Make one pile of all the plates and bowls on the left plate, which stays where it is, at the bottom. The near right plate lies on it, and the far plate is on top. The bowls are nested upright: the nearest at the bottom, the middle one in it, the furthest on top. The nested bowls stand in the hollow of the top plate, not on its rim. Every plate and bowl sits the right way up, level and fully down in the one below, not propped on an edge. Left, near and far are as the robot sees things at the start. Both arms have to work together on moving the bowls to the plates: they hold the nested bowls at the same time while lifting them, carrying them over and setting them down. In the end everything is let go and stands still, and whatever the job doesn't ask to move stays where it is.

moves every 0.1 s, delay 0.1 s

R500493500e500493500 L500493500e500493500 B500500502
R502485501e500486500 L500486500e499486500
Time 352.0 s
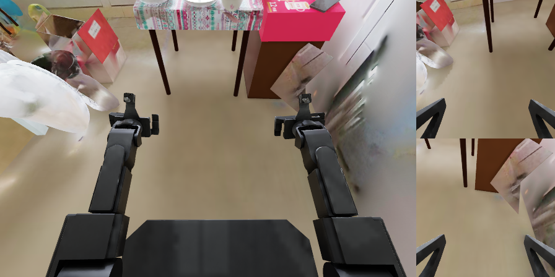C560 R574632348507554584599485501099e583608231 L441632349490552585599512505099e437608231

R502479501e500479500 L500480500e500479500
R502473500e500473500 L500474500e500473500
R502469500e500469500 L500469500e500469500
R502464500e500465501 L500465500e500465500
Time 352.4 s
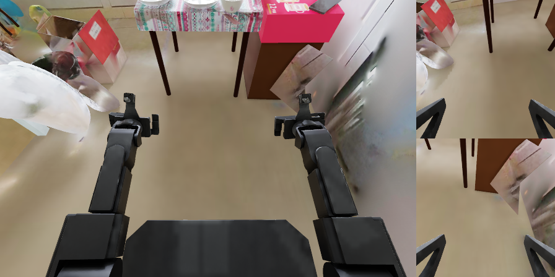C560 R574632348507554584599485501099e583609231 L441632349490553584599512505099e437609231

R501460501e500461501 L500461500e500461500
R500454502e499457501 L500458501e500457500
R501450503e499453500 L501458501e501453500
R501449503503500500500e499449500 L500458501e501449500
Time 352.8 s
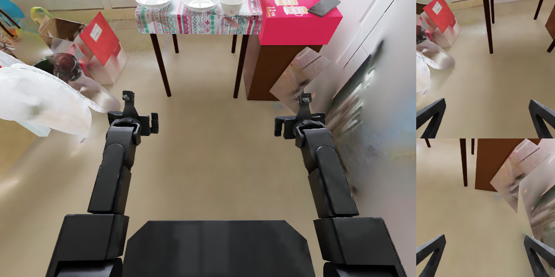C560 R574631347507556582599485501099e583609231 L441629348489553584599512505099e437609231

R500450503503500500500e498446499 L500458502e501445500
R500450503503499500500e497442499 L500457502e501441500
R500449503503499500500e495439499 L500457502e502438500
R501448504504500499500e494435499 L500455503e504434500
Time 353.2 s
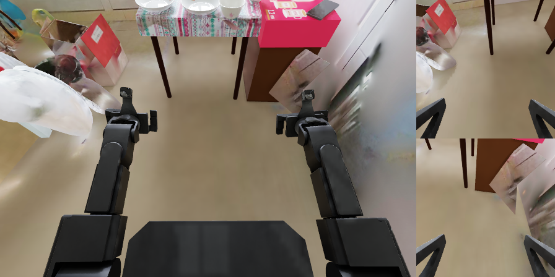C560 R574628347507557582599486501099e584608231 L441626348489554584599512505099e437608231

R500454505504500500500e493438499 L500463503e505438499
R500462504503500500500e492441499 L500470503e506441499
R500460504e492437499 L500470502e507437498
R500463504e492440499 L500473501e507440498
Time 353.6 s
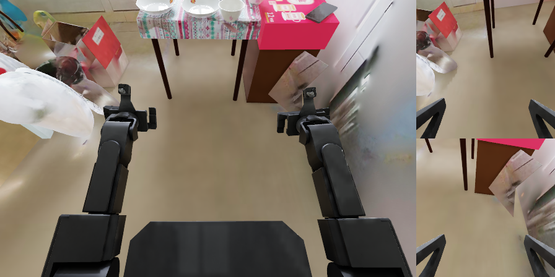C560 R574626347508556582599485501099e585608231 L441623348489553584599512505099e436608231

R500459504e492436499 L500468501e507436498
R501462504e492439499 L500471501e507439498
R501457504503499500500e492435499 L500467502e507435498
R501461504e492438499 L500471501e507438498
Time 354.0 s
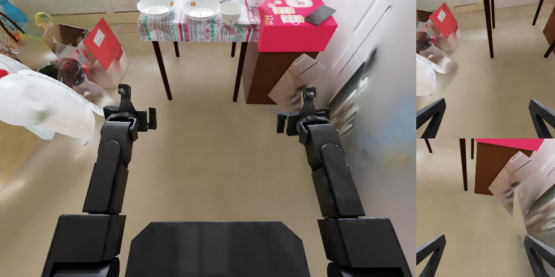C560 R574626347507557582599486501099e585608231 L441623348489553584599512505099e436608231

R501463505503500500500e492442499 L500473502e507441498
R501460504e491438499 L500470501e507437498
R501464504e491441499 L500473501e507440498
R502459504e491437499 L500469501e507436498
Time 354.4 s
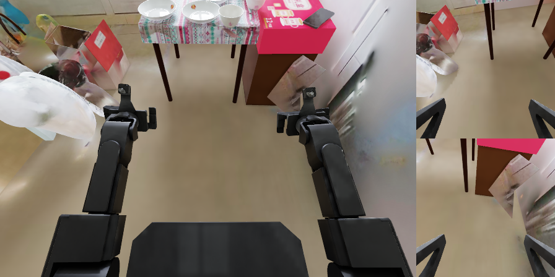C560 R574626347507556582599486501099e585608231 L441623348489553584599512505099e436608231

R501462504e491440499 L500472501e507439498
R501458504503500500500e491436499 L500468501e507435498
R500461504e491439499 L500471501e507438498
R501464504503500500500e491442499 L500473502e507441498
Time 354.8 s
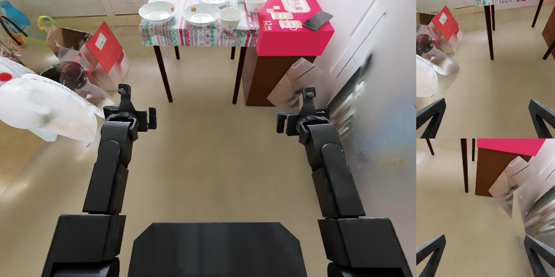C560 R574626347507557582599486502099e585608231 L441623348489553584599512505099e436608231

R501460504e491438499 L500470501e507437498
R501464503e491441499 L500473501e507440498
R501460504e491437499 L500469501e507436498
R501463504e491440499 L500472501e506439498
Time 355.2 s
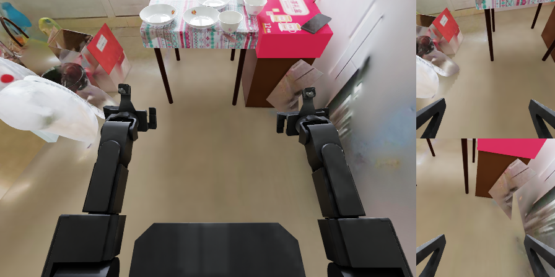C560 R574626347507556582599486502099e585608231 L441623348489553584599512505099e436608231

R501458504e491436499 L500468502e507435498
R501461504e491439499 L500471501e507438498
R501464504503501500500e491442499 L500474502e507441498
R501460504503501500500e491438499 L500470501e507437498
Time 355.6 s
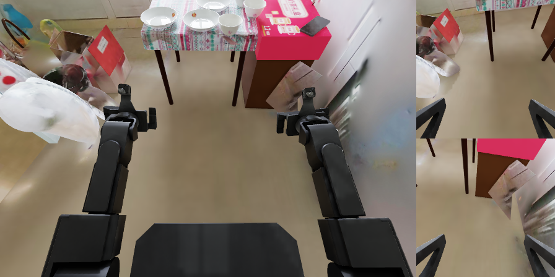C560 R574626347507556582599486502099e585608231 L441623348489553584599512505099e436608231

R500464503e491441499 L500473501e507440498
R501460504e491437499 L500469501e507436498
R501463504e491440499 L500472501e507439498
R501458504e491436499 L500468501e507435498
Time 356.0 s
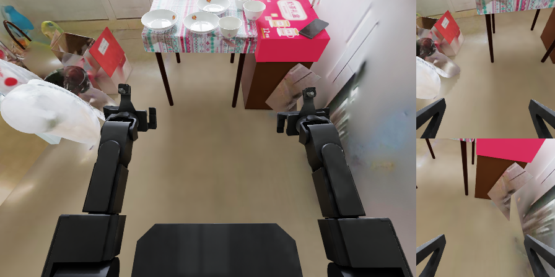C560 R574626347507556582599486501099e585608231 L441623348489553584599512505099e436608231

R500462504e491439499 L500471501e507438498
R500464504503500500500e491442499 L500474502e507441498
R501460504e491438498 L500470501e507437498
R501464503e491441499 L500473501e507440498
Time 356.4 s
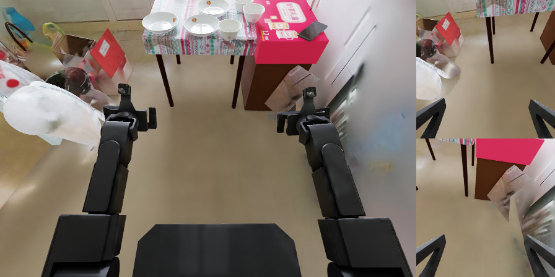C560 R574626347507556583599486501099e585608231 L441623348489552584599512505099e436608231

R501460504e491437499 L500469501e507436498
R500463504e491440499 L500472501e507439498
R500458504e491436499 L500468502e507435498
R501462504e491439498 L500471501e507438498
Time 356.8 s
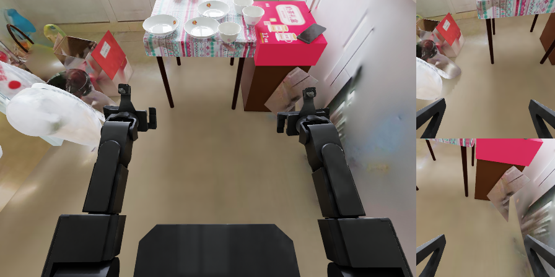C560 R574626347507557582599486501099e585608231 L441623348489553584599512505099e436608231

R501464504503500500500e491442498 L500474502e507441498
R501460504e491438498 L500470502e507437498
R501464503e492441499 L500473501e506440498
R500460504e491437499 L500469501e507436498
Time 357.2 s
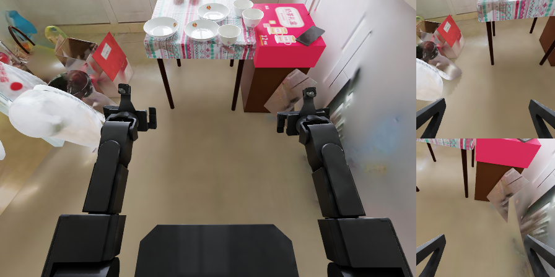C560 R574626347507556582599486501099e585608231 L441623348489553584599512505099e436608231

R501463504e491440499 L500472501e507439498
R501458504e491436498 L500468501e507435498
R501461504e491439498 L500471501e507438498
R500464504503500500500e491442499 L500474502e507441498
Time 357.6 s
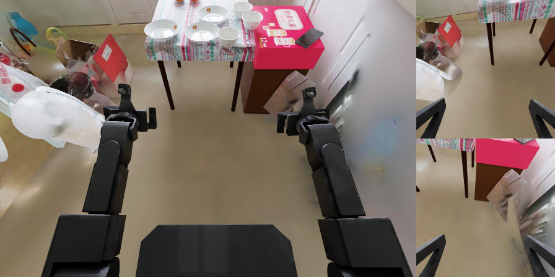C560 R574626347507557582599486501099e585608231 L441623348489553584599512505099e436608231

R501460505503500500500e491438499 L500470501e506437498
R501464503e491441499 L500474501e507440498
R501460504e491437499 L500469501e507436498
R500463504e491440499 L500472501e507439498
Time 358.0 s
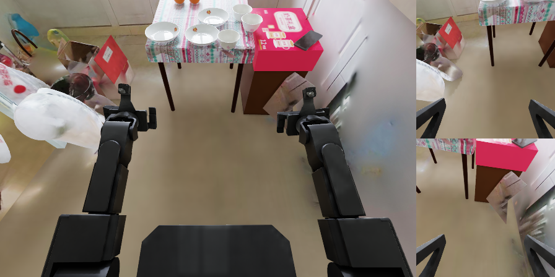C560 R574626347507556582599486501099e585608231 L441623348489553584599512505099e436608231

R501460504e491437499 L500469502e507436498
R501462504e491440499 L500473501e507439498
R501465504e491443499 L500475502e507442498
R501469504e491446499 L500479501e507445498
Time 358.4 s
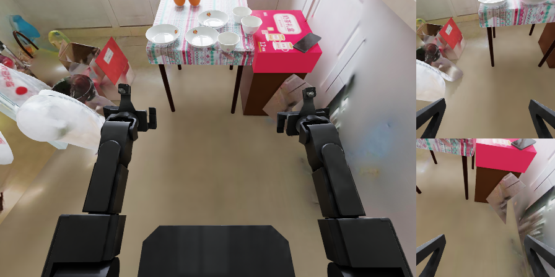C560 R574626347507556583599486501099e585608231 L441623348489552585599512505099e436608231

R501473503e492448499 L499482500e507448498
R502477502e492451499 L500484500e506451498
R502480501e492454499 L499484499e506454498
R502483501e492457499 L500484499e506457498
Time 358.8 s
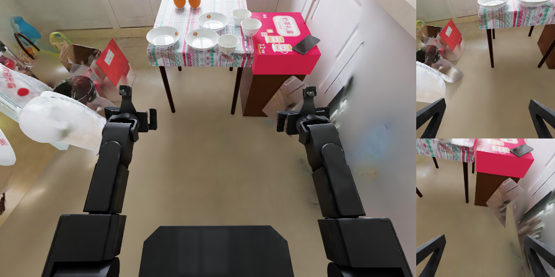C560 R574624348507553584599485501099e584608231 L441625349490553584599512505099e436608231

R501487500e493460499 L500483500e506460498
R501489500e494463499 L500484500e505463498
R501487500e495466499 L500484499e505466498
R500484500e496468499 L500483499e505469498
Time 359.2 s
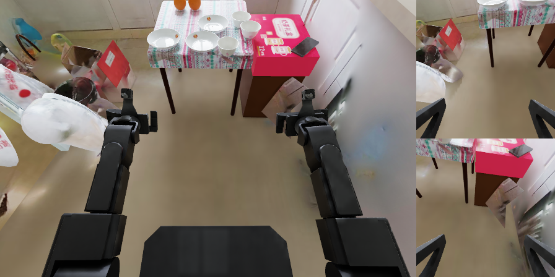C560 R574628348507554584599486501099e584608231 L441628349490553584599512504099e436608231

R500483500e497471499 L501482500e505472499
R500483500e498474499 L502483500e504474499
R500484499e498477499 L501484500e502477499
R500484499e499479499 L500483500e501479500
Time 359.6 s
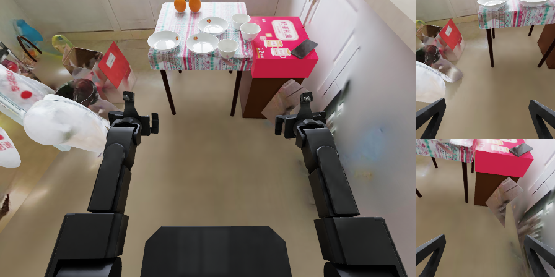C560 R574631348507554584599486501099e583609231 L441631349490553584599512505099e437608231

R500484500e499482499 L500484500e501482500
R500488499e499485499 L500487500e501485499
R500490500e500488499 L500490500e501488499
R500494500 L500493500
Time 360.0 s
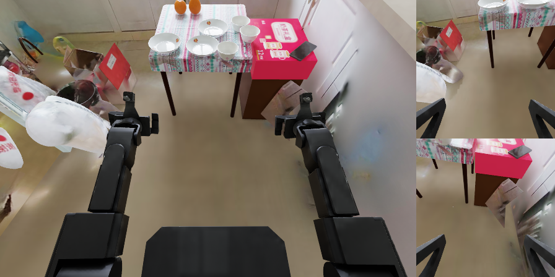C560 R574631348507554584599486501099e583609231 L441631349490553584599512505099e437609231

R499497500 L500495500
R499499500 L500497500
hold
hold
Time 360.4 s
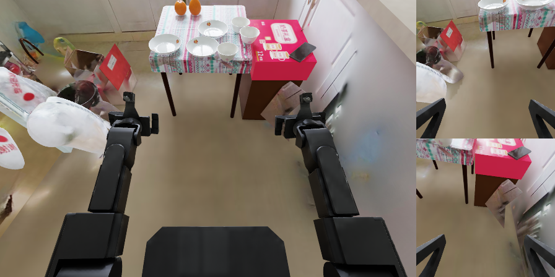C560 R574631348507554584599486501099e583609231 L441631349490553584599512505099e437609231

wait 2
B505501500
B510502500
B515503500
B519503500
B520504500
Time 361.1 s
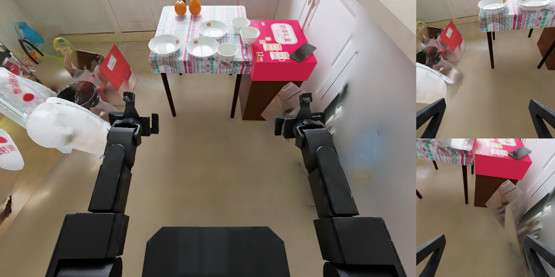C560 R574631348507554584599486501099e583609231 L441631349490553584599512505099e437609231

B520504500
B520504500
B520504500
B520504500
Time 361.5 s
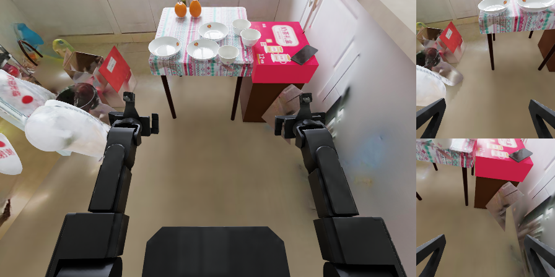C560 R574631348507554584599486501099e583609231 L441631349490553584599512505099e437609231

B520505501
B520505501
B520505500
B520505500
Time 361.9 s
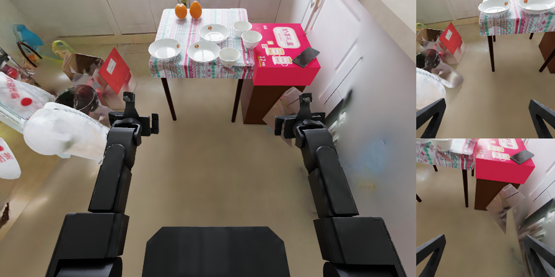C560 R574631348507554584599486501099e583609231 L441631349490553584599512505099e437609231

B520504500
B520504500
B520504500
B520504500
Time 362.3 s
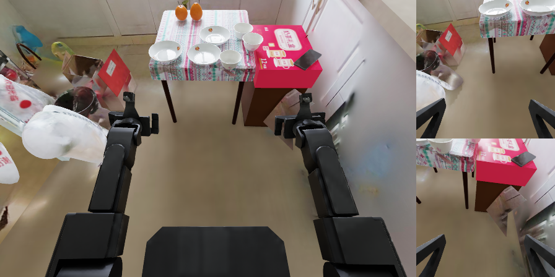C560 R574631348507554584599486501099e583609231 L441631349490553584599512505099e437609231

B520504500
B520505500
B520505500
B520505500
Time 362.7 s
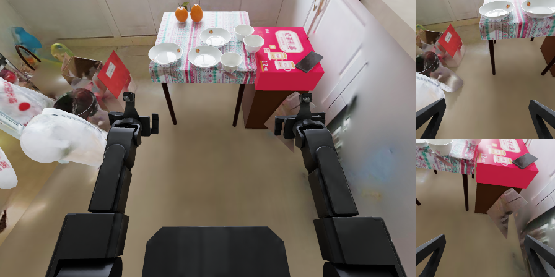C560 R574631348507554584599486501099e583609231 L441631349490553584599512505099e437609231

B520504500
B520504500
B520504500
B520504500
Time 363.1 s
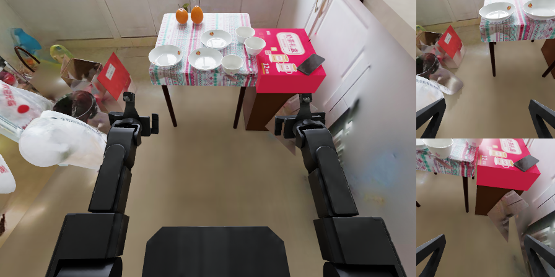C560 R574631348507554584599486501099e583609231 L441631349490553584599512505099e437609231

B520505500
B520505500
B520505500
B520505500
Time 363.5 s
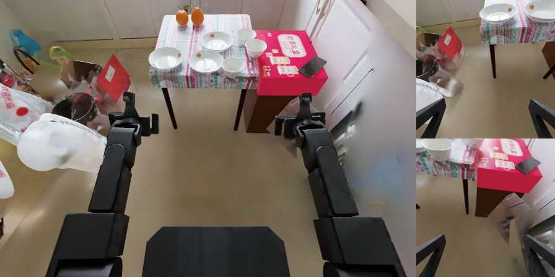C560 R574631348507554584599486501099e583609231 L441631349490553584599512505099e437609231

B520504500
B520504500
B520504500
B520504500
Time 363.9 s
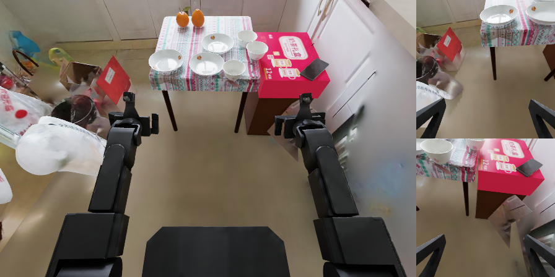C560 R574631348507554584599486501099e583609231 L441631349490553584599512505099e437609231

B520504500
B520505500
B520505500
B520505500
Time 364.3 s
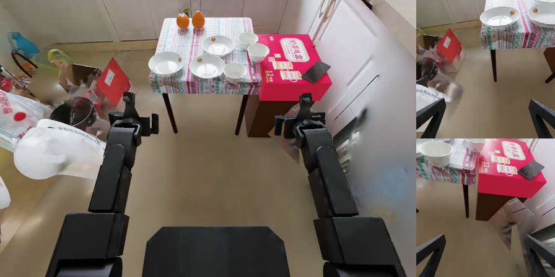C560 R574631348507554584599486501099e583609231 L441631349490553584599512505099e437609231

B520505500
B520504500
B520504500
B519504500
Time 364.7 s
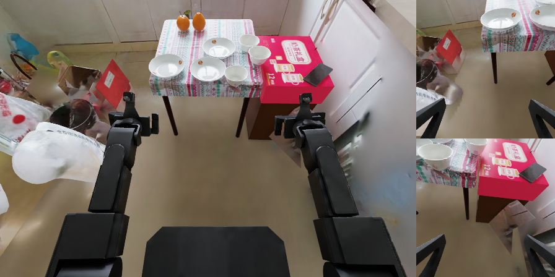C560 R574631348507554584599486501099e583609231 L441631349490553584599512505099e437609231

B519504500
B520504500
B520505500
B520505500
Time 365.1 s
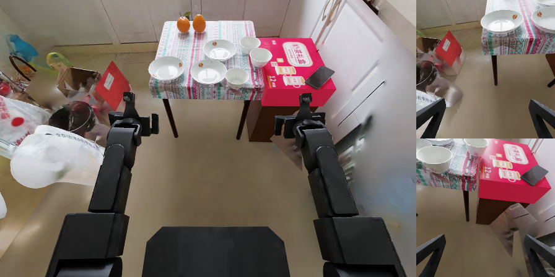C560 R574631348507554584599486501099e583609231 L441631349490553584599512505099e437609231

B520505500
B520504500
B520504500
B520504500
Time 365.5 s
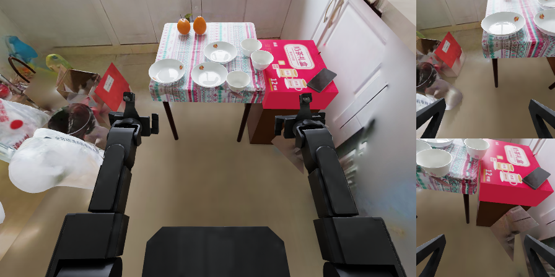C560 R574631348507554584599486501099e583609231 L441631349490553584599512505099e437609231

B520504500
B520505500
B520505500
B520505500
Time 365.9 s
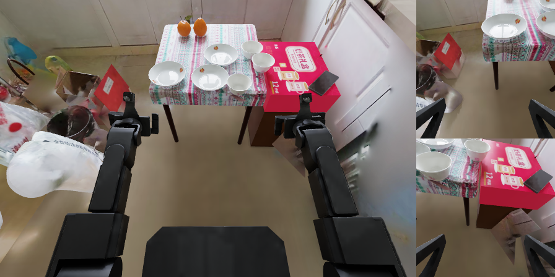C560 R574631348507554584599486501099e583609231 L441631349490553584599512505099e437609231

B520504500
B520504500
B520504500
B520504500
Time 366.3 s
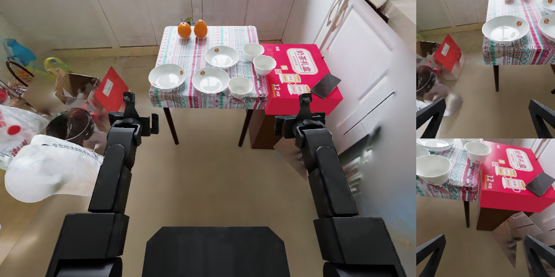C560 R574631348507554584599486501099e583609231 L441631349490553584599512505099e437609231

B520505500
B520505500
B520505500
B520504500
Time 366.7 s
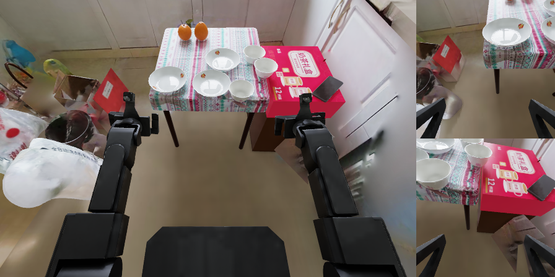C560 R574631348507554584599486501099e583609231 L441631349490553584599512505099e437609231

B520504500
B520504500
B520504500
B520505500
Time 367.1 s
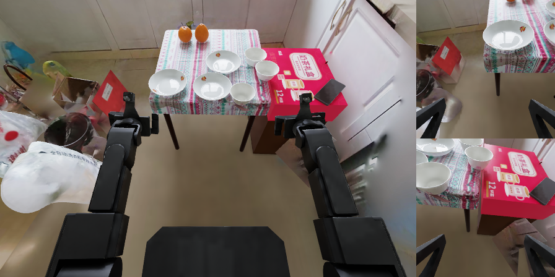C560 R574631348507554584599486501099e583609231 L441631349490553584599512505099e437609231

B520505500
B520505500
B520504500
B520504500
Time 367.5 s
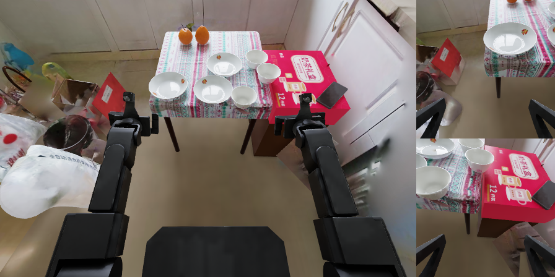C560 R574631348507554584599486501099e583609231 L441631349490553584599512505099e437609231

B520504500
B519504500
B519505500
B519505500
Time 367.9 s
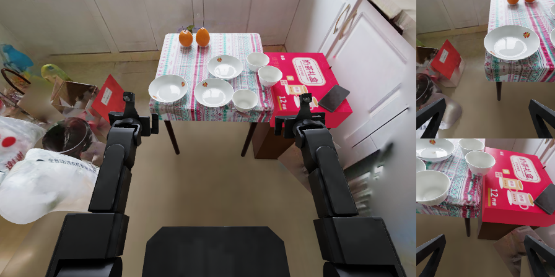C560 R574631348507554584599486501099e583609231 L441631349490553584599512505099e437609231

B520505500
B520505500
B520504500
B520504500
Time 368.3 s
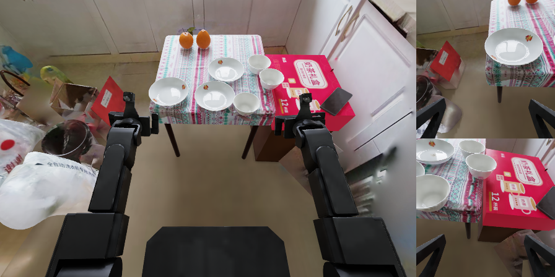C560 R574631348507554584599486501099e583609231 L441631349490553584599512505099e437609231

B520504500
B520504500
B520504500
B520505500
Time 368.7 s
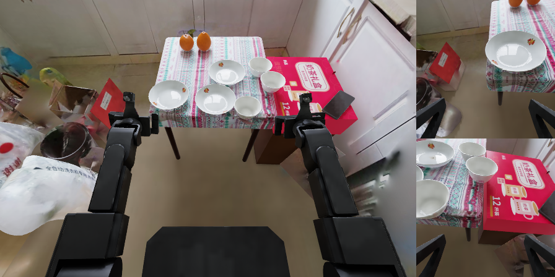C560 R574631348507554584599486501099e583609231 L441631349490553584599512505099e437609231

B520505500
B520505500
B520505500
B520504500
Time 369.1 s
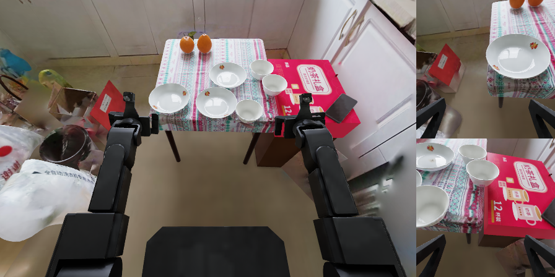C560 R574631348507554584599486501099e583609231 L441631349490553584599512505099e437609231

B520504500
B520504500
B520504500
B520504500
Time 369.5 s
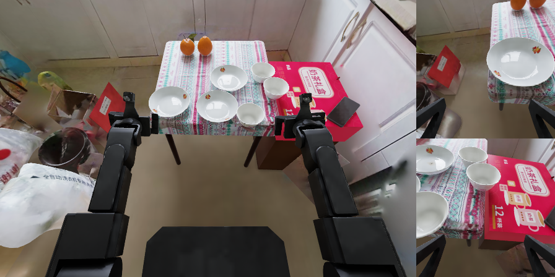C560 R574631348507554584599486501099e583609231 L441631349490553584599512505099e437609231

B520505500
B520505500
B520505500
B520505500
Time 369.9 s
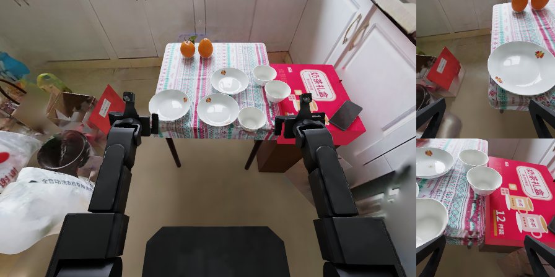C560 R574631348507554584599486501099e583609231 L441631349490553584599512505099e437609231

B520504500
B520504500
B520504500
B520504500
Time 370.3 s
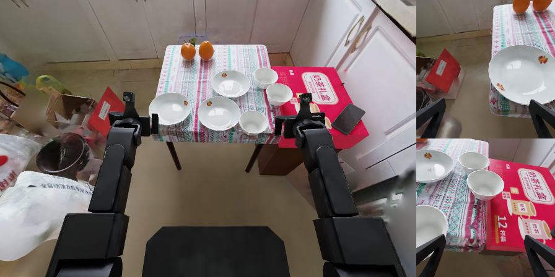C560 R574631348507554584599486501099e583609231 L441631349490553584599512505099e437609231

B520504500
B520505500
B520505500
B520505500
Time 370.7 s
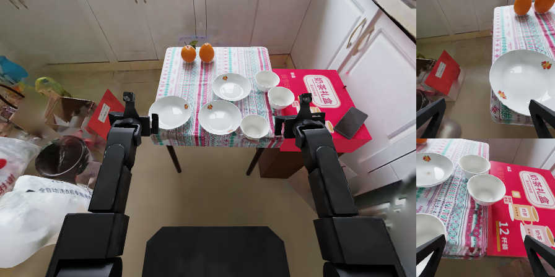C560 R574631348507554584599486501099e583609231 L441631349490553584599512505099e437609231

B520505500
B520504500
B520504500
B520504500
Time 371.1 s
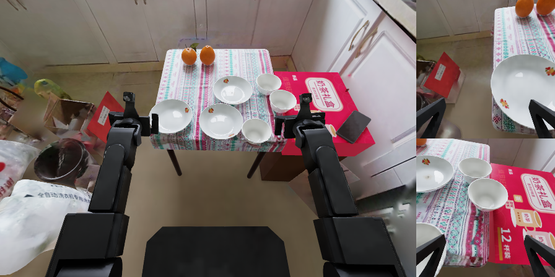C560 R574631348507554584599486501099e583609231 L441631349490553584599512505099e437609231

B520504500
B520504500
B520505500
B520505500
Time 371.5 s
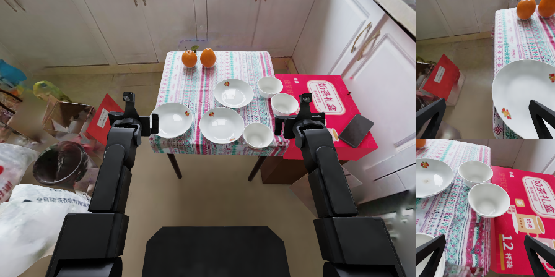C560 R574631348507554584599486501099e583609231 L441631349490553584599512505099e437609231

B520505500
B520505500
B520504500
B520504500
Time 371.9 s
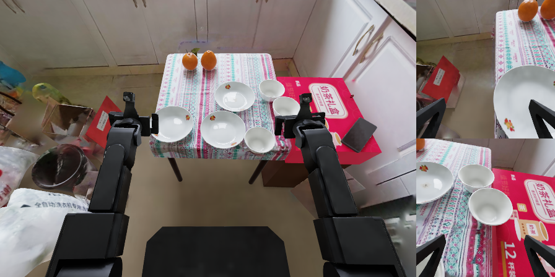C560 R574631348507554584599486501099e583609231 L441631349490553584599512505099e437609231

B520504500
B520504500
B520504500
B520505500
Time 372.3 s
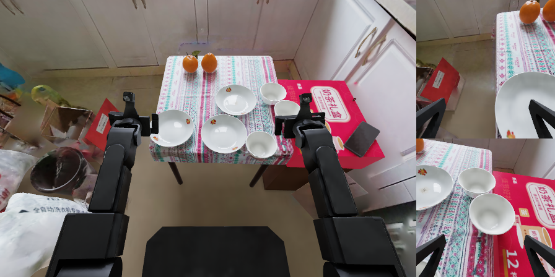C560 R574631348507554584599486501099e583609231 L441631349490553584599512505099e437609231

B520505500
B520505500
B520504500
B520504500
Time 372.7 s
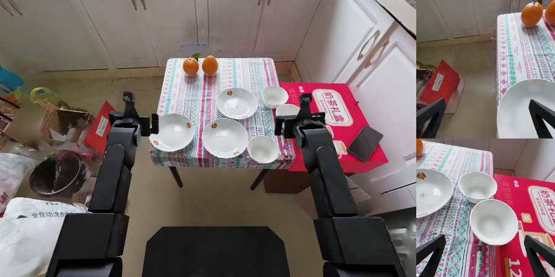C560 R574631348507554584599486501099e583609231 L441631349490553584599512505099e437609231

B520504500
B520504500
B520505500
B520505500
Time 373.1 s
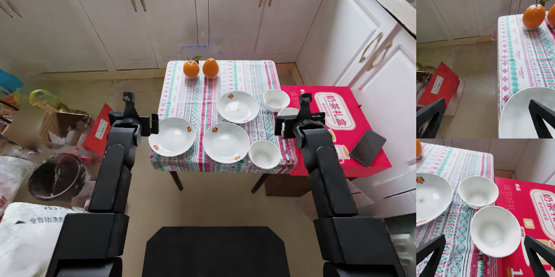C560 R574631348507554584599486501099e583609231 L441631349490553584599512505099e437609231

B520505500
B520504500
B520504500
B520504500
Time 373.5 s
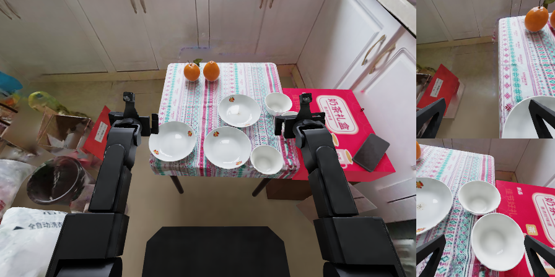C560 R574631348507554584599486501099e583609231 L441631349490553584599512505099e437609231

B520504500
B520505500
B520505500
B520505500
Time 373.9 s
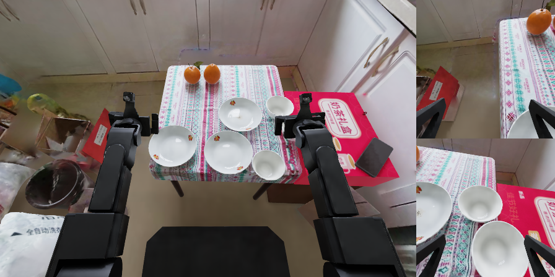C560 R574631348507554584599486501099e583609231 L441631349490553584599512505099e437609231

B520505500
B515504500
B510503500
B505502500
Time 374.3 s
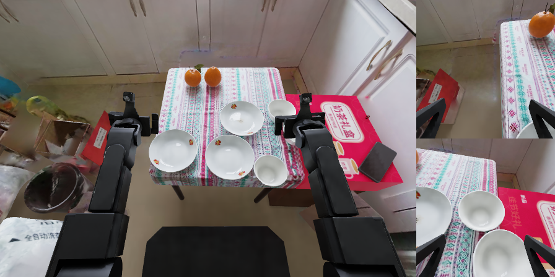C560 R574631348507554584599486501099e583609231 L441631349490553584599512505099e437609231

hold
hold
hold
R502499499499500501500 L502500498499500498500
R503499499497500502500 L505500496498499496500
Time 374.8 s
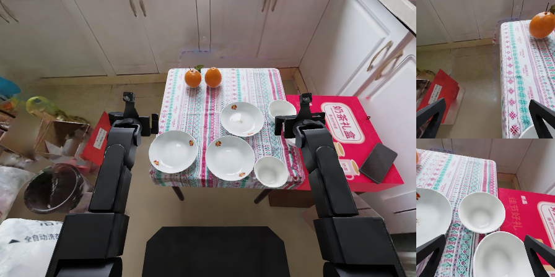C560 R574631348507554584599486501099e583609231 L441631349490553584599512505099e438609231

R506499498493501504500 L511501490495498492500
R510496499492502505500 L518500486494498488500
R514491502492502506500 L522498484493497486500
R517489502490502507500 L522499482492497485500
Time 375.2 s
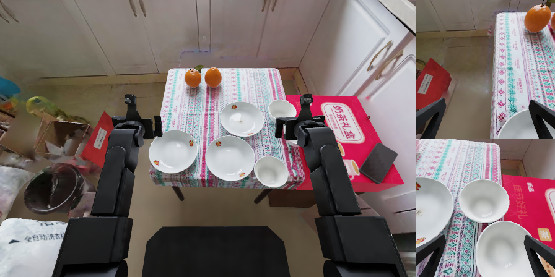C560 R575635346503567574600495502099e584608233 L447634343496563578600499507099e442610228

R519488502490502507488 L525497481493497484489
R519489502490502506488 L524498479493496485488
R518491501490502506484 L526498479492496484484
R518494500489502507491 L527497479492497484491
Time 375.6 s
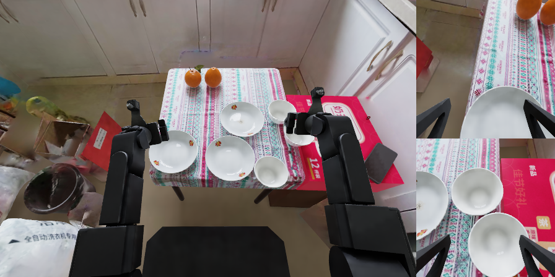C560 R580633345497578563600504500084e587607237 L455636336506571570597480512085e449611225

R519497499488502507486 L526496480493497485486e513500489
R520498499488502507491 L525497478492496484491e509499488
R520498499488503507485 L527498477492498486485
R519498498487503508490 L531497479493498485491
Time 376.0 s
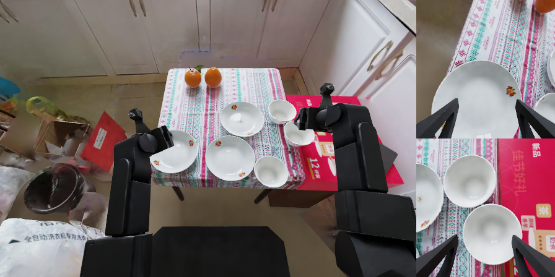C560 R585633343489587547599514497065e590605242 L464637327518577561590462522066e455612220

R518498498487502508485 L534497479492498483485
R520498499488502507491 L529498478492497484491e506498489
R520498498487503507486e525483515 L524499478492496485485e499498489
R519499498487503508491e528480515 L526500476492499487491
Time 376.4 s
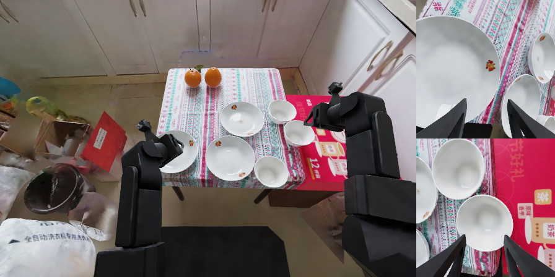C560 R590633341479593531596525491045e595601248 L477638318535578552576444532046e462612216

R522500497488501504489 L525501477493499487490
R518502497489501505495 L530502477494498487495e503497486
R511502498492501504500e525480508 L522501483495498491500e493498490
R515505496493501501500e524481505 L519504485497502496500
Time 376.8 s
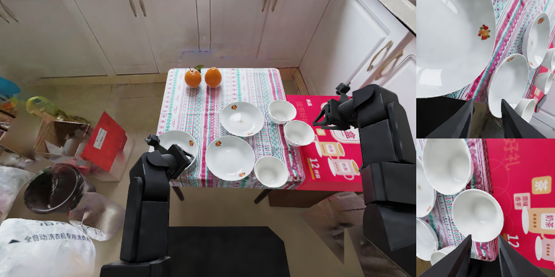C560 R595634340470594517593533485032e603595252 L488640309548575545563434541033e464611210

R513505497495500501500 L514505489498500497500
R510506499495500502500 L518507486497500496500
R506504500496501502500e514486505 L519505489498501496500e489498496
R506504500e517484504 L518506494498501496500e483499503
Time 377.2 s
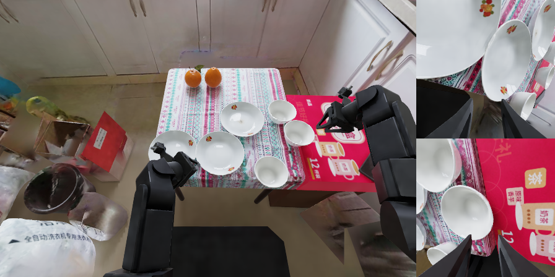C560 R598637339465593510591536481032e610591254 L495642304553572544557431545033e463611207

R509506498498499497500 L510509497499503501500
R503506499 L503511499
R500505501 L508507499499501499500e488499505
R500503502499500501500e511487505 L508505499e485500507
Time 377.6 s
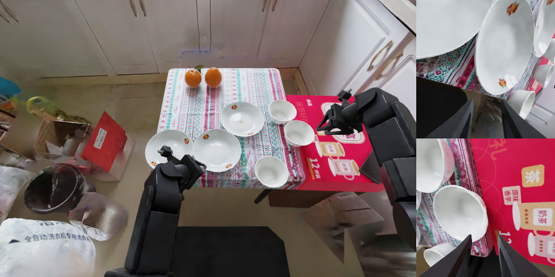C560 R600639338468594509592533481032e613588255 L498645304553573544557431545033e461611207

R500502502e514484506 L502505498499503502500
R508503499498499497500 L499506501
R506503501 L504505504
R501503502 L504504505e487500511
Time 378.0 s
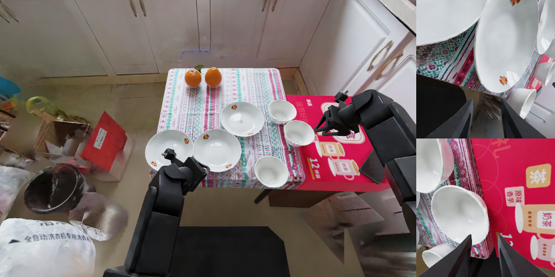C560 R599641338467594508592534481032e616585256 L500647302554573542557432546033e458611208

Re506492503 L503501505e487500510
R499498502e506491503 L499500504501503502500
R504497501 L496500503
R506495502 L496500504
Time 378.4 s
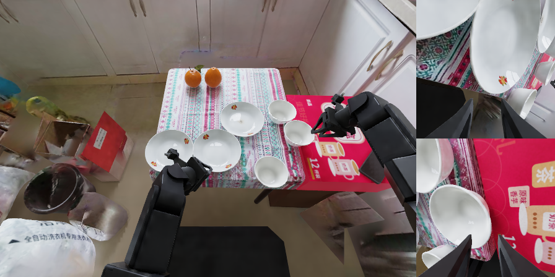C560 R598643338466594507592535481032e616584257 L502648303555572541556431546033e456611210

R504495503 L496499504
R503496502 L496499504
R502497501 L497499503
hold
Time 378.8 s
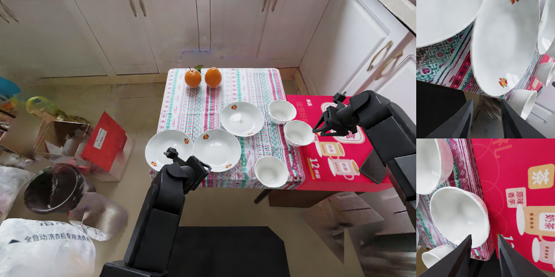C560 R599642339466594507592534481032e617583257 L501648304555573542557431545033e456611210

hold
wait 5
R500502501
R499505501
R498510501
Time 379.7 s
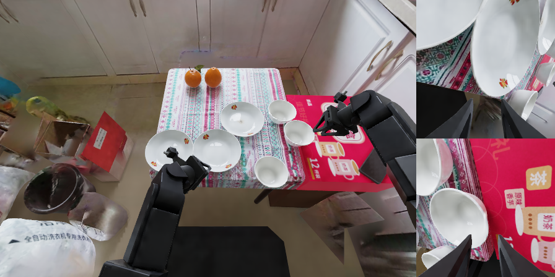C560 R599642339467594508592534481032e617583257 L501648304554573541558432545033e455611211

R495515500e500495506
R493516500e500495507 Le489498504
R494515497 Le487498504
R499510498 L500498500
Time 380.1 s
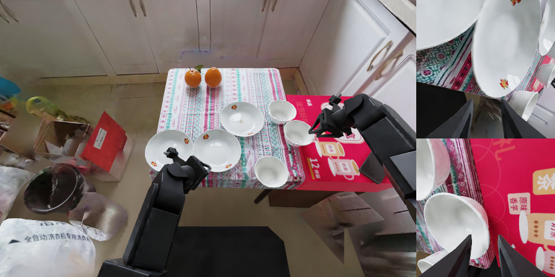C560 R598647340467594508592534481032e617582259 L501648304554573541558432545033e454611211

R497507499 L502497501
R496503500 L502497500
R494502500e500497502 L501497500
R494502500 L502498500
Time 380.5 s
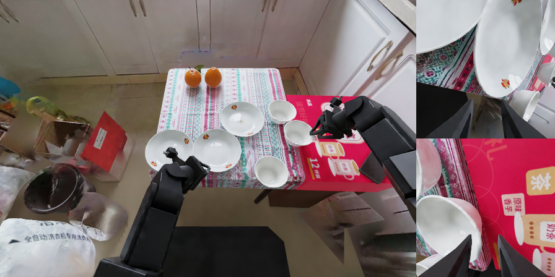C560 R599649340467594508592534480032e617582260 L500648304554574541559432545033e452611212

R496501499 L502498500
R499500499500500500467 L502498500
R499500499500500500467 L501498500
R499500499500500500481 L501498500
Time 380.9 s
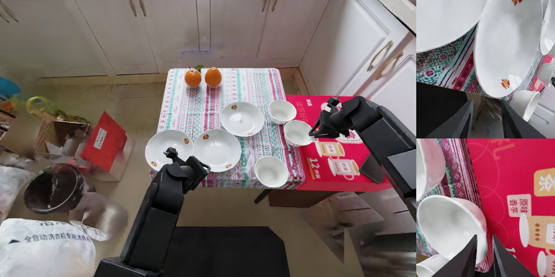C560 R597649340466594508592535481002e617582260 L500649304554574541558432545033e452611212

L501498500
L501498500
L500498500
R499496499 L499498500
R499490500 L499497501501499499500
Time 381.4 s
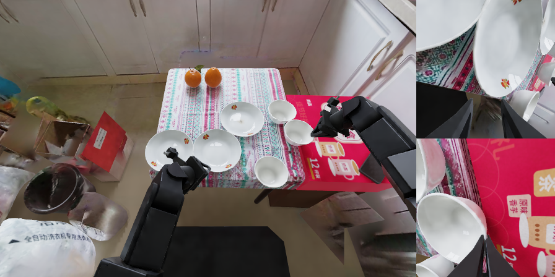C560 R597649340466594508592534481002e617581260 L501648304554574541558432545033e452611212

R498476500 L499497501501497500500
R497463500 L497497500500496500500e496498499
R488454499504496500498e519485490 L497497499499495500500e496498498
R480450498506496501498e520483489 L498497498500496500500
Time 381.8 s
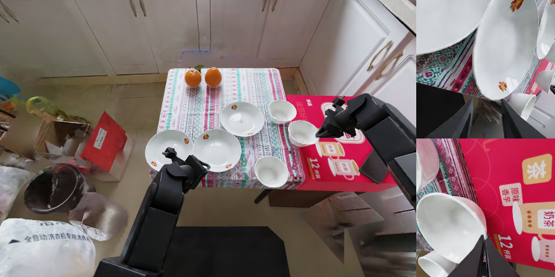C560 R599644337467594505591533475002e619580258 L501647305553573544555431547033e452611212

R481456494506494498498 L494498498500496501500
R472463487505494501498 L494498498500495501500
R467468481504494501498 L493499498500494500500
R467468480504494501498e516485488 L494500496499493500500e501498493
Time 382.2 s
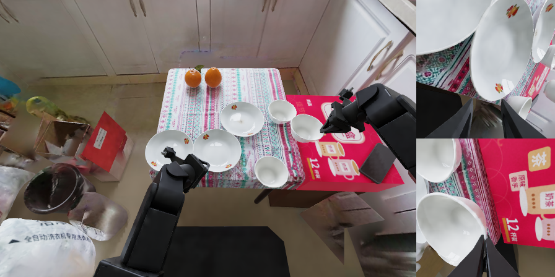C560 R595633333468595505591532475002e625576254 L499646306550572548553431549033e452611212

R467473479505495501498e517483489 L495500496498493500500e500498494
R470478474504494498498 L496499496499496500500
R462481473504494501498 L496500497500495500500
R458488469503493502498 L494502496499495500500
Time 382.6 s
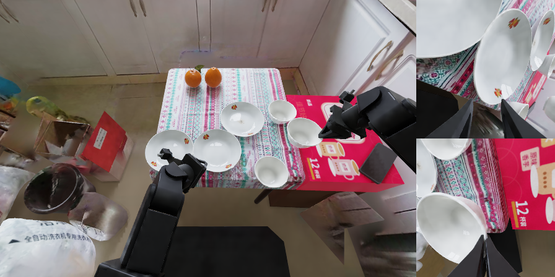C560 R588627324469595507591531474002e630573250 L497645307546573552550431553033e453611211

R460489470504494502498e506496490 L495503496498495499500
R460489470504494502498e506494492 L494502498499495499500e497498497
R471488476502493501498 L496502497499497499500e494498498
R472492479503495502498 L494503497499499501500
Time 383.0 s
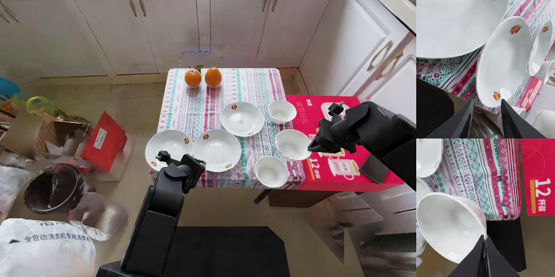C560 R577627313468595506592532476002e631573246 L497646307544572554545430556033e454611210

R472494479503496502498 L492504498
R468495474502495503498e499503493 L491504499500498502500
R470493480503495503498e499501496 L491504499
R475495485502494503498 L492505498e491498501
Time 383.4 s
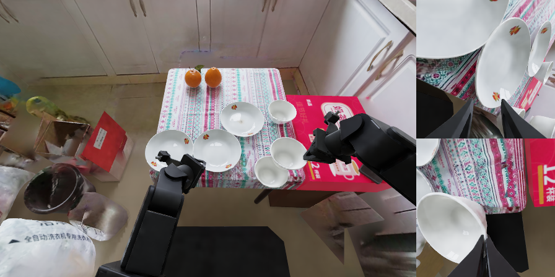C560 R573629307470595507592531476002e631574243 L497645307543572555544430556033e453611210

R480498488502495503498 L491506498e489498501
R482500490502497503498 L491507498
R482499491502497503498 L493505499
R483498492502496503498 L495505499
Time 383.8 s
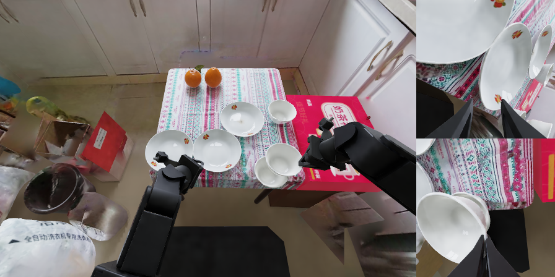C560 R570632303469595507592531477002e630575242 L495646307542572555544430557033e451611210

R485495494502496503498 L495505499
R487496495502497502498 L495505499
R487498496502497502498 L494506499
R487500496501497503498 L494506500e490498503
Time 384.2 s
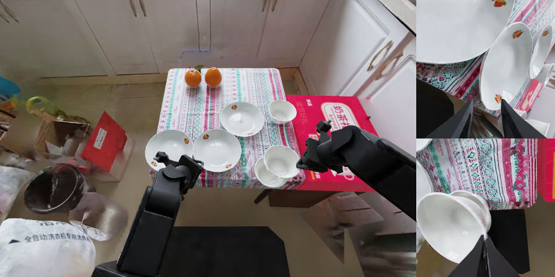C560 R569633303469595508592532478002e630576242 L495647307543572555544430557033e451611210

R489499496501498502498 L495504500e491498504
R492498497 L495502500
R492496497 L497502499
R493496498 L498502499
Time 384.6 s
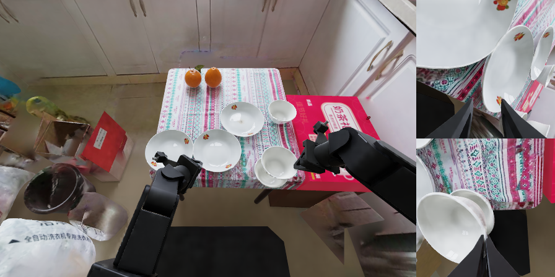C560 R567634302468594508592533479002e629577241 L494647307542572555544431557033e449611211

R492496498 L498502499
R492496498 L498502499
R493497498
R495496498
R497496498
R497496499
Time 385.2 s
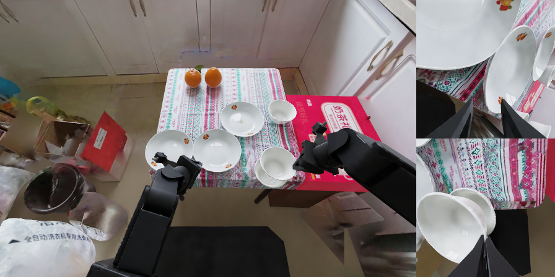C560 R567634302468594508592533479002e629578241 L494648307542573554544431557033e449611211

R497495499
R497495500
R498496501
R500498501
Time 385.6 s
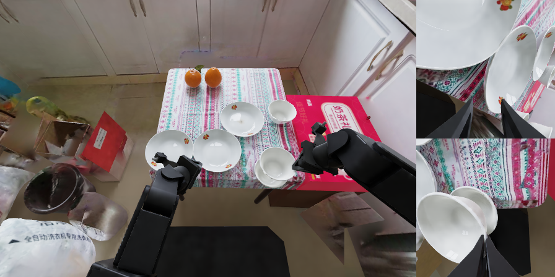C560 R566633301467594508592534480002e629578241 L494648307542573554544431557033e449611211

R500498501
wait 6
R500502500 L501500501
R499506499 L502502502
R499514498 L505505504
R499522496 L507507507
R503526495498502499498 L508507509
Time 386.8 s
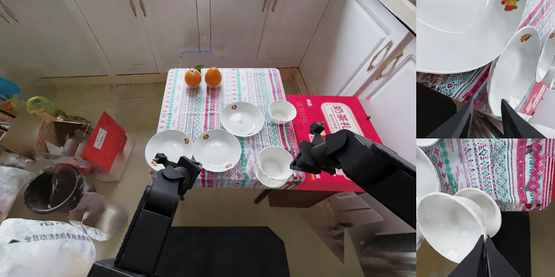C560 R564634302466593511592536483002e628579241 L493651307541573554545432558033e449611211

R508528496497503498498 L509506508
R513528497496503497498 L511504507
R513526498496503497498 L513503507
R512522498496504497498 L512500507e503500509
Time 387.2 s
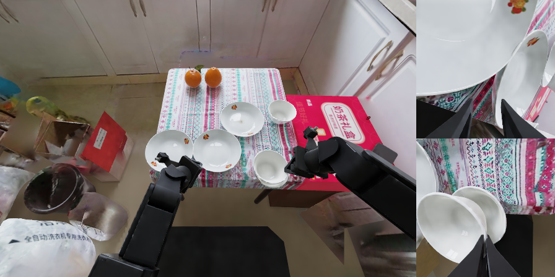C560 R562639301464593512592537485002e626581239 L493654310540574554546433558033e449611214

R512520498496504497498 L511499505e500499508
R511517497496503497498 L507497503
R512516497496503497498 L503498502
R511514497496503498498 L501497503
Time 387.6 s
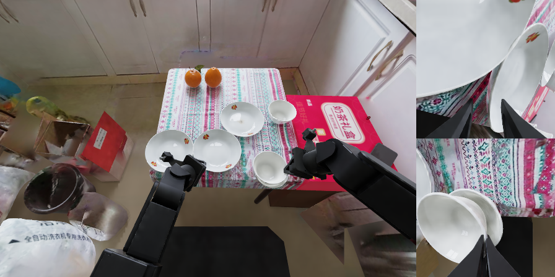C560 R562641301465593512592536484002e626582239 L497655311542573554545432558033e450611216

R511514497496503498498 L501497503
R511514497496503498514 L501496503500499499467
R511514497496503498510 L501496502500499499467
R509510498497502498508 L502496502500500499482
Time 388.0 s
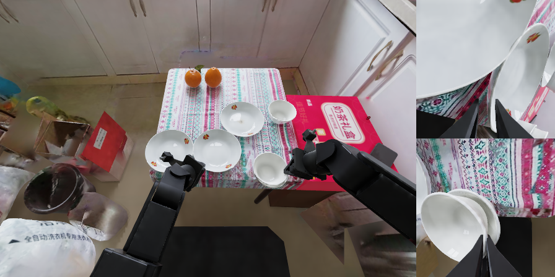C560 R563643301466593511592535483008e626582239 L497655311542573554545432558011e450611216

R504505499 L501498501
R502502499 L501498501
L501498501
R502497499 L502495499
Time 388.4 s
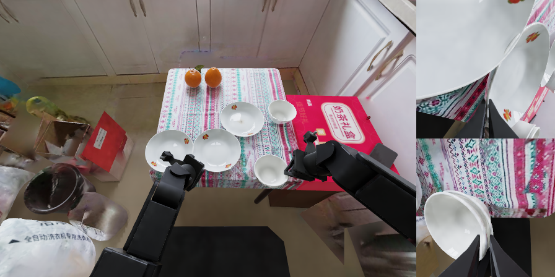C560 R565644301467594510592534481012e626582239 L497655311542573554545432558003e450611216

R503493499 L502493497
R507484502500501500507 L504486493
R509475505501501500507 L506479489
R513468520503501500508 L506467489503501499498
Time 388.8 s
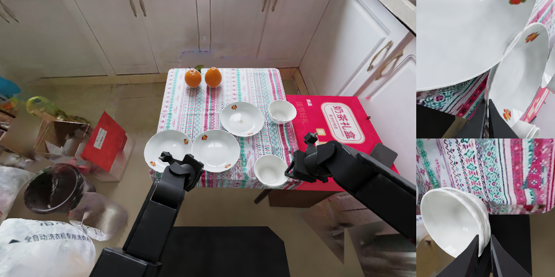C560 R566644300468594507592533479016e626581240 L496654310540575553544433560003e450611216

R511462532504501501500 L504461489503501499498
R510465544506503501500 L496459496504502499498
R512476544504504501500 L488462501505502499498
R516488539501504500500 L480467504505502501498
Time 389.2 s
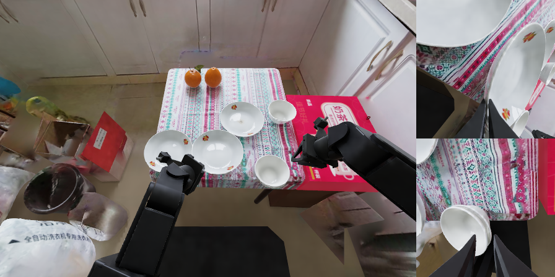C560 R570635310467594509591534477022e628578244 L497644305542575551544433561003e448611213

R519494540501505499505 L474473506504502501498
R516495540501506500505e492499521 L470475510504502500498
R515496540500506500500 L463477513504501500498
R516496542501506500500 L461481513504501501498
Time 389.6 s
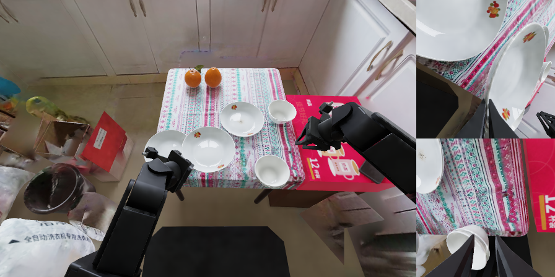C560 R576634323468594510590534471026e626577252 L487638305544575550546434559003e440609214

R519495543501505500500 L462485512504501501498
R519496540500505499500 L462488511504502500498
R514497525500505499500 L475490508503501501498
R511497525501504500505 L473496507
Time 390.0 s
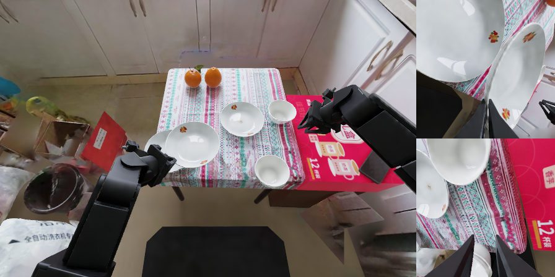C560 R581634338468594513588534466026e622576261 L474635308545573550547432556003e429606214

R513498531501503500505 L471497508502501500498
R516497540500505500500 L461499509
R517497540500505499500 L457505508501500503498
R514502532500503499500 L466508506
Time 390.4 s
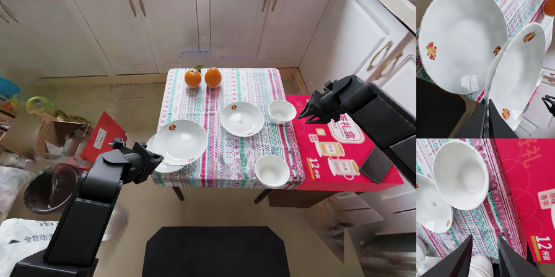C560 R585634349468594514586535463030e618574268 L464635310546573551548431554003e423604214

R512506524499503499500 L475508504
R511504518499503499500 L480505503
R508503515 L485506502
R504503513 L489507501
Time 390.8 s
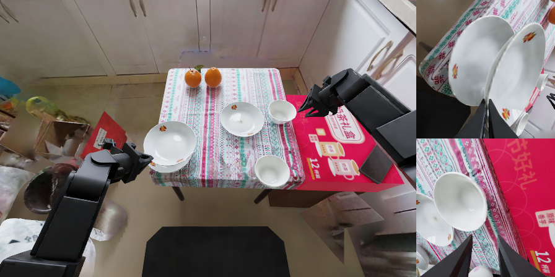C560 R588637357468594514585535461030e613572276 L456639311546573550549432554003e419602214

R502503510 L491508500
R501502509 L492506500
R503499510 L492505499
R503497509 L493502500
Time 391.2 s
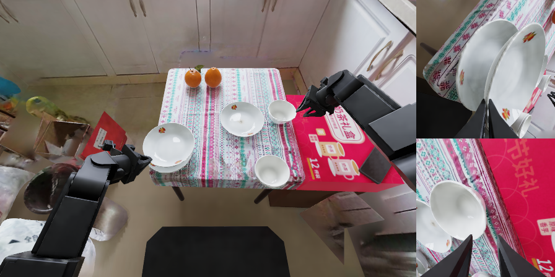C560 R588641359469594514585534461030e610572279 L454643311547573550549432554003e418602213

R502498507 L494502499
R500500506 L495503499
R500500505 L496503499
R500496505 L496501499
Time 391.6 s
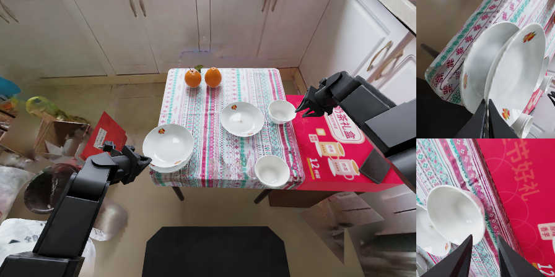C560 R588643360469594514585534460030e609572280 L453644312546573550549432554003e418602213

R501493506 L497499499
R502492506 L498498499
R502492506 L498498499
R502492506 L498497499
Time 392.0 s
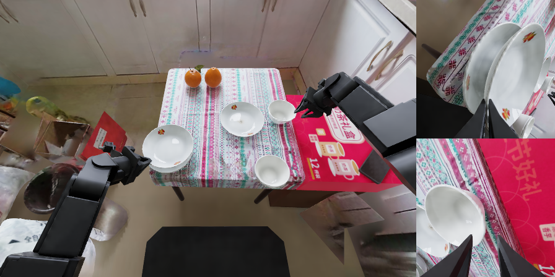C560 R587643360469594514585534460030e608572281 L453645312546573550549432554003e418602213

R501494505 L498497499
R501497502 L498496500
L499497500
L500497500
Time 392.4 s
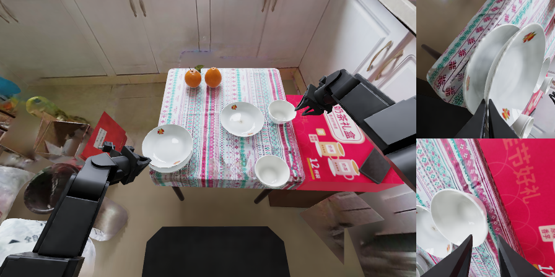C560 R588642362469594515585534460030e608571281 L452645312546573550549432554003e418601213

L500497500
L500497500
L500497500
L499497501
L499498501
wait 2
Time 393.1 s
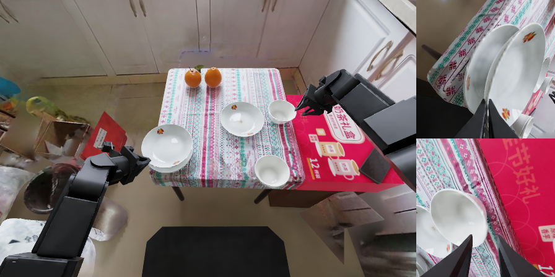C560 R588642362469594515585534460030e608571282 L452645312546573550549432554003e418601213

hold
R499502500 L501501500
R498504501 L502504500
R496510501 L503511500501500500498
R494513503 L504517500
R494512503 L504520497499499499498
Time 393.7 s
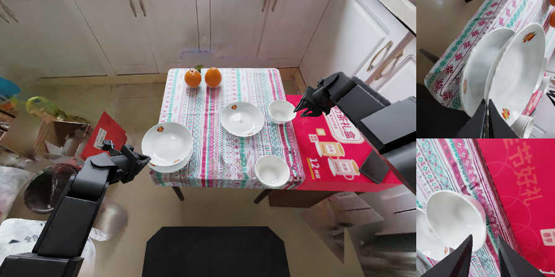C560 R587645362469594515585534461030e607572282 L452645313546572553550430551003e418601213

R496511502 L506518496
R498507502 L508514495
R499504501 L507511496
L507508497
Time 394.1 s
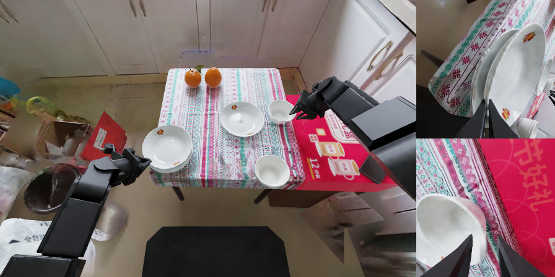C560 R585650363469594514585534460030e603572284 L451649313545572553550430551003e419602213

R499498502 L508506498
R499498502 L508505497
R499497502 L508505497
R498498501500500500469 L508504497498500499514
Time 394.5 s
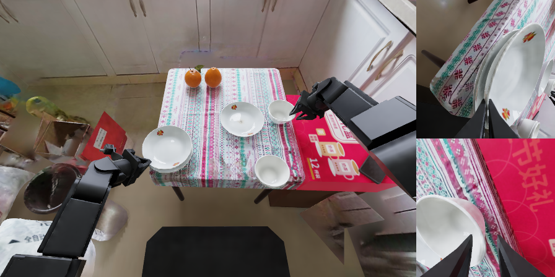C560 R585650363469594515585534460030e603572285 L451650313545572553550430551003e419602213

R499498501500500500469 L508504498498500499508
R499498501501500500483 L506503498499500499505
L504503498
L502502498
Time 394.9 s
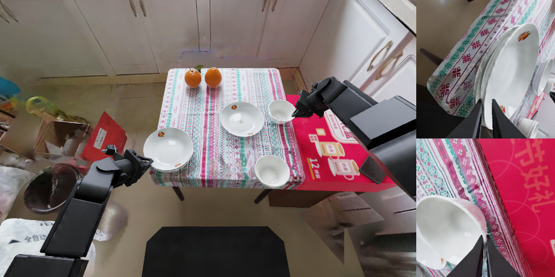C560 R585650363469594515585534461003e603572285 L452650313546571553549430552011e420602213

hold
hold
hold
R498495500 L499497498
R498492501 L497495496
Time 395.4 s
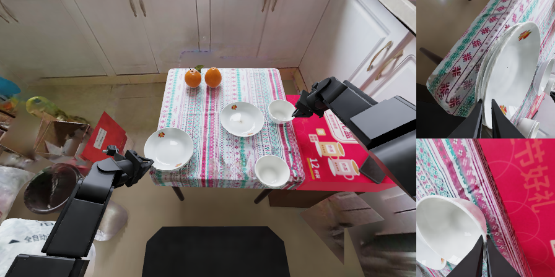C560 R585650363470594515585534460003e603572285 L453651312546572553549430552010e420602212

R498483501 L491489491500500500506
R497474501 L486482487501500501506
R494463500503496501497 L484476488501500501509
R490457497503495501497 L482473491501500502506
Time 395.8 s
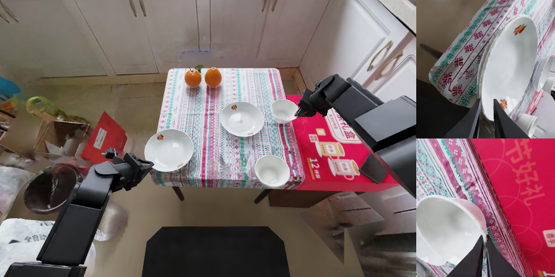C560 R587644361471595512585532457003e607572282 L452648308547572551548430553017e419602209

R486457490504493501497 L495474502502501502505
R483459485505492501497 L509477508
R484469487504492501497 L512482509
R483474485504492501497 L520483516503502501500
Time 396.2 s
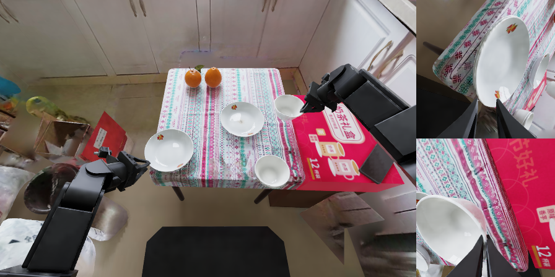C560 R585634356470595511586532461003e613571277 L453643307546573551549431554021e418601209

R483476480503493501497 L528487519502502500500
R483477474503492501497 L535487521501503499500
R483481473503492501497 L533490522501502500505
R482483473503491501497 L532492523502502500505e522509526
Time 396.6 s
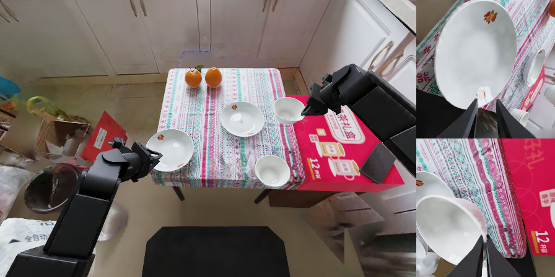C560 R582629347470595510589532466003e619571270 L464639313548573549550431552022e422604217

R481485471503491502497e517491483 L533495521e524508525
R485488481503494502497e514489491 L521499512
R490490479502493499497 L518500512499501501500
R485492474501493500497 L520501516
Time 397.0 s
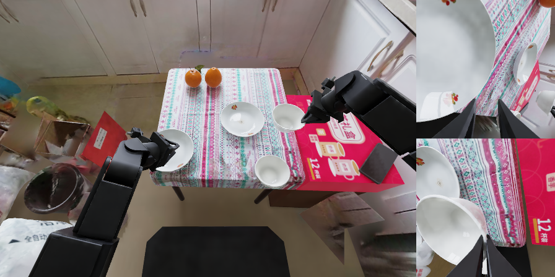C560 R579626339468594509590533472003e624570265 L475638319549572549551430550026e430607225

R479493466501491501497 L533498522500502500500
R483493477502492502497 L523498514
R484492477502493502497 L517501513499501501505
R485492472502493501497e511492488 L519503515499500502505
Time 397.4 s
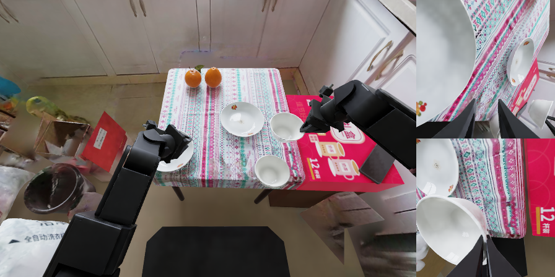C560 R575627329468594507592533478003e627570260 L485638325550572548552431550027e437608234

R482492465501492501497e512492485 L531500521
R486492476501493500497 L522498514
R483493475501494502497 L518502512
R483492471502494501497 L519507515499500502500
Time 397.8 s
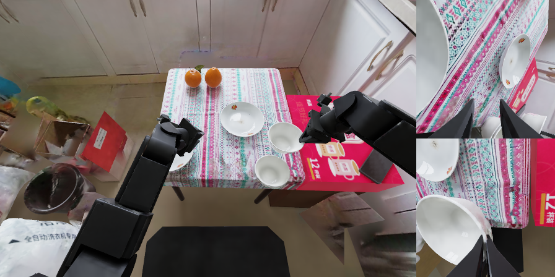C560 R572626320468594505593533482003e630568256 L495637331551571548552430549030e443608241

R483492464501493501497 L529506520
R482494467501494502497 L532505520499502500500
R484496473502496502497 L526510517
R486497476501497501497 L517513514
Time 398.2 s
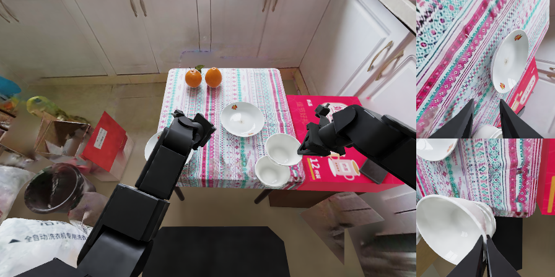C560 R569627310467594504593533486003e632569251 L507639338552572547552430549030e451608248

R489494483501497501497 L511511509
R491494489502496501497 L509509507
R492497490502497501497 L506508508
R492499490501498501497 L505507508
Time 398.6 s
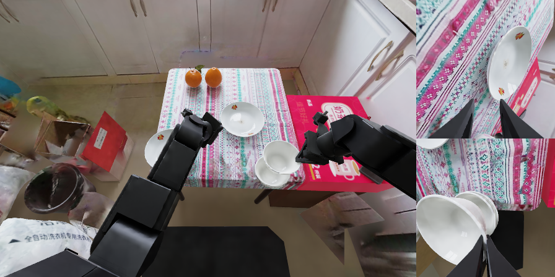C560 R567628305467594504593533486003e632570248 L512643341551572546553431549030e455607252

R492498490501497502497 L505506507
R491496493501497502497 L503505506
R492496492 L502504505e495494510
R492497494 L501504506e493494511
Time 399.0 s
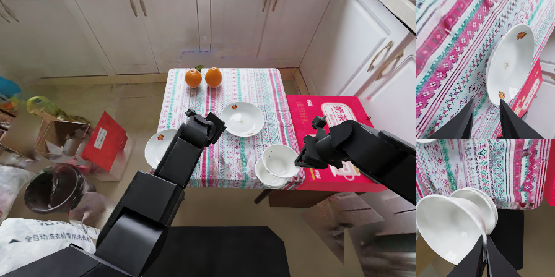C560 R567630303467594504593533486003e632571247 L516646343552572547552430550030e458606254

R492499494501498501497 L498505507
R492499495 L490508507
R493497496 L490506504
R493496497501498502497 L491503503
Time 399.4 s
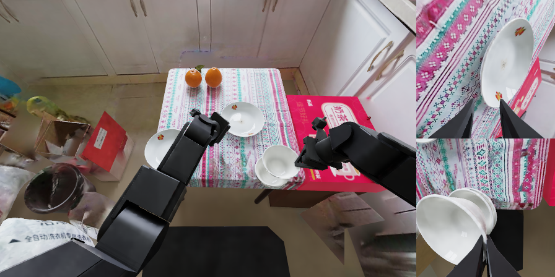C560 R567631303468595505594532486003e632571247 L518647344552572546553431549030e458605257

R493496497 L492500504
R493497496 L491500504
R493497496 L491500504
R494496497 L492501503
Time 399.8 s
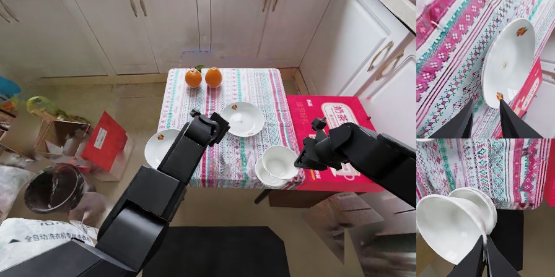C560 R567631303468594505594533487003e632571246 L518647344552572546553431549030e458605257

R494496497 L493501502
R496496498 L495501501
R497497499 L497499501
R499498500 L498499501
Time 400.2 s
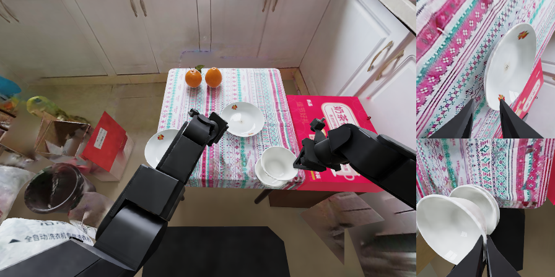C560 R566631302467594505593534488003e632571246 L517648345551573546553431549030e457605257

R499498500
R499498500
hold
hold
hold
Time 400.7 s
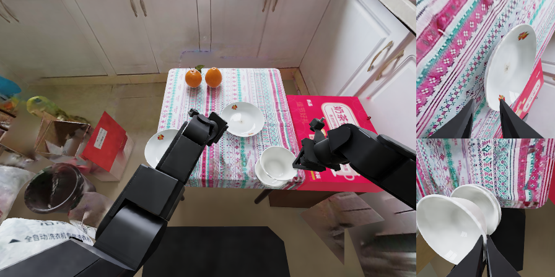C560 R565631302466594505593534488003e632571246 L516648345551573546553431549030e457604257

hold
R501502500 L501501501
R500505500 L502502503
R501512500498500500497 L504507505
R503518500 L508510506
R507522501497502499497 L510511505
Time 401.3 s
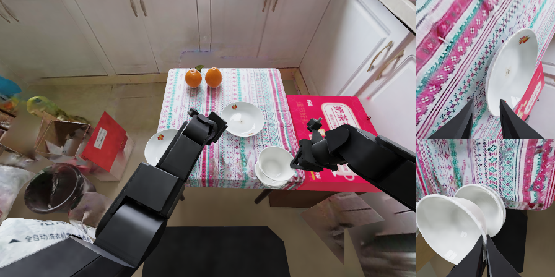C560 R563631302464593506593536491003e632572246 L515650347550573547554431549030e457604259

R514527501496504498497 L514509503e504493512
R516526501496504497497 L518506501e504493512
R515522501496504497497 L515505501
R513518502497504497497 L510505499
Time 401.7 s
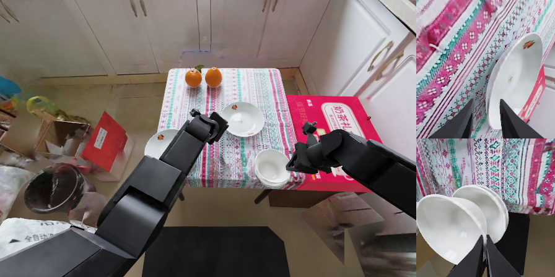C560 R562636302463593505592538492003e630574246 L517653350550573547553431549030e457602263

R513517501497504497497 L511504497
R513515500497503497497 L513500497
R514513500497503497497 L513497497
R514511501497503497497 L514496497
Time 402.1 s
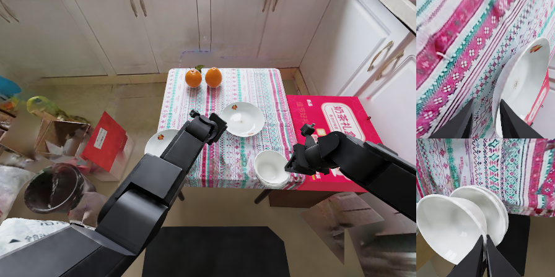C560 R562637302463593505592538492003e630575245 L516656350549574547554432550030e457601264

R514511502497504497497 L514496496
R514511502497504497514 L514496496500502498470
R514511502497503497509 L514496496500502498470
R511508501498502498507 L511497496500501499484
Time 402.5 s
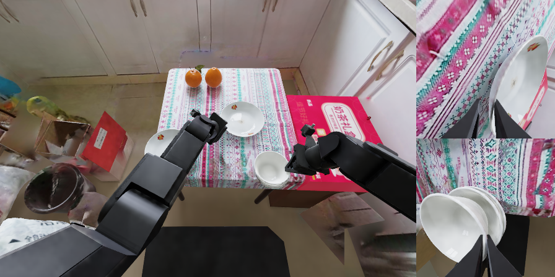C560 R563639302464593505593537490008e630575246 L518655351550573547554431549009e458601264

R506504501 L504501495
R504502500 L503501496
R503501500 L503501496
R502499500 L502497497
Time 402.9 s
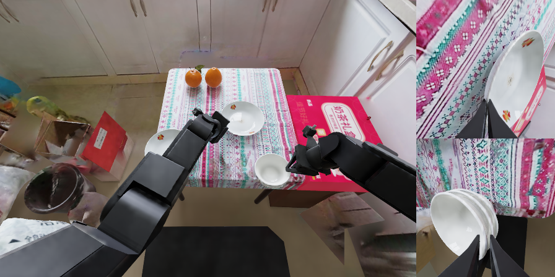C560 R565640302465593504593536489012e630575246 L519654351550572548554431549002e458601264

R502498500 L502492497
R502496500 L501482497
R502494500 L500471499e489497502
R502492500 L492461500503501500499e481498500
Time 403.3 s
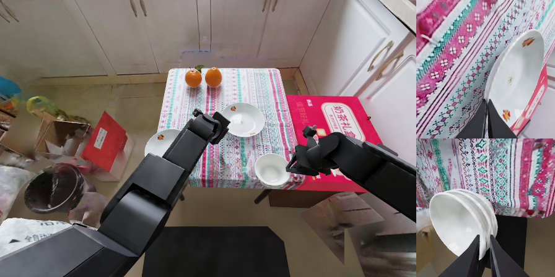C560 R565640302465594504593535489012e630575245 L520653348550574544553433552002e458602264

R503490500 L480454503506502501499
R501490500 L478463509507499500499
R499488501501499501505 L475469505506499500499
R499485501502499501505 L470473497504499500499
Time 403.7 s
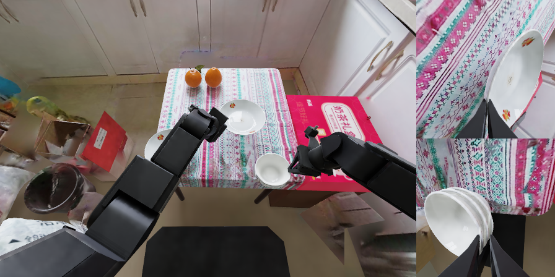C560 R566640301466594502593534488013e630574245 L516643345551574543554433552002e452602262

R500484502 L469471497505500500499
R499482501502498501505 L461476497505499501499
R495480501502497502505 L461477496505499500499
R492480501503496502500 L463477496505499500499
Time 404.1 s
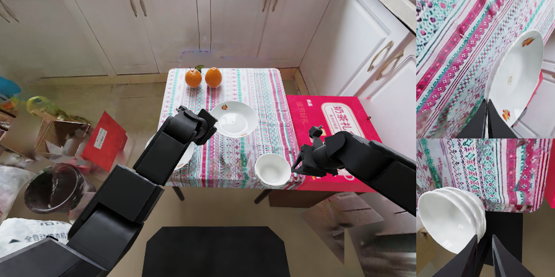C560 R569640301467594501593533486019e632573245 L507638339551575543555434551002e443603256

R491478503504495503506 L461482494504498500499
R491478504505494503506 L461485492504499499499
R492478504504494502500 L459486492504499500499
R492478504504494502507 L457487492504498501499
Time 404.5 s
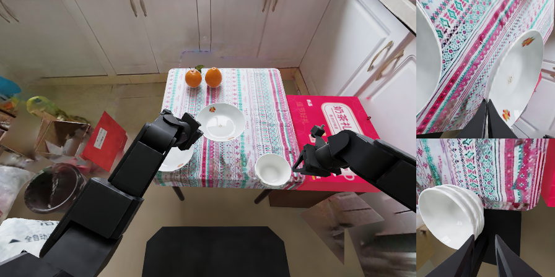C560 R571638301467594500594533487026e633571245 L494637333551574543554433551002e433603249

R490479505505493502507 L458486492504499500499
R491481503504493502500 L460485492504499500499
R491482503504493502507 L459487492504499501499e475493476
R492485503504493501506 L459487492504499501499e477493476
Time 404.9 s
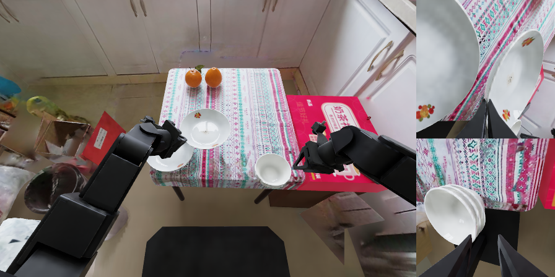C560 R571636302466594500594533492033e633570246 L481637326551574543554433551002e423602240

R492486503503493501500 L460488492504498501499
R492487503503493501505 L457489492504499501499
R494489504503494501505 L456489491504499501499
R496492503503495501500 L458490491504499502499
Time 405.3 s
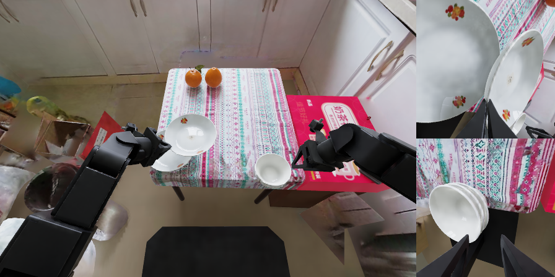C560 R570634302466594498594534499041e634569247 L466637319552573544553432551002e415599229

R497493504503496500500 L463494492504499502499
R499494504502497500500 L469496495503499502499
R499494504 L473496497503499501499
R501495504 L477495500503499501499
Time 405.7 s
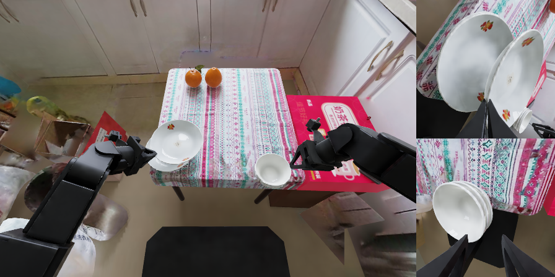C560 R568634302465594498594535503042e634568247 L458638315552573545553432550002e410597222

R501496504 L479500502
R502497504 L483502503
R502497505 L485502503
R502497504 L485501503
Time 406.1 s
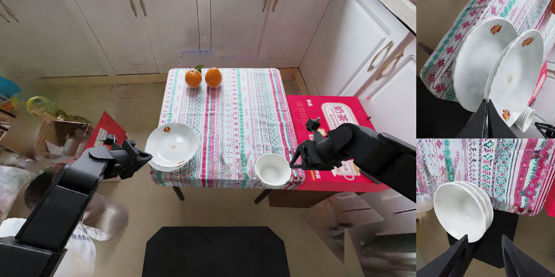C560 R569634302465594498594535504042e634568247 L454642313552573545553431550002e408596219

R501497504501499499500 L485499505
R501497504 L486496506
R501497505 L488496506
R501498504 L489498506
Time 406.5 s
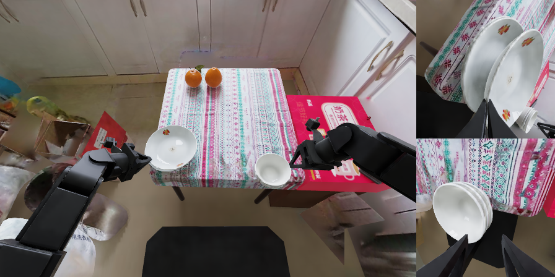C560 R569634303465594498594535505042e634568248 L453643312552573545553432550002e408596219

R501499502 L490499506
L490497506
L492494506
L493492506
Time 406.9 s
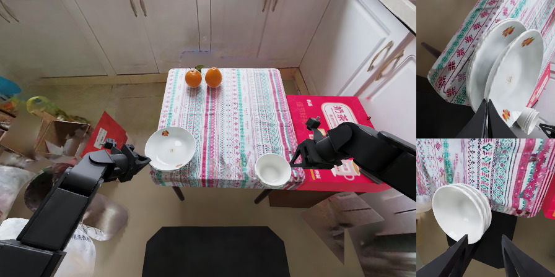C560 R569634303465594499594535505042e634568248 L452645312551573545553432550002e408596218

L493492506
L493493505
L494494504
L497495503
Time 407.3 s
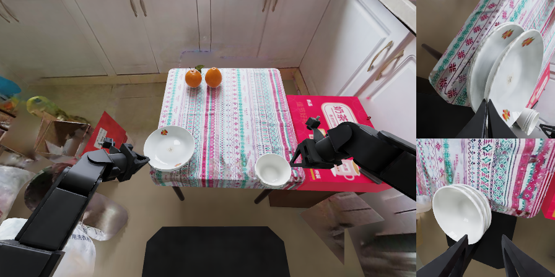C560 R569634304466594499594534505042e634568248 L451645313551573546553432550002e408595218

L500496501
L501496501
L501496501
L500497501
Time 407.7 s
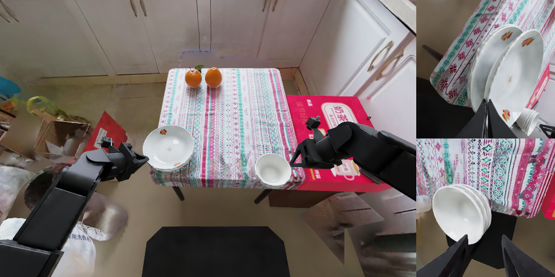C560 R569634304466594499594534505042e634568248 L451644313551573546554432550002e407595218

L499498501
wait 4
L500501502
L501502503
L501507506500500501499
L502512508
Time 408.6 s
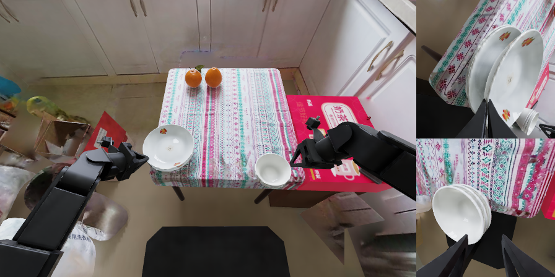C560 R569634304466594499594534505042e634568248 L451644313551573547554431549002e407595219

L504514507500500500499
L506515502
L508513499
L509509499
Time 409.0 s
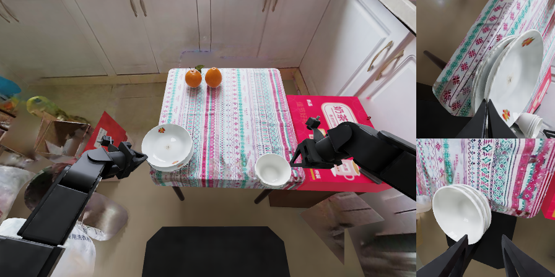C560 R569634304466594499594534505042e634568248 L449648315549573547555432549002e407595220

L509505501
L508504501
L509503501
L509503500
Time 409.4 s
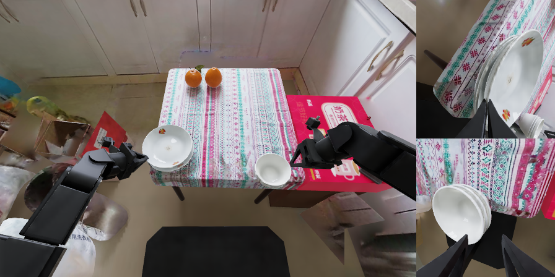C560 R569634304466594499594534505042e634568248 L449648316549573547555432549002e408596220

L509503500500500499514
L507502500500500499509
L503502499499500500506
L502501499
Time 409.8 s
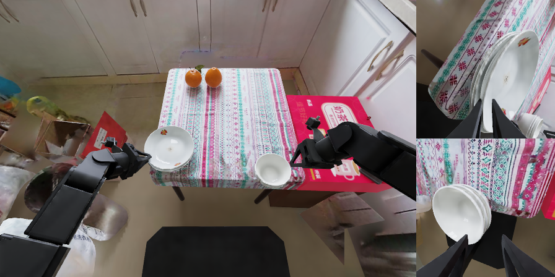C560 R569634304466594499594534505042e634568248 L451649316550573548554431548011e409596221

hold
hold
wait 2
L498497498
L496494496
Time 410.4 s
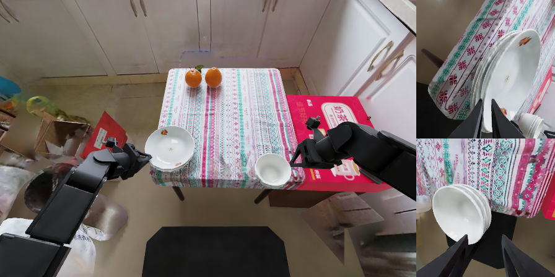C560 R569634304466594499594534505042e634568248 L451649316550573547554431549010e409596221

L489488491500500500507
L484481486501500501507
L482474483501501502509
L484470483500502503505
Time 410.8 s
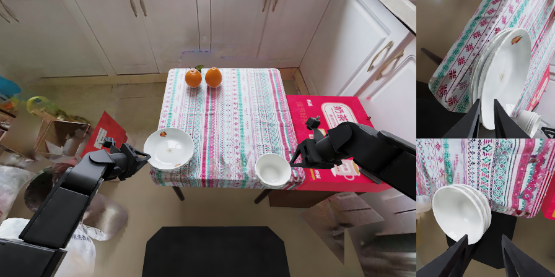C560 R569634304466594499594534505042e634568248 L449645312550573547554431548018e407595219

L503463489500506504500
L518460491499509505500
L530466493500511506505
L533470499502511505505
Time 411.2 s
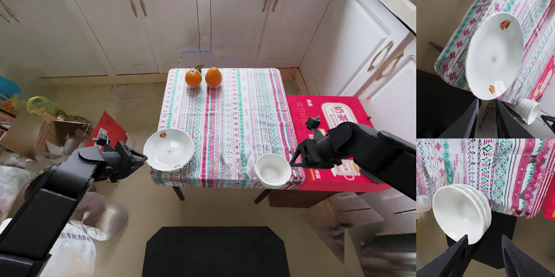C560 R569634304466594499594534505042e634568248 L455633308550577540562436546022e403592220

L532478497500511505500
L532487495499510506505
L534491496499510505505e510504526
L537495495498510504500e514505526
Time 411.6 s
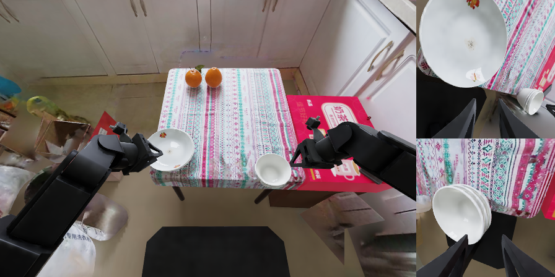C560 R569634304466594499594534505042e634568248 L466628308548581533572442539027e404592230

L529496495499506501500
L527496496499506502506
L527498495498507504506
L539497496499510504500
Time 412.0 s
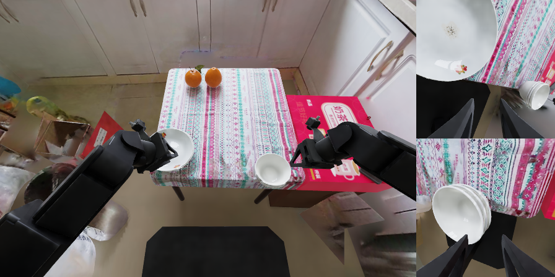C560 R569634304466594499594534505042e634568248 L477628307547584526577446534032e409594239

L527498496499506503500
L525500495498506503505
L527502495497507505505
L537500496497509504500
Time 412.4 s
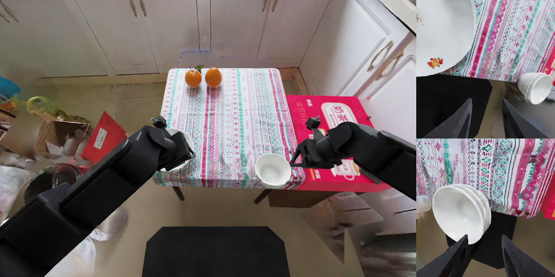C560 R569634304466594499594534505042e634568248 L490627306545587520583451526037e415594250

L525500498499506503500
L521503497498505504506
L524505496497506506506
L536502497497508505500
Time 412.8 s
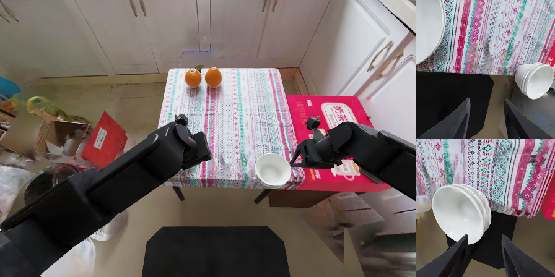C560 R569634304466594499594534505042e634568248 L502627305543589514587455519041e422594261

L525501498498506503500e524500516
L521504498498504503500e523501511
L525507495497504504500
L535505494496506505500
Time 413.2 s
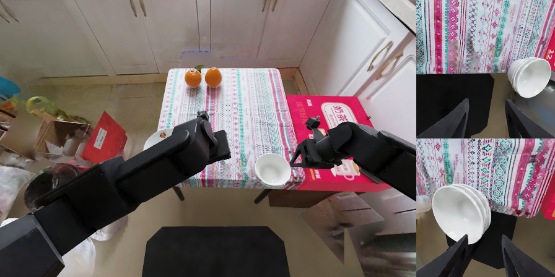C560 R569634304466594499594534505042e634568248 L513627305540591510591459512043e433593269

L525500498498504503500
L520504499499502502500
L518509497498502503500
L523508497498502503500
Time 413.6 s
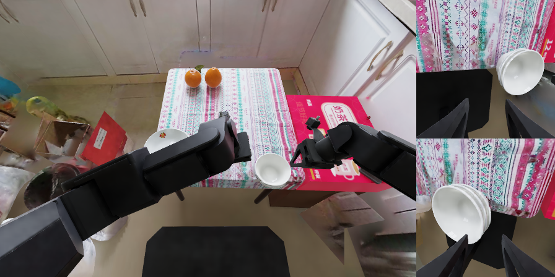C560 R569634304466594499594534505042e634568248 L525627303538592504592462506043e443592276

L520503499499502502500
L511508500
L505512501499499503500e510505494
L505512499
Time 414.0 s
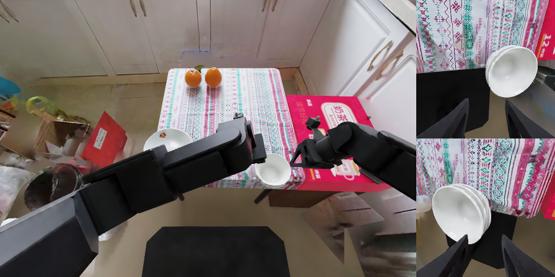C560 R569634304466594499594534505042e634568248 L533628304536593504593464503043e451591278

L507512494496500500500
L503513493496499500500
L499510496497498501500
L500510496497498501500
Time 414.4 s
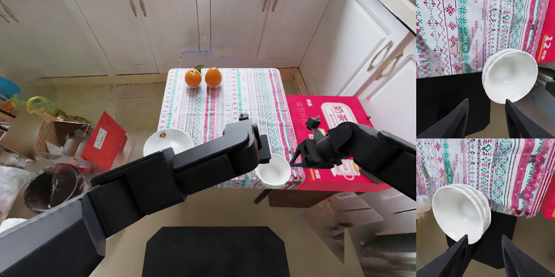C560 R569634304466594499594534505042e634568248 L536630304535594504594465502043e455592277

L500511496
L499512496
L497510495497498500500
L497507496497498500500
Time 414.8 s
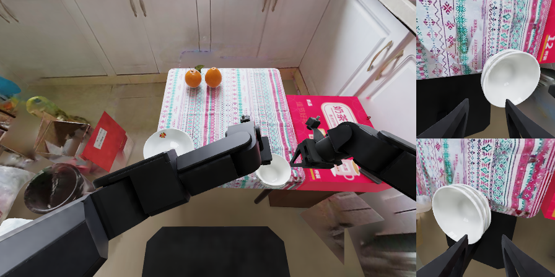C560 R569634304466594499594534505042e634568248 L537632304534594504594465502043e456593277

L497505496
L497505496
L497505496
L497504496
L498503497
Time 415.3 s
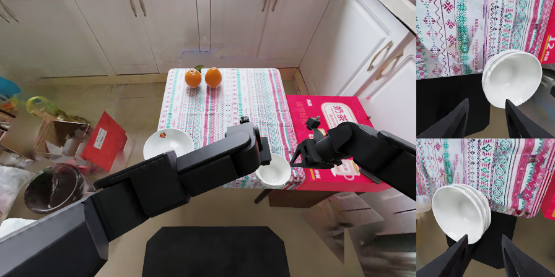C560 R569634304466594499594534505042e634568248 L537633304535594503594465503043e456594276

L498502499
hold
hold
hold
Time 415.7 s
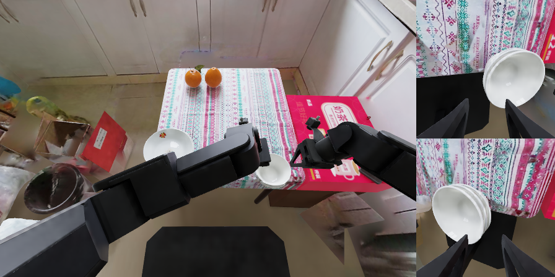C560 R569634304466594499594534505042e634568248 L537634303535594502594465504043e456594275

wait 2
R498504500 L501504500
R497509501 L502509500
R495517500 L505517499
R493521499 L509518498
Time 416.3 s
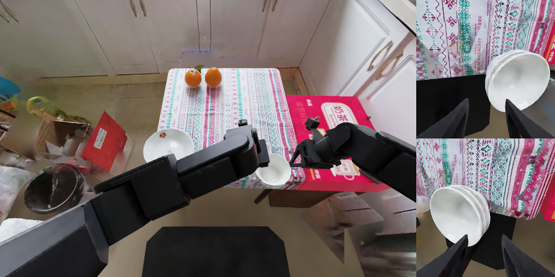C560 R569636304466594500594534505042e633569248 L537637304534594503594465504043e456595274

R494518498 L509514498
R496516497 L508511499
R497514497 L506509501
R495513495 L506508499
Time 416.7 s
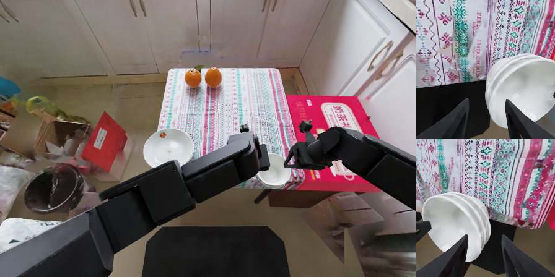C560 R567641306466594500594534506042e631572249 L539643304534594502594466504043e458597271

R495512494 L506506498
R496511494 L507504499
R497511494 L506503499
R497511495 L506504499
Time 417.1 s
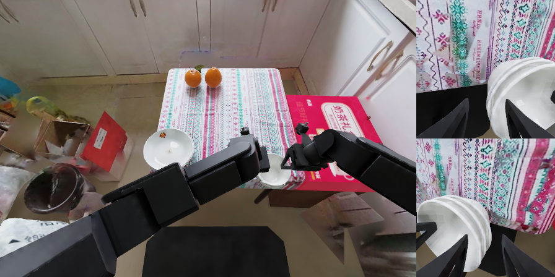C560 R566644306466594500594534506042e629574250 L540647304534594502594466504043e460598270

R496511494 L506504499
R497509494 L505501499
R498506493 L504498499
R499504494 L504497499
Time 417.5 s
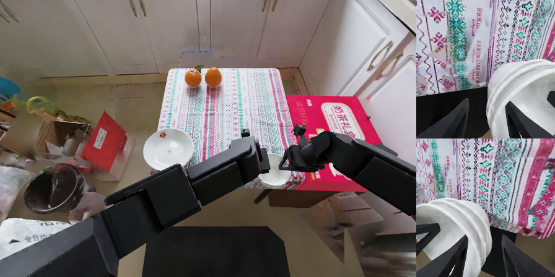C560 R565646306466594500594534505042e628575250 L541648304534594502594466505043e461598269

R499504494 L504497499
R499504494 L504497499
R499504494 L503497499
R499503496 L502497500
L501498500
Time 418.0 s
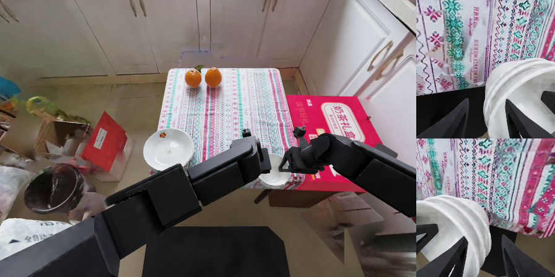C560 R565647305466594499594534505042e628575250 L541648303534594502594466504043e461598269

L501498500
L501498500
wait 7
R499499499
R499500498 L500498499
R499500498
hold
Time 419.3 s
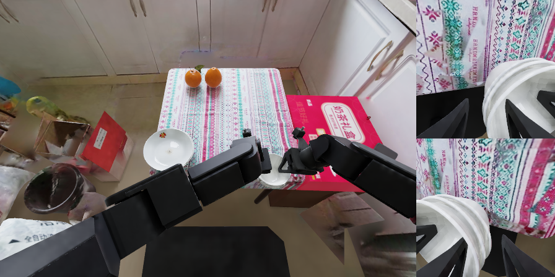C560 R565648304466594499594534505042e628576250 L542648303534594502594466504043e462598269

R499498500500500500460 L500499499500500500460
R499498500500500500460 L500499499500500500460
R499497501500500500472 L500499499500501500471
R501497499499500500488 L497501501501500501489
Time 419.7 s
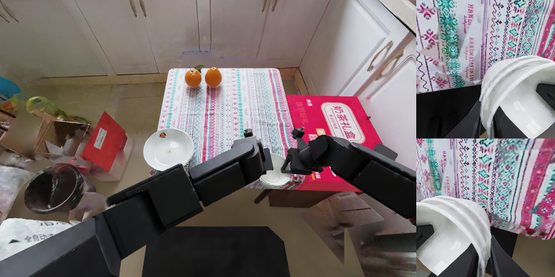C560 R564648304466594500594534505012e627576249 L543647303535594501593465504013e462598269

R500497500500500501488 L496500502501500501489
R500497500500500501488 L498499502500500500489
R500493500 L498495502
R500488500 L498490502
R494476502 L493479503
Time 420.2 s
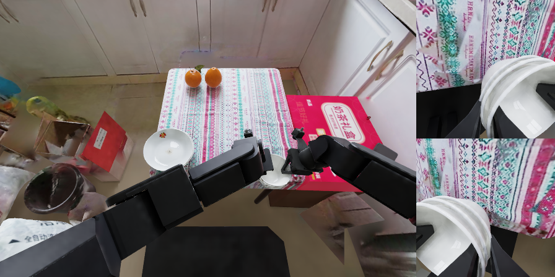C560 R564648303465594497594535504012e627576250 L543647301535594500594465505012e461598270

R491465505 L489468506
R477458512505498500490 L476460516504501499490
R467455518506498500490 L466458522505500499490
R461463519506498501490 L460466522505500500490
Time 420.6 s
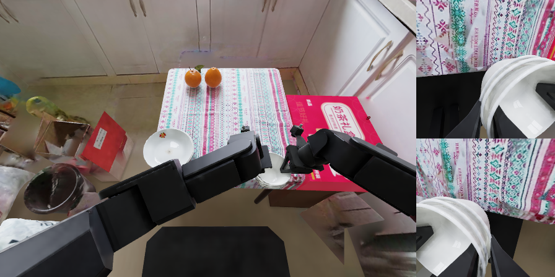C560 R559640303466594495594534502012e626575252 L538639301535594498594465505012e457596273

R461470516505498501490 L460474519504500500490
R466475513504498501490 L464478515
R464478515505498501490 L463482516
R463481515504498501490 L461484519
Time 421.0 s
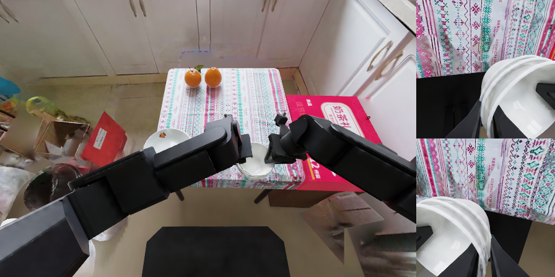C560 R546633307467594495594534503012e619579261 L524632305534594500594466504012e444592276

R463483515504498501490 L461486518
R463486515504499501490 L460490518
R461490516504499501490 L459493518
R460491516503498502490e472499528 L457494518e463483498
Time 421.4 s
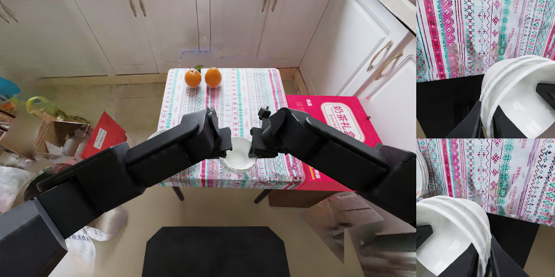C560 R533630310467594497594533503012e609581270 L511629309535594500594465502012e432589275

R461491516503499501490e471496529 L457495517e464482497
R462490517503499501490 L458493518502498501490
R461491517503499501490 L458493519502498501490
R461492516 L457494518
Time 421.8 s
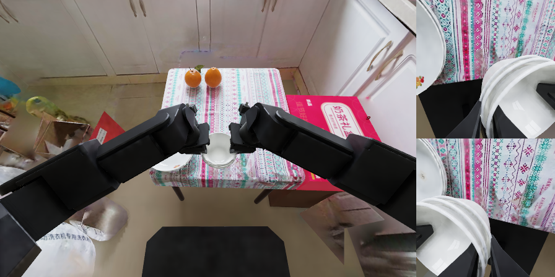C560 R518630313467594497594534503012e598582278 L497629312535594499594465503012e419584273

R461491516 L456494518502498501490
R462492516 L458495516
R462494515 L458497515
R461495515 L458498515e473481492
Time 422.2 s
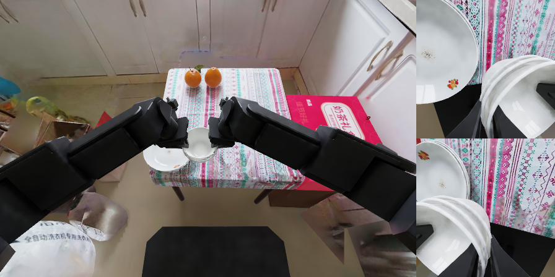C560 R503630318466594498594534503012e583583285 L481628317535594500594465502012e408579268

R462496513 L458498515e475480493
R461495515 L457499515
R461495517 L458498518
R462495517 L458498518501497501490
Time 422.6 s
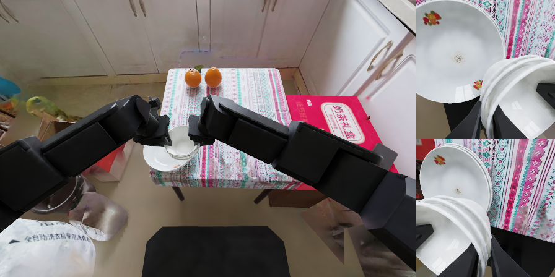C560 R491631320466594497594534503012e571584288 L469630319535594500594465502012e401575265

R467500514 L463504515
R473504513 L469507513
R477505510 L474508510
R485500506 L482503507
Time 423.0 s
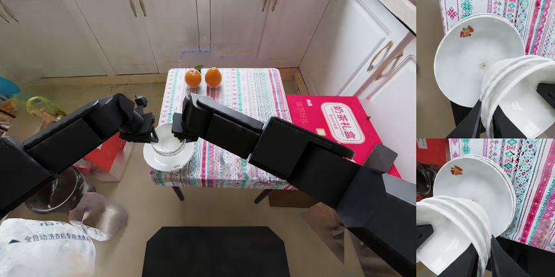C560 R480634324466594499594534504012e560583290 L458633323535594500594465502012e397572263

R491502504 L488504506
R494504504 L491506506
R495506503 L492509505
R496505502 L493508504
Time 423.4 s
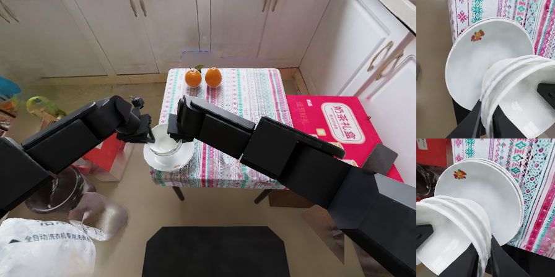C560 R477637326467594500594533505012e556583289 L455636324534594501594466502012e396572262

R497506501 L493508503
R497503501 L494505503
R497503501e499496502 L494505504
R498503501e499496502 L495505504
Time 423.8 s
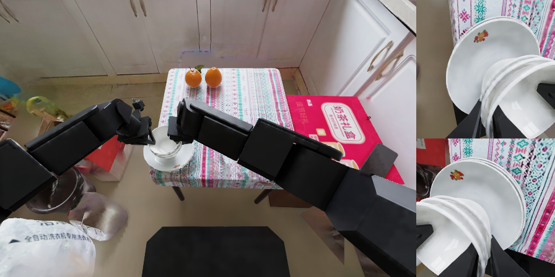C560 R476640326466594499594534505013e555583289 L455639324535594501594465502012e397573262

R499502502 L496506503
R500499503 L495503504
R499498503 L495501503
R498496503 L495500503
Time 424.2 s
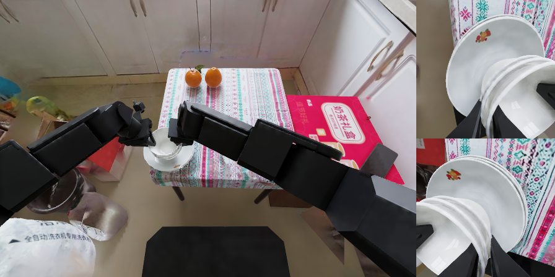C560 R476642325466594499594534504013e555583289 L455641324535594501594465502012e397573262

R499496503 L495500503
R499496503 L495500503
R498496503 L495500503
R498497502 L496500503
R498496501 L496499503
R498496501 L496499502
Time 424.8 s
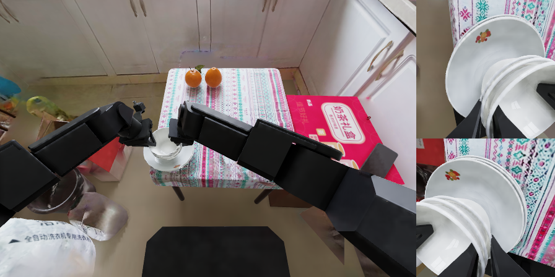C560 R476642325466594499594534504013e555583289 L455641324535594500594465503012e398573262

R498496501 L496498502
R498496501 L496498502
R498496500 L496498502
R498496500 L496498502
R498496500 L496498502
R498496500 L496499502
R498496500 L497498502
R498498501 L496500503
R498500502 L496502503
R497502503 L496504504
R498504503 L496506504
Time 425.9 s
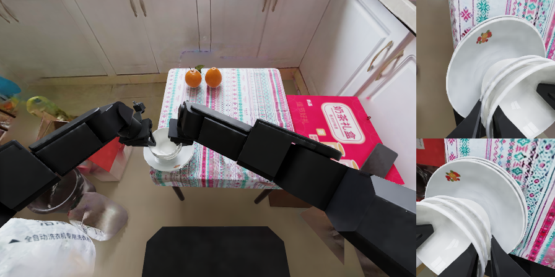C560 R476643326466594499594534505013e555583289 L454642324535594500594465503012e398574262

R498503502 L497505504
R499502501 L497503502
L497501502
L497501502
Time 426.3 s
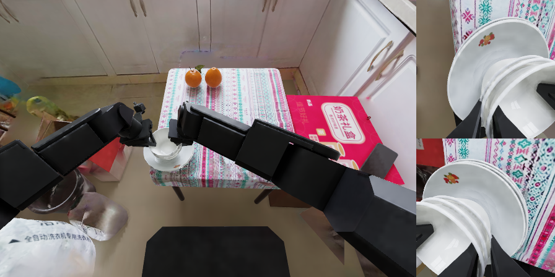C560 R476644327466594500594534505013e554583289 L454643325536593500593464503011e398574262

L497501502
L497501501
R499500499499500500520 L497501501501500501522
R499500499499500500520 L498501501501500501522
R500500499500500500516 L499501499500500501518
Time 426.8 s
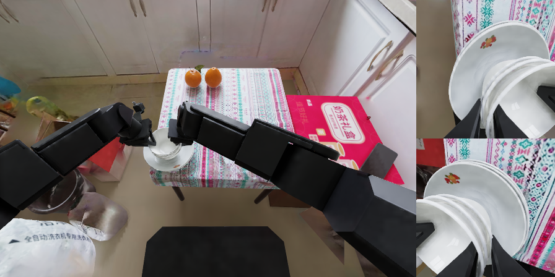C560 R474644326465594499594535506029e553583289 L452644326534594502594466505029e398574262

R504501502 L504497498
R505502501 L505497498
R505502501 L504497498
R503501501 L504497499
R504498500 L502494499
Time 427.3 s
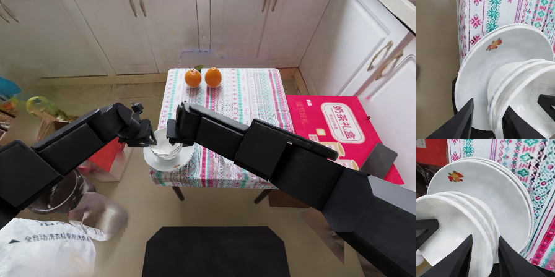C560 R474644326465594499594535506031e553583289 L452644326534594502594466505032e398574262

R505494500 L499492499
R507484501500500500507 L495483499500501500506
R507474502501499501507 L491476500500500500506
R503458503503498503507 L489466504501500499508
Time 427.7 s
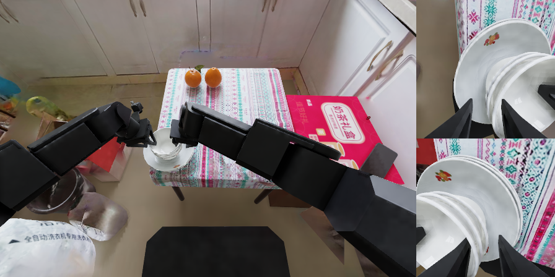C560 R478644326468595496595532502035e555583289 L452642325534594501594466504035e397573262

R500448502504497504500 L490460505502500499505
R498447501505496504500e517481515 L491458505
R499450500505495503500e515480515 L493459503
R498460498504495503500 L497468503
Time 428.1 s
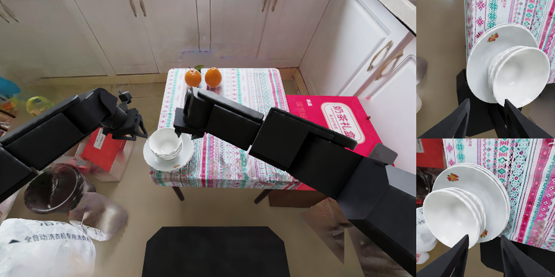C560 R483631327468595497595532500040e561579293 L447629325533594501594467504041e392567261

R496469498504496503500 L498477503
R494480495502497503500 L500487502
R494485497503497503500 L500492501e497492502
R494487496503497503500 L500494502e498493502
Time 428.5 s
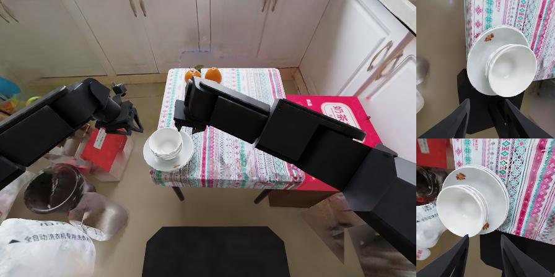C560 R483625328468595498595532502040e563576296 L446623325534594502594466503041e390564260

R494488496502497502500 L499496501
R494488496502497502500
R494488496502497502500 L501499499
R495490497502497502500
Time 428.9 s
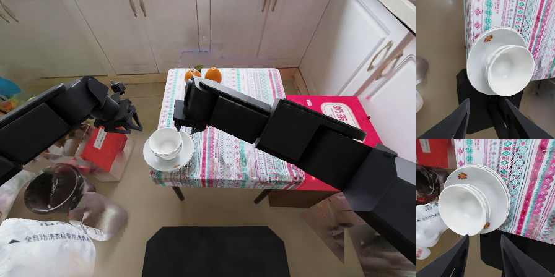C560 R483624327467594498594533503040e563576296 L446622326534594502594466504041e389563260

R498494499
R500497500 L500498500
R501498500 L500498500
R500498500 L500498500
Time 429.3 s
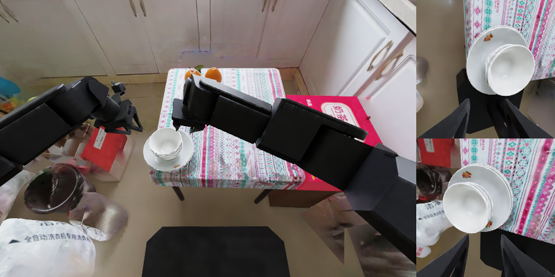C560 R482622327466594499594534504040e563575296 L446622325534594502594466503041e389563261

R499498500 L500498500
L500498500
hold
hold
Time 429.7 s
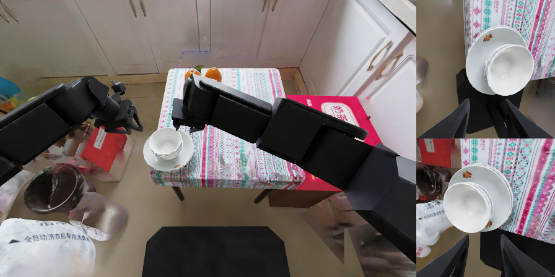C560 R482622327466594499594534505040e563575296 L446622325534594502594466503041e389563261

hold
hold
hold
hold
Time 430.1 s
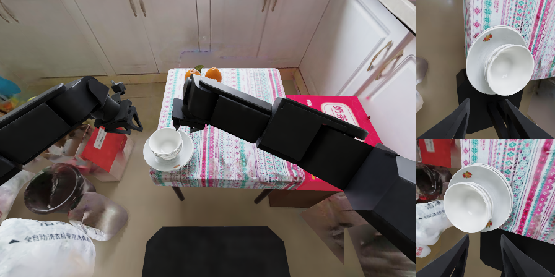C560 R482622327466594499594534505040e563575296 L446622325534594502594466503041e389563261

hold
hold
hold
hold
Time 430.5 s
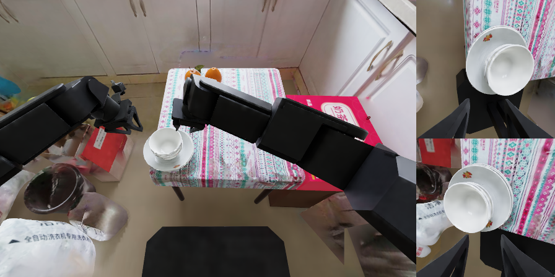C560 R482622327466594499594534505040e563575296 L446622325534594502594466503041e389563261

done
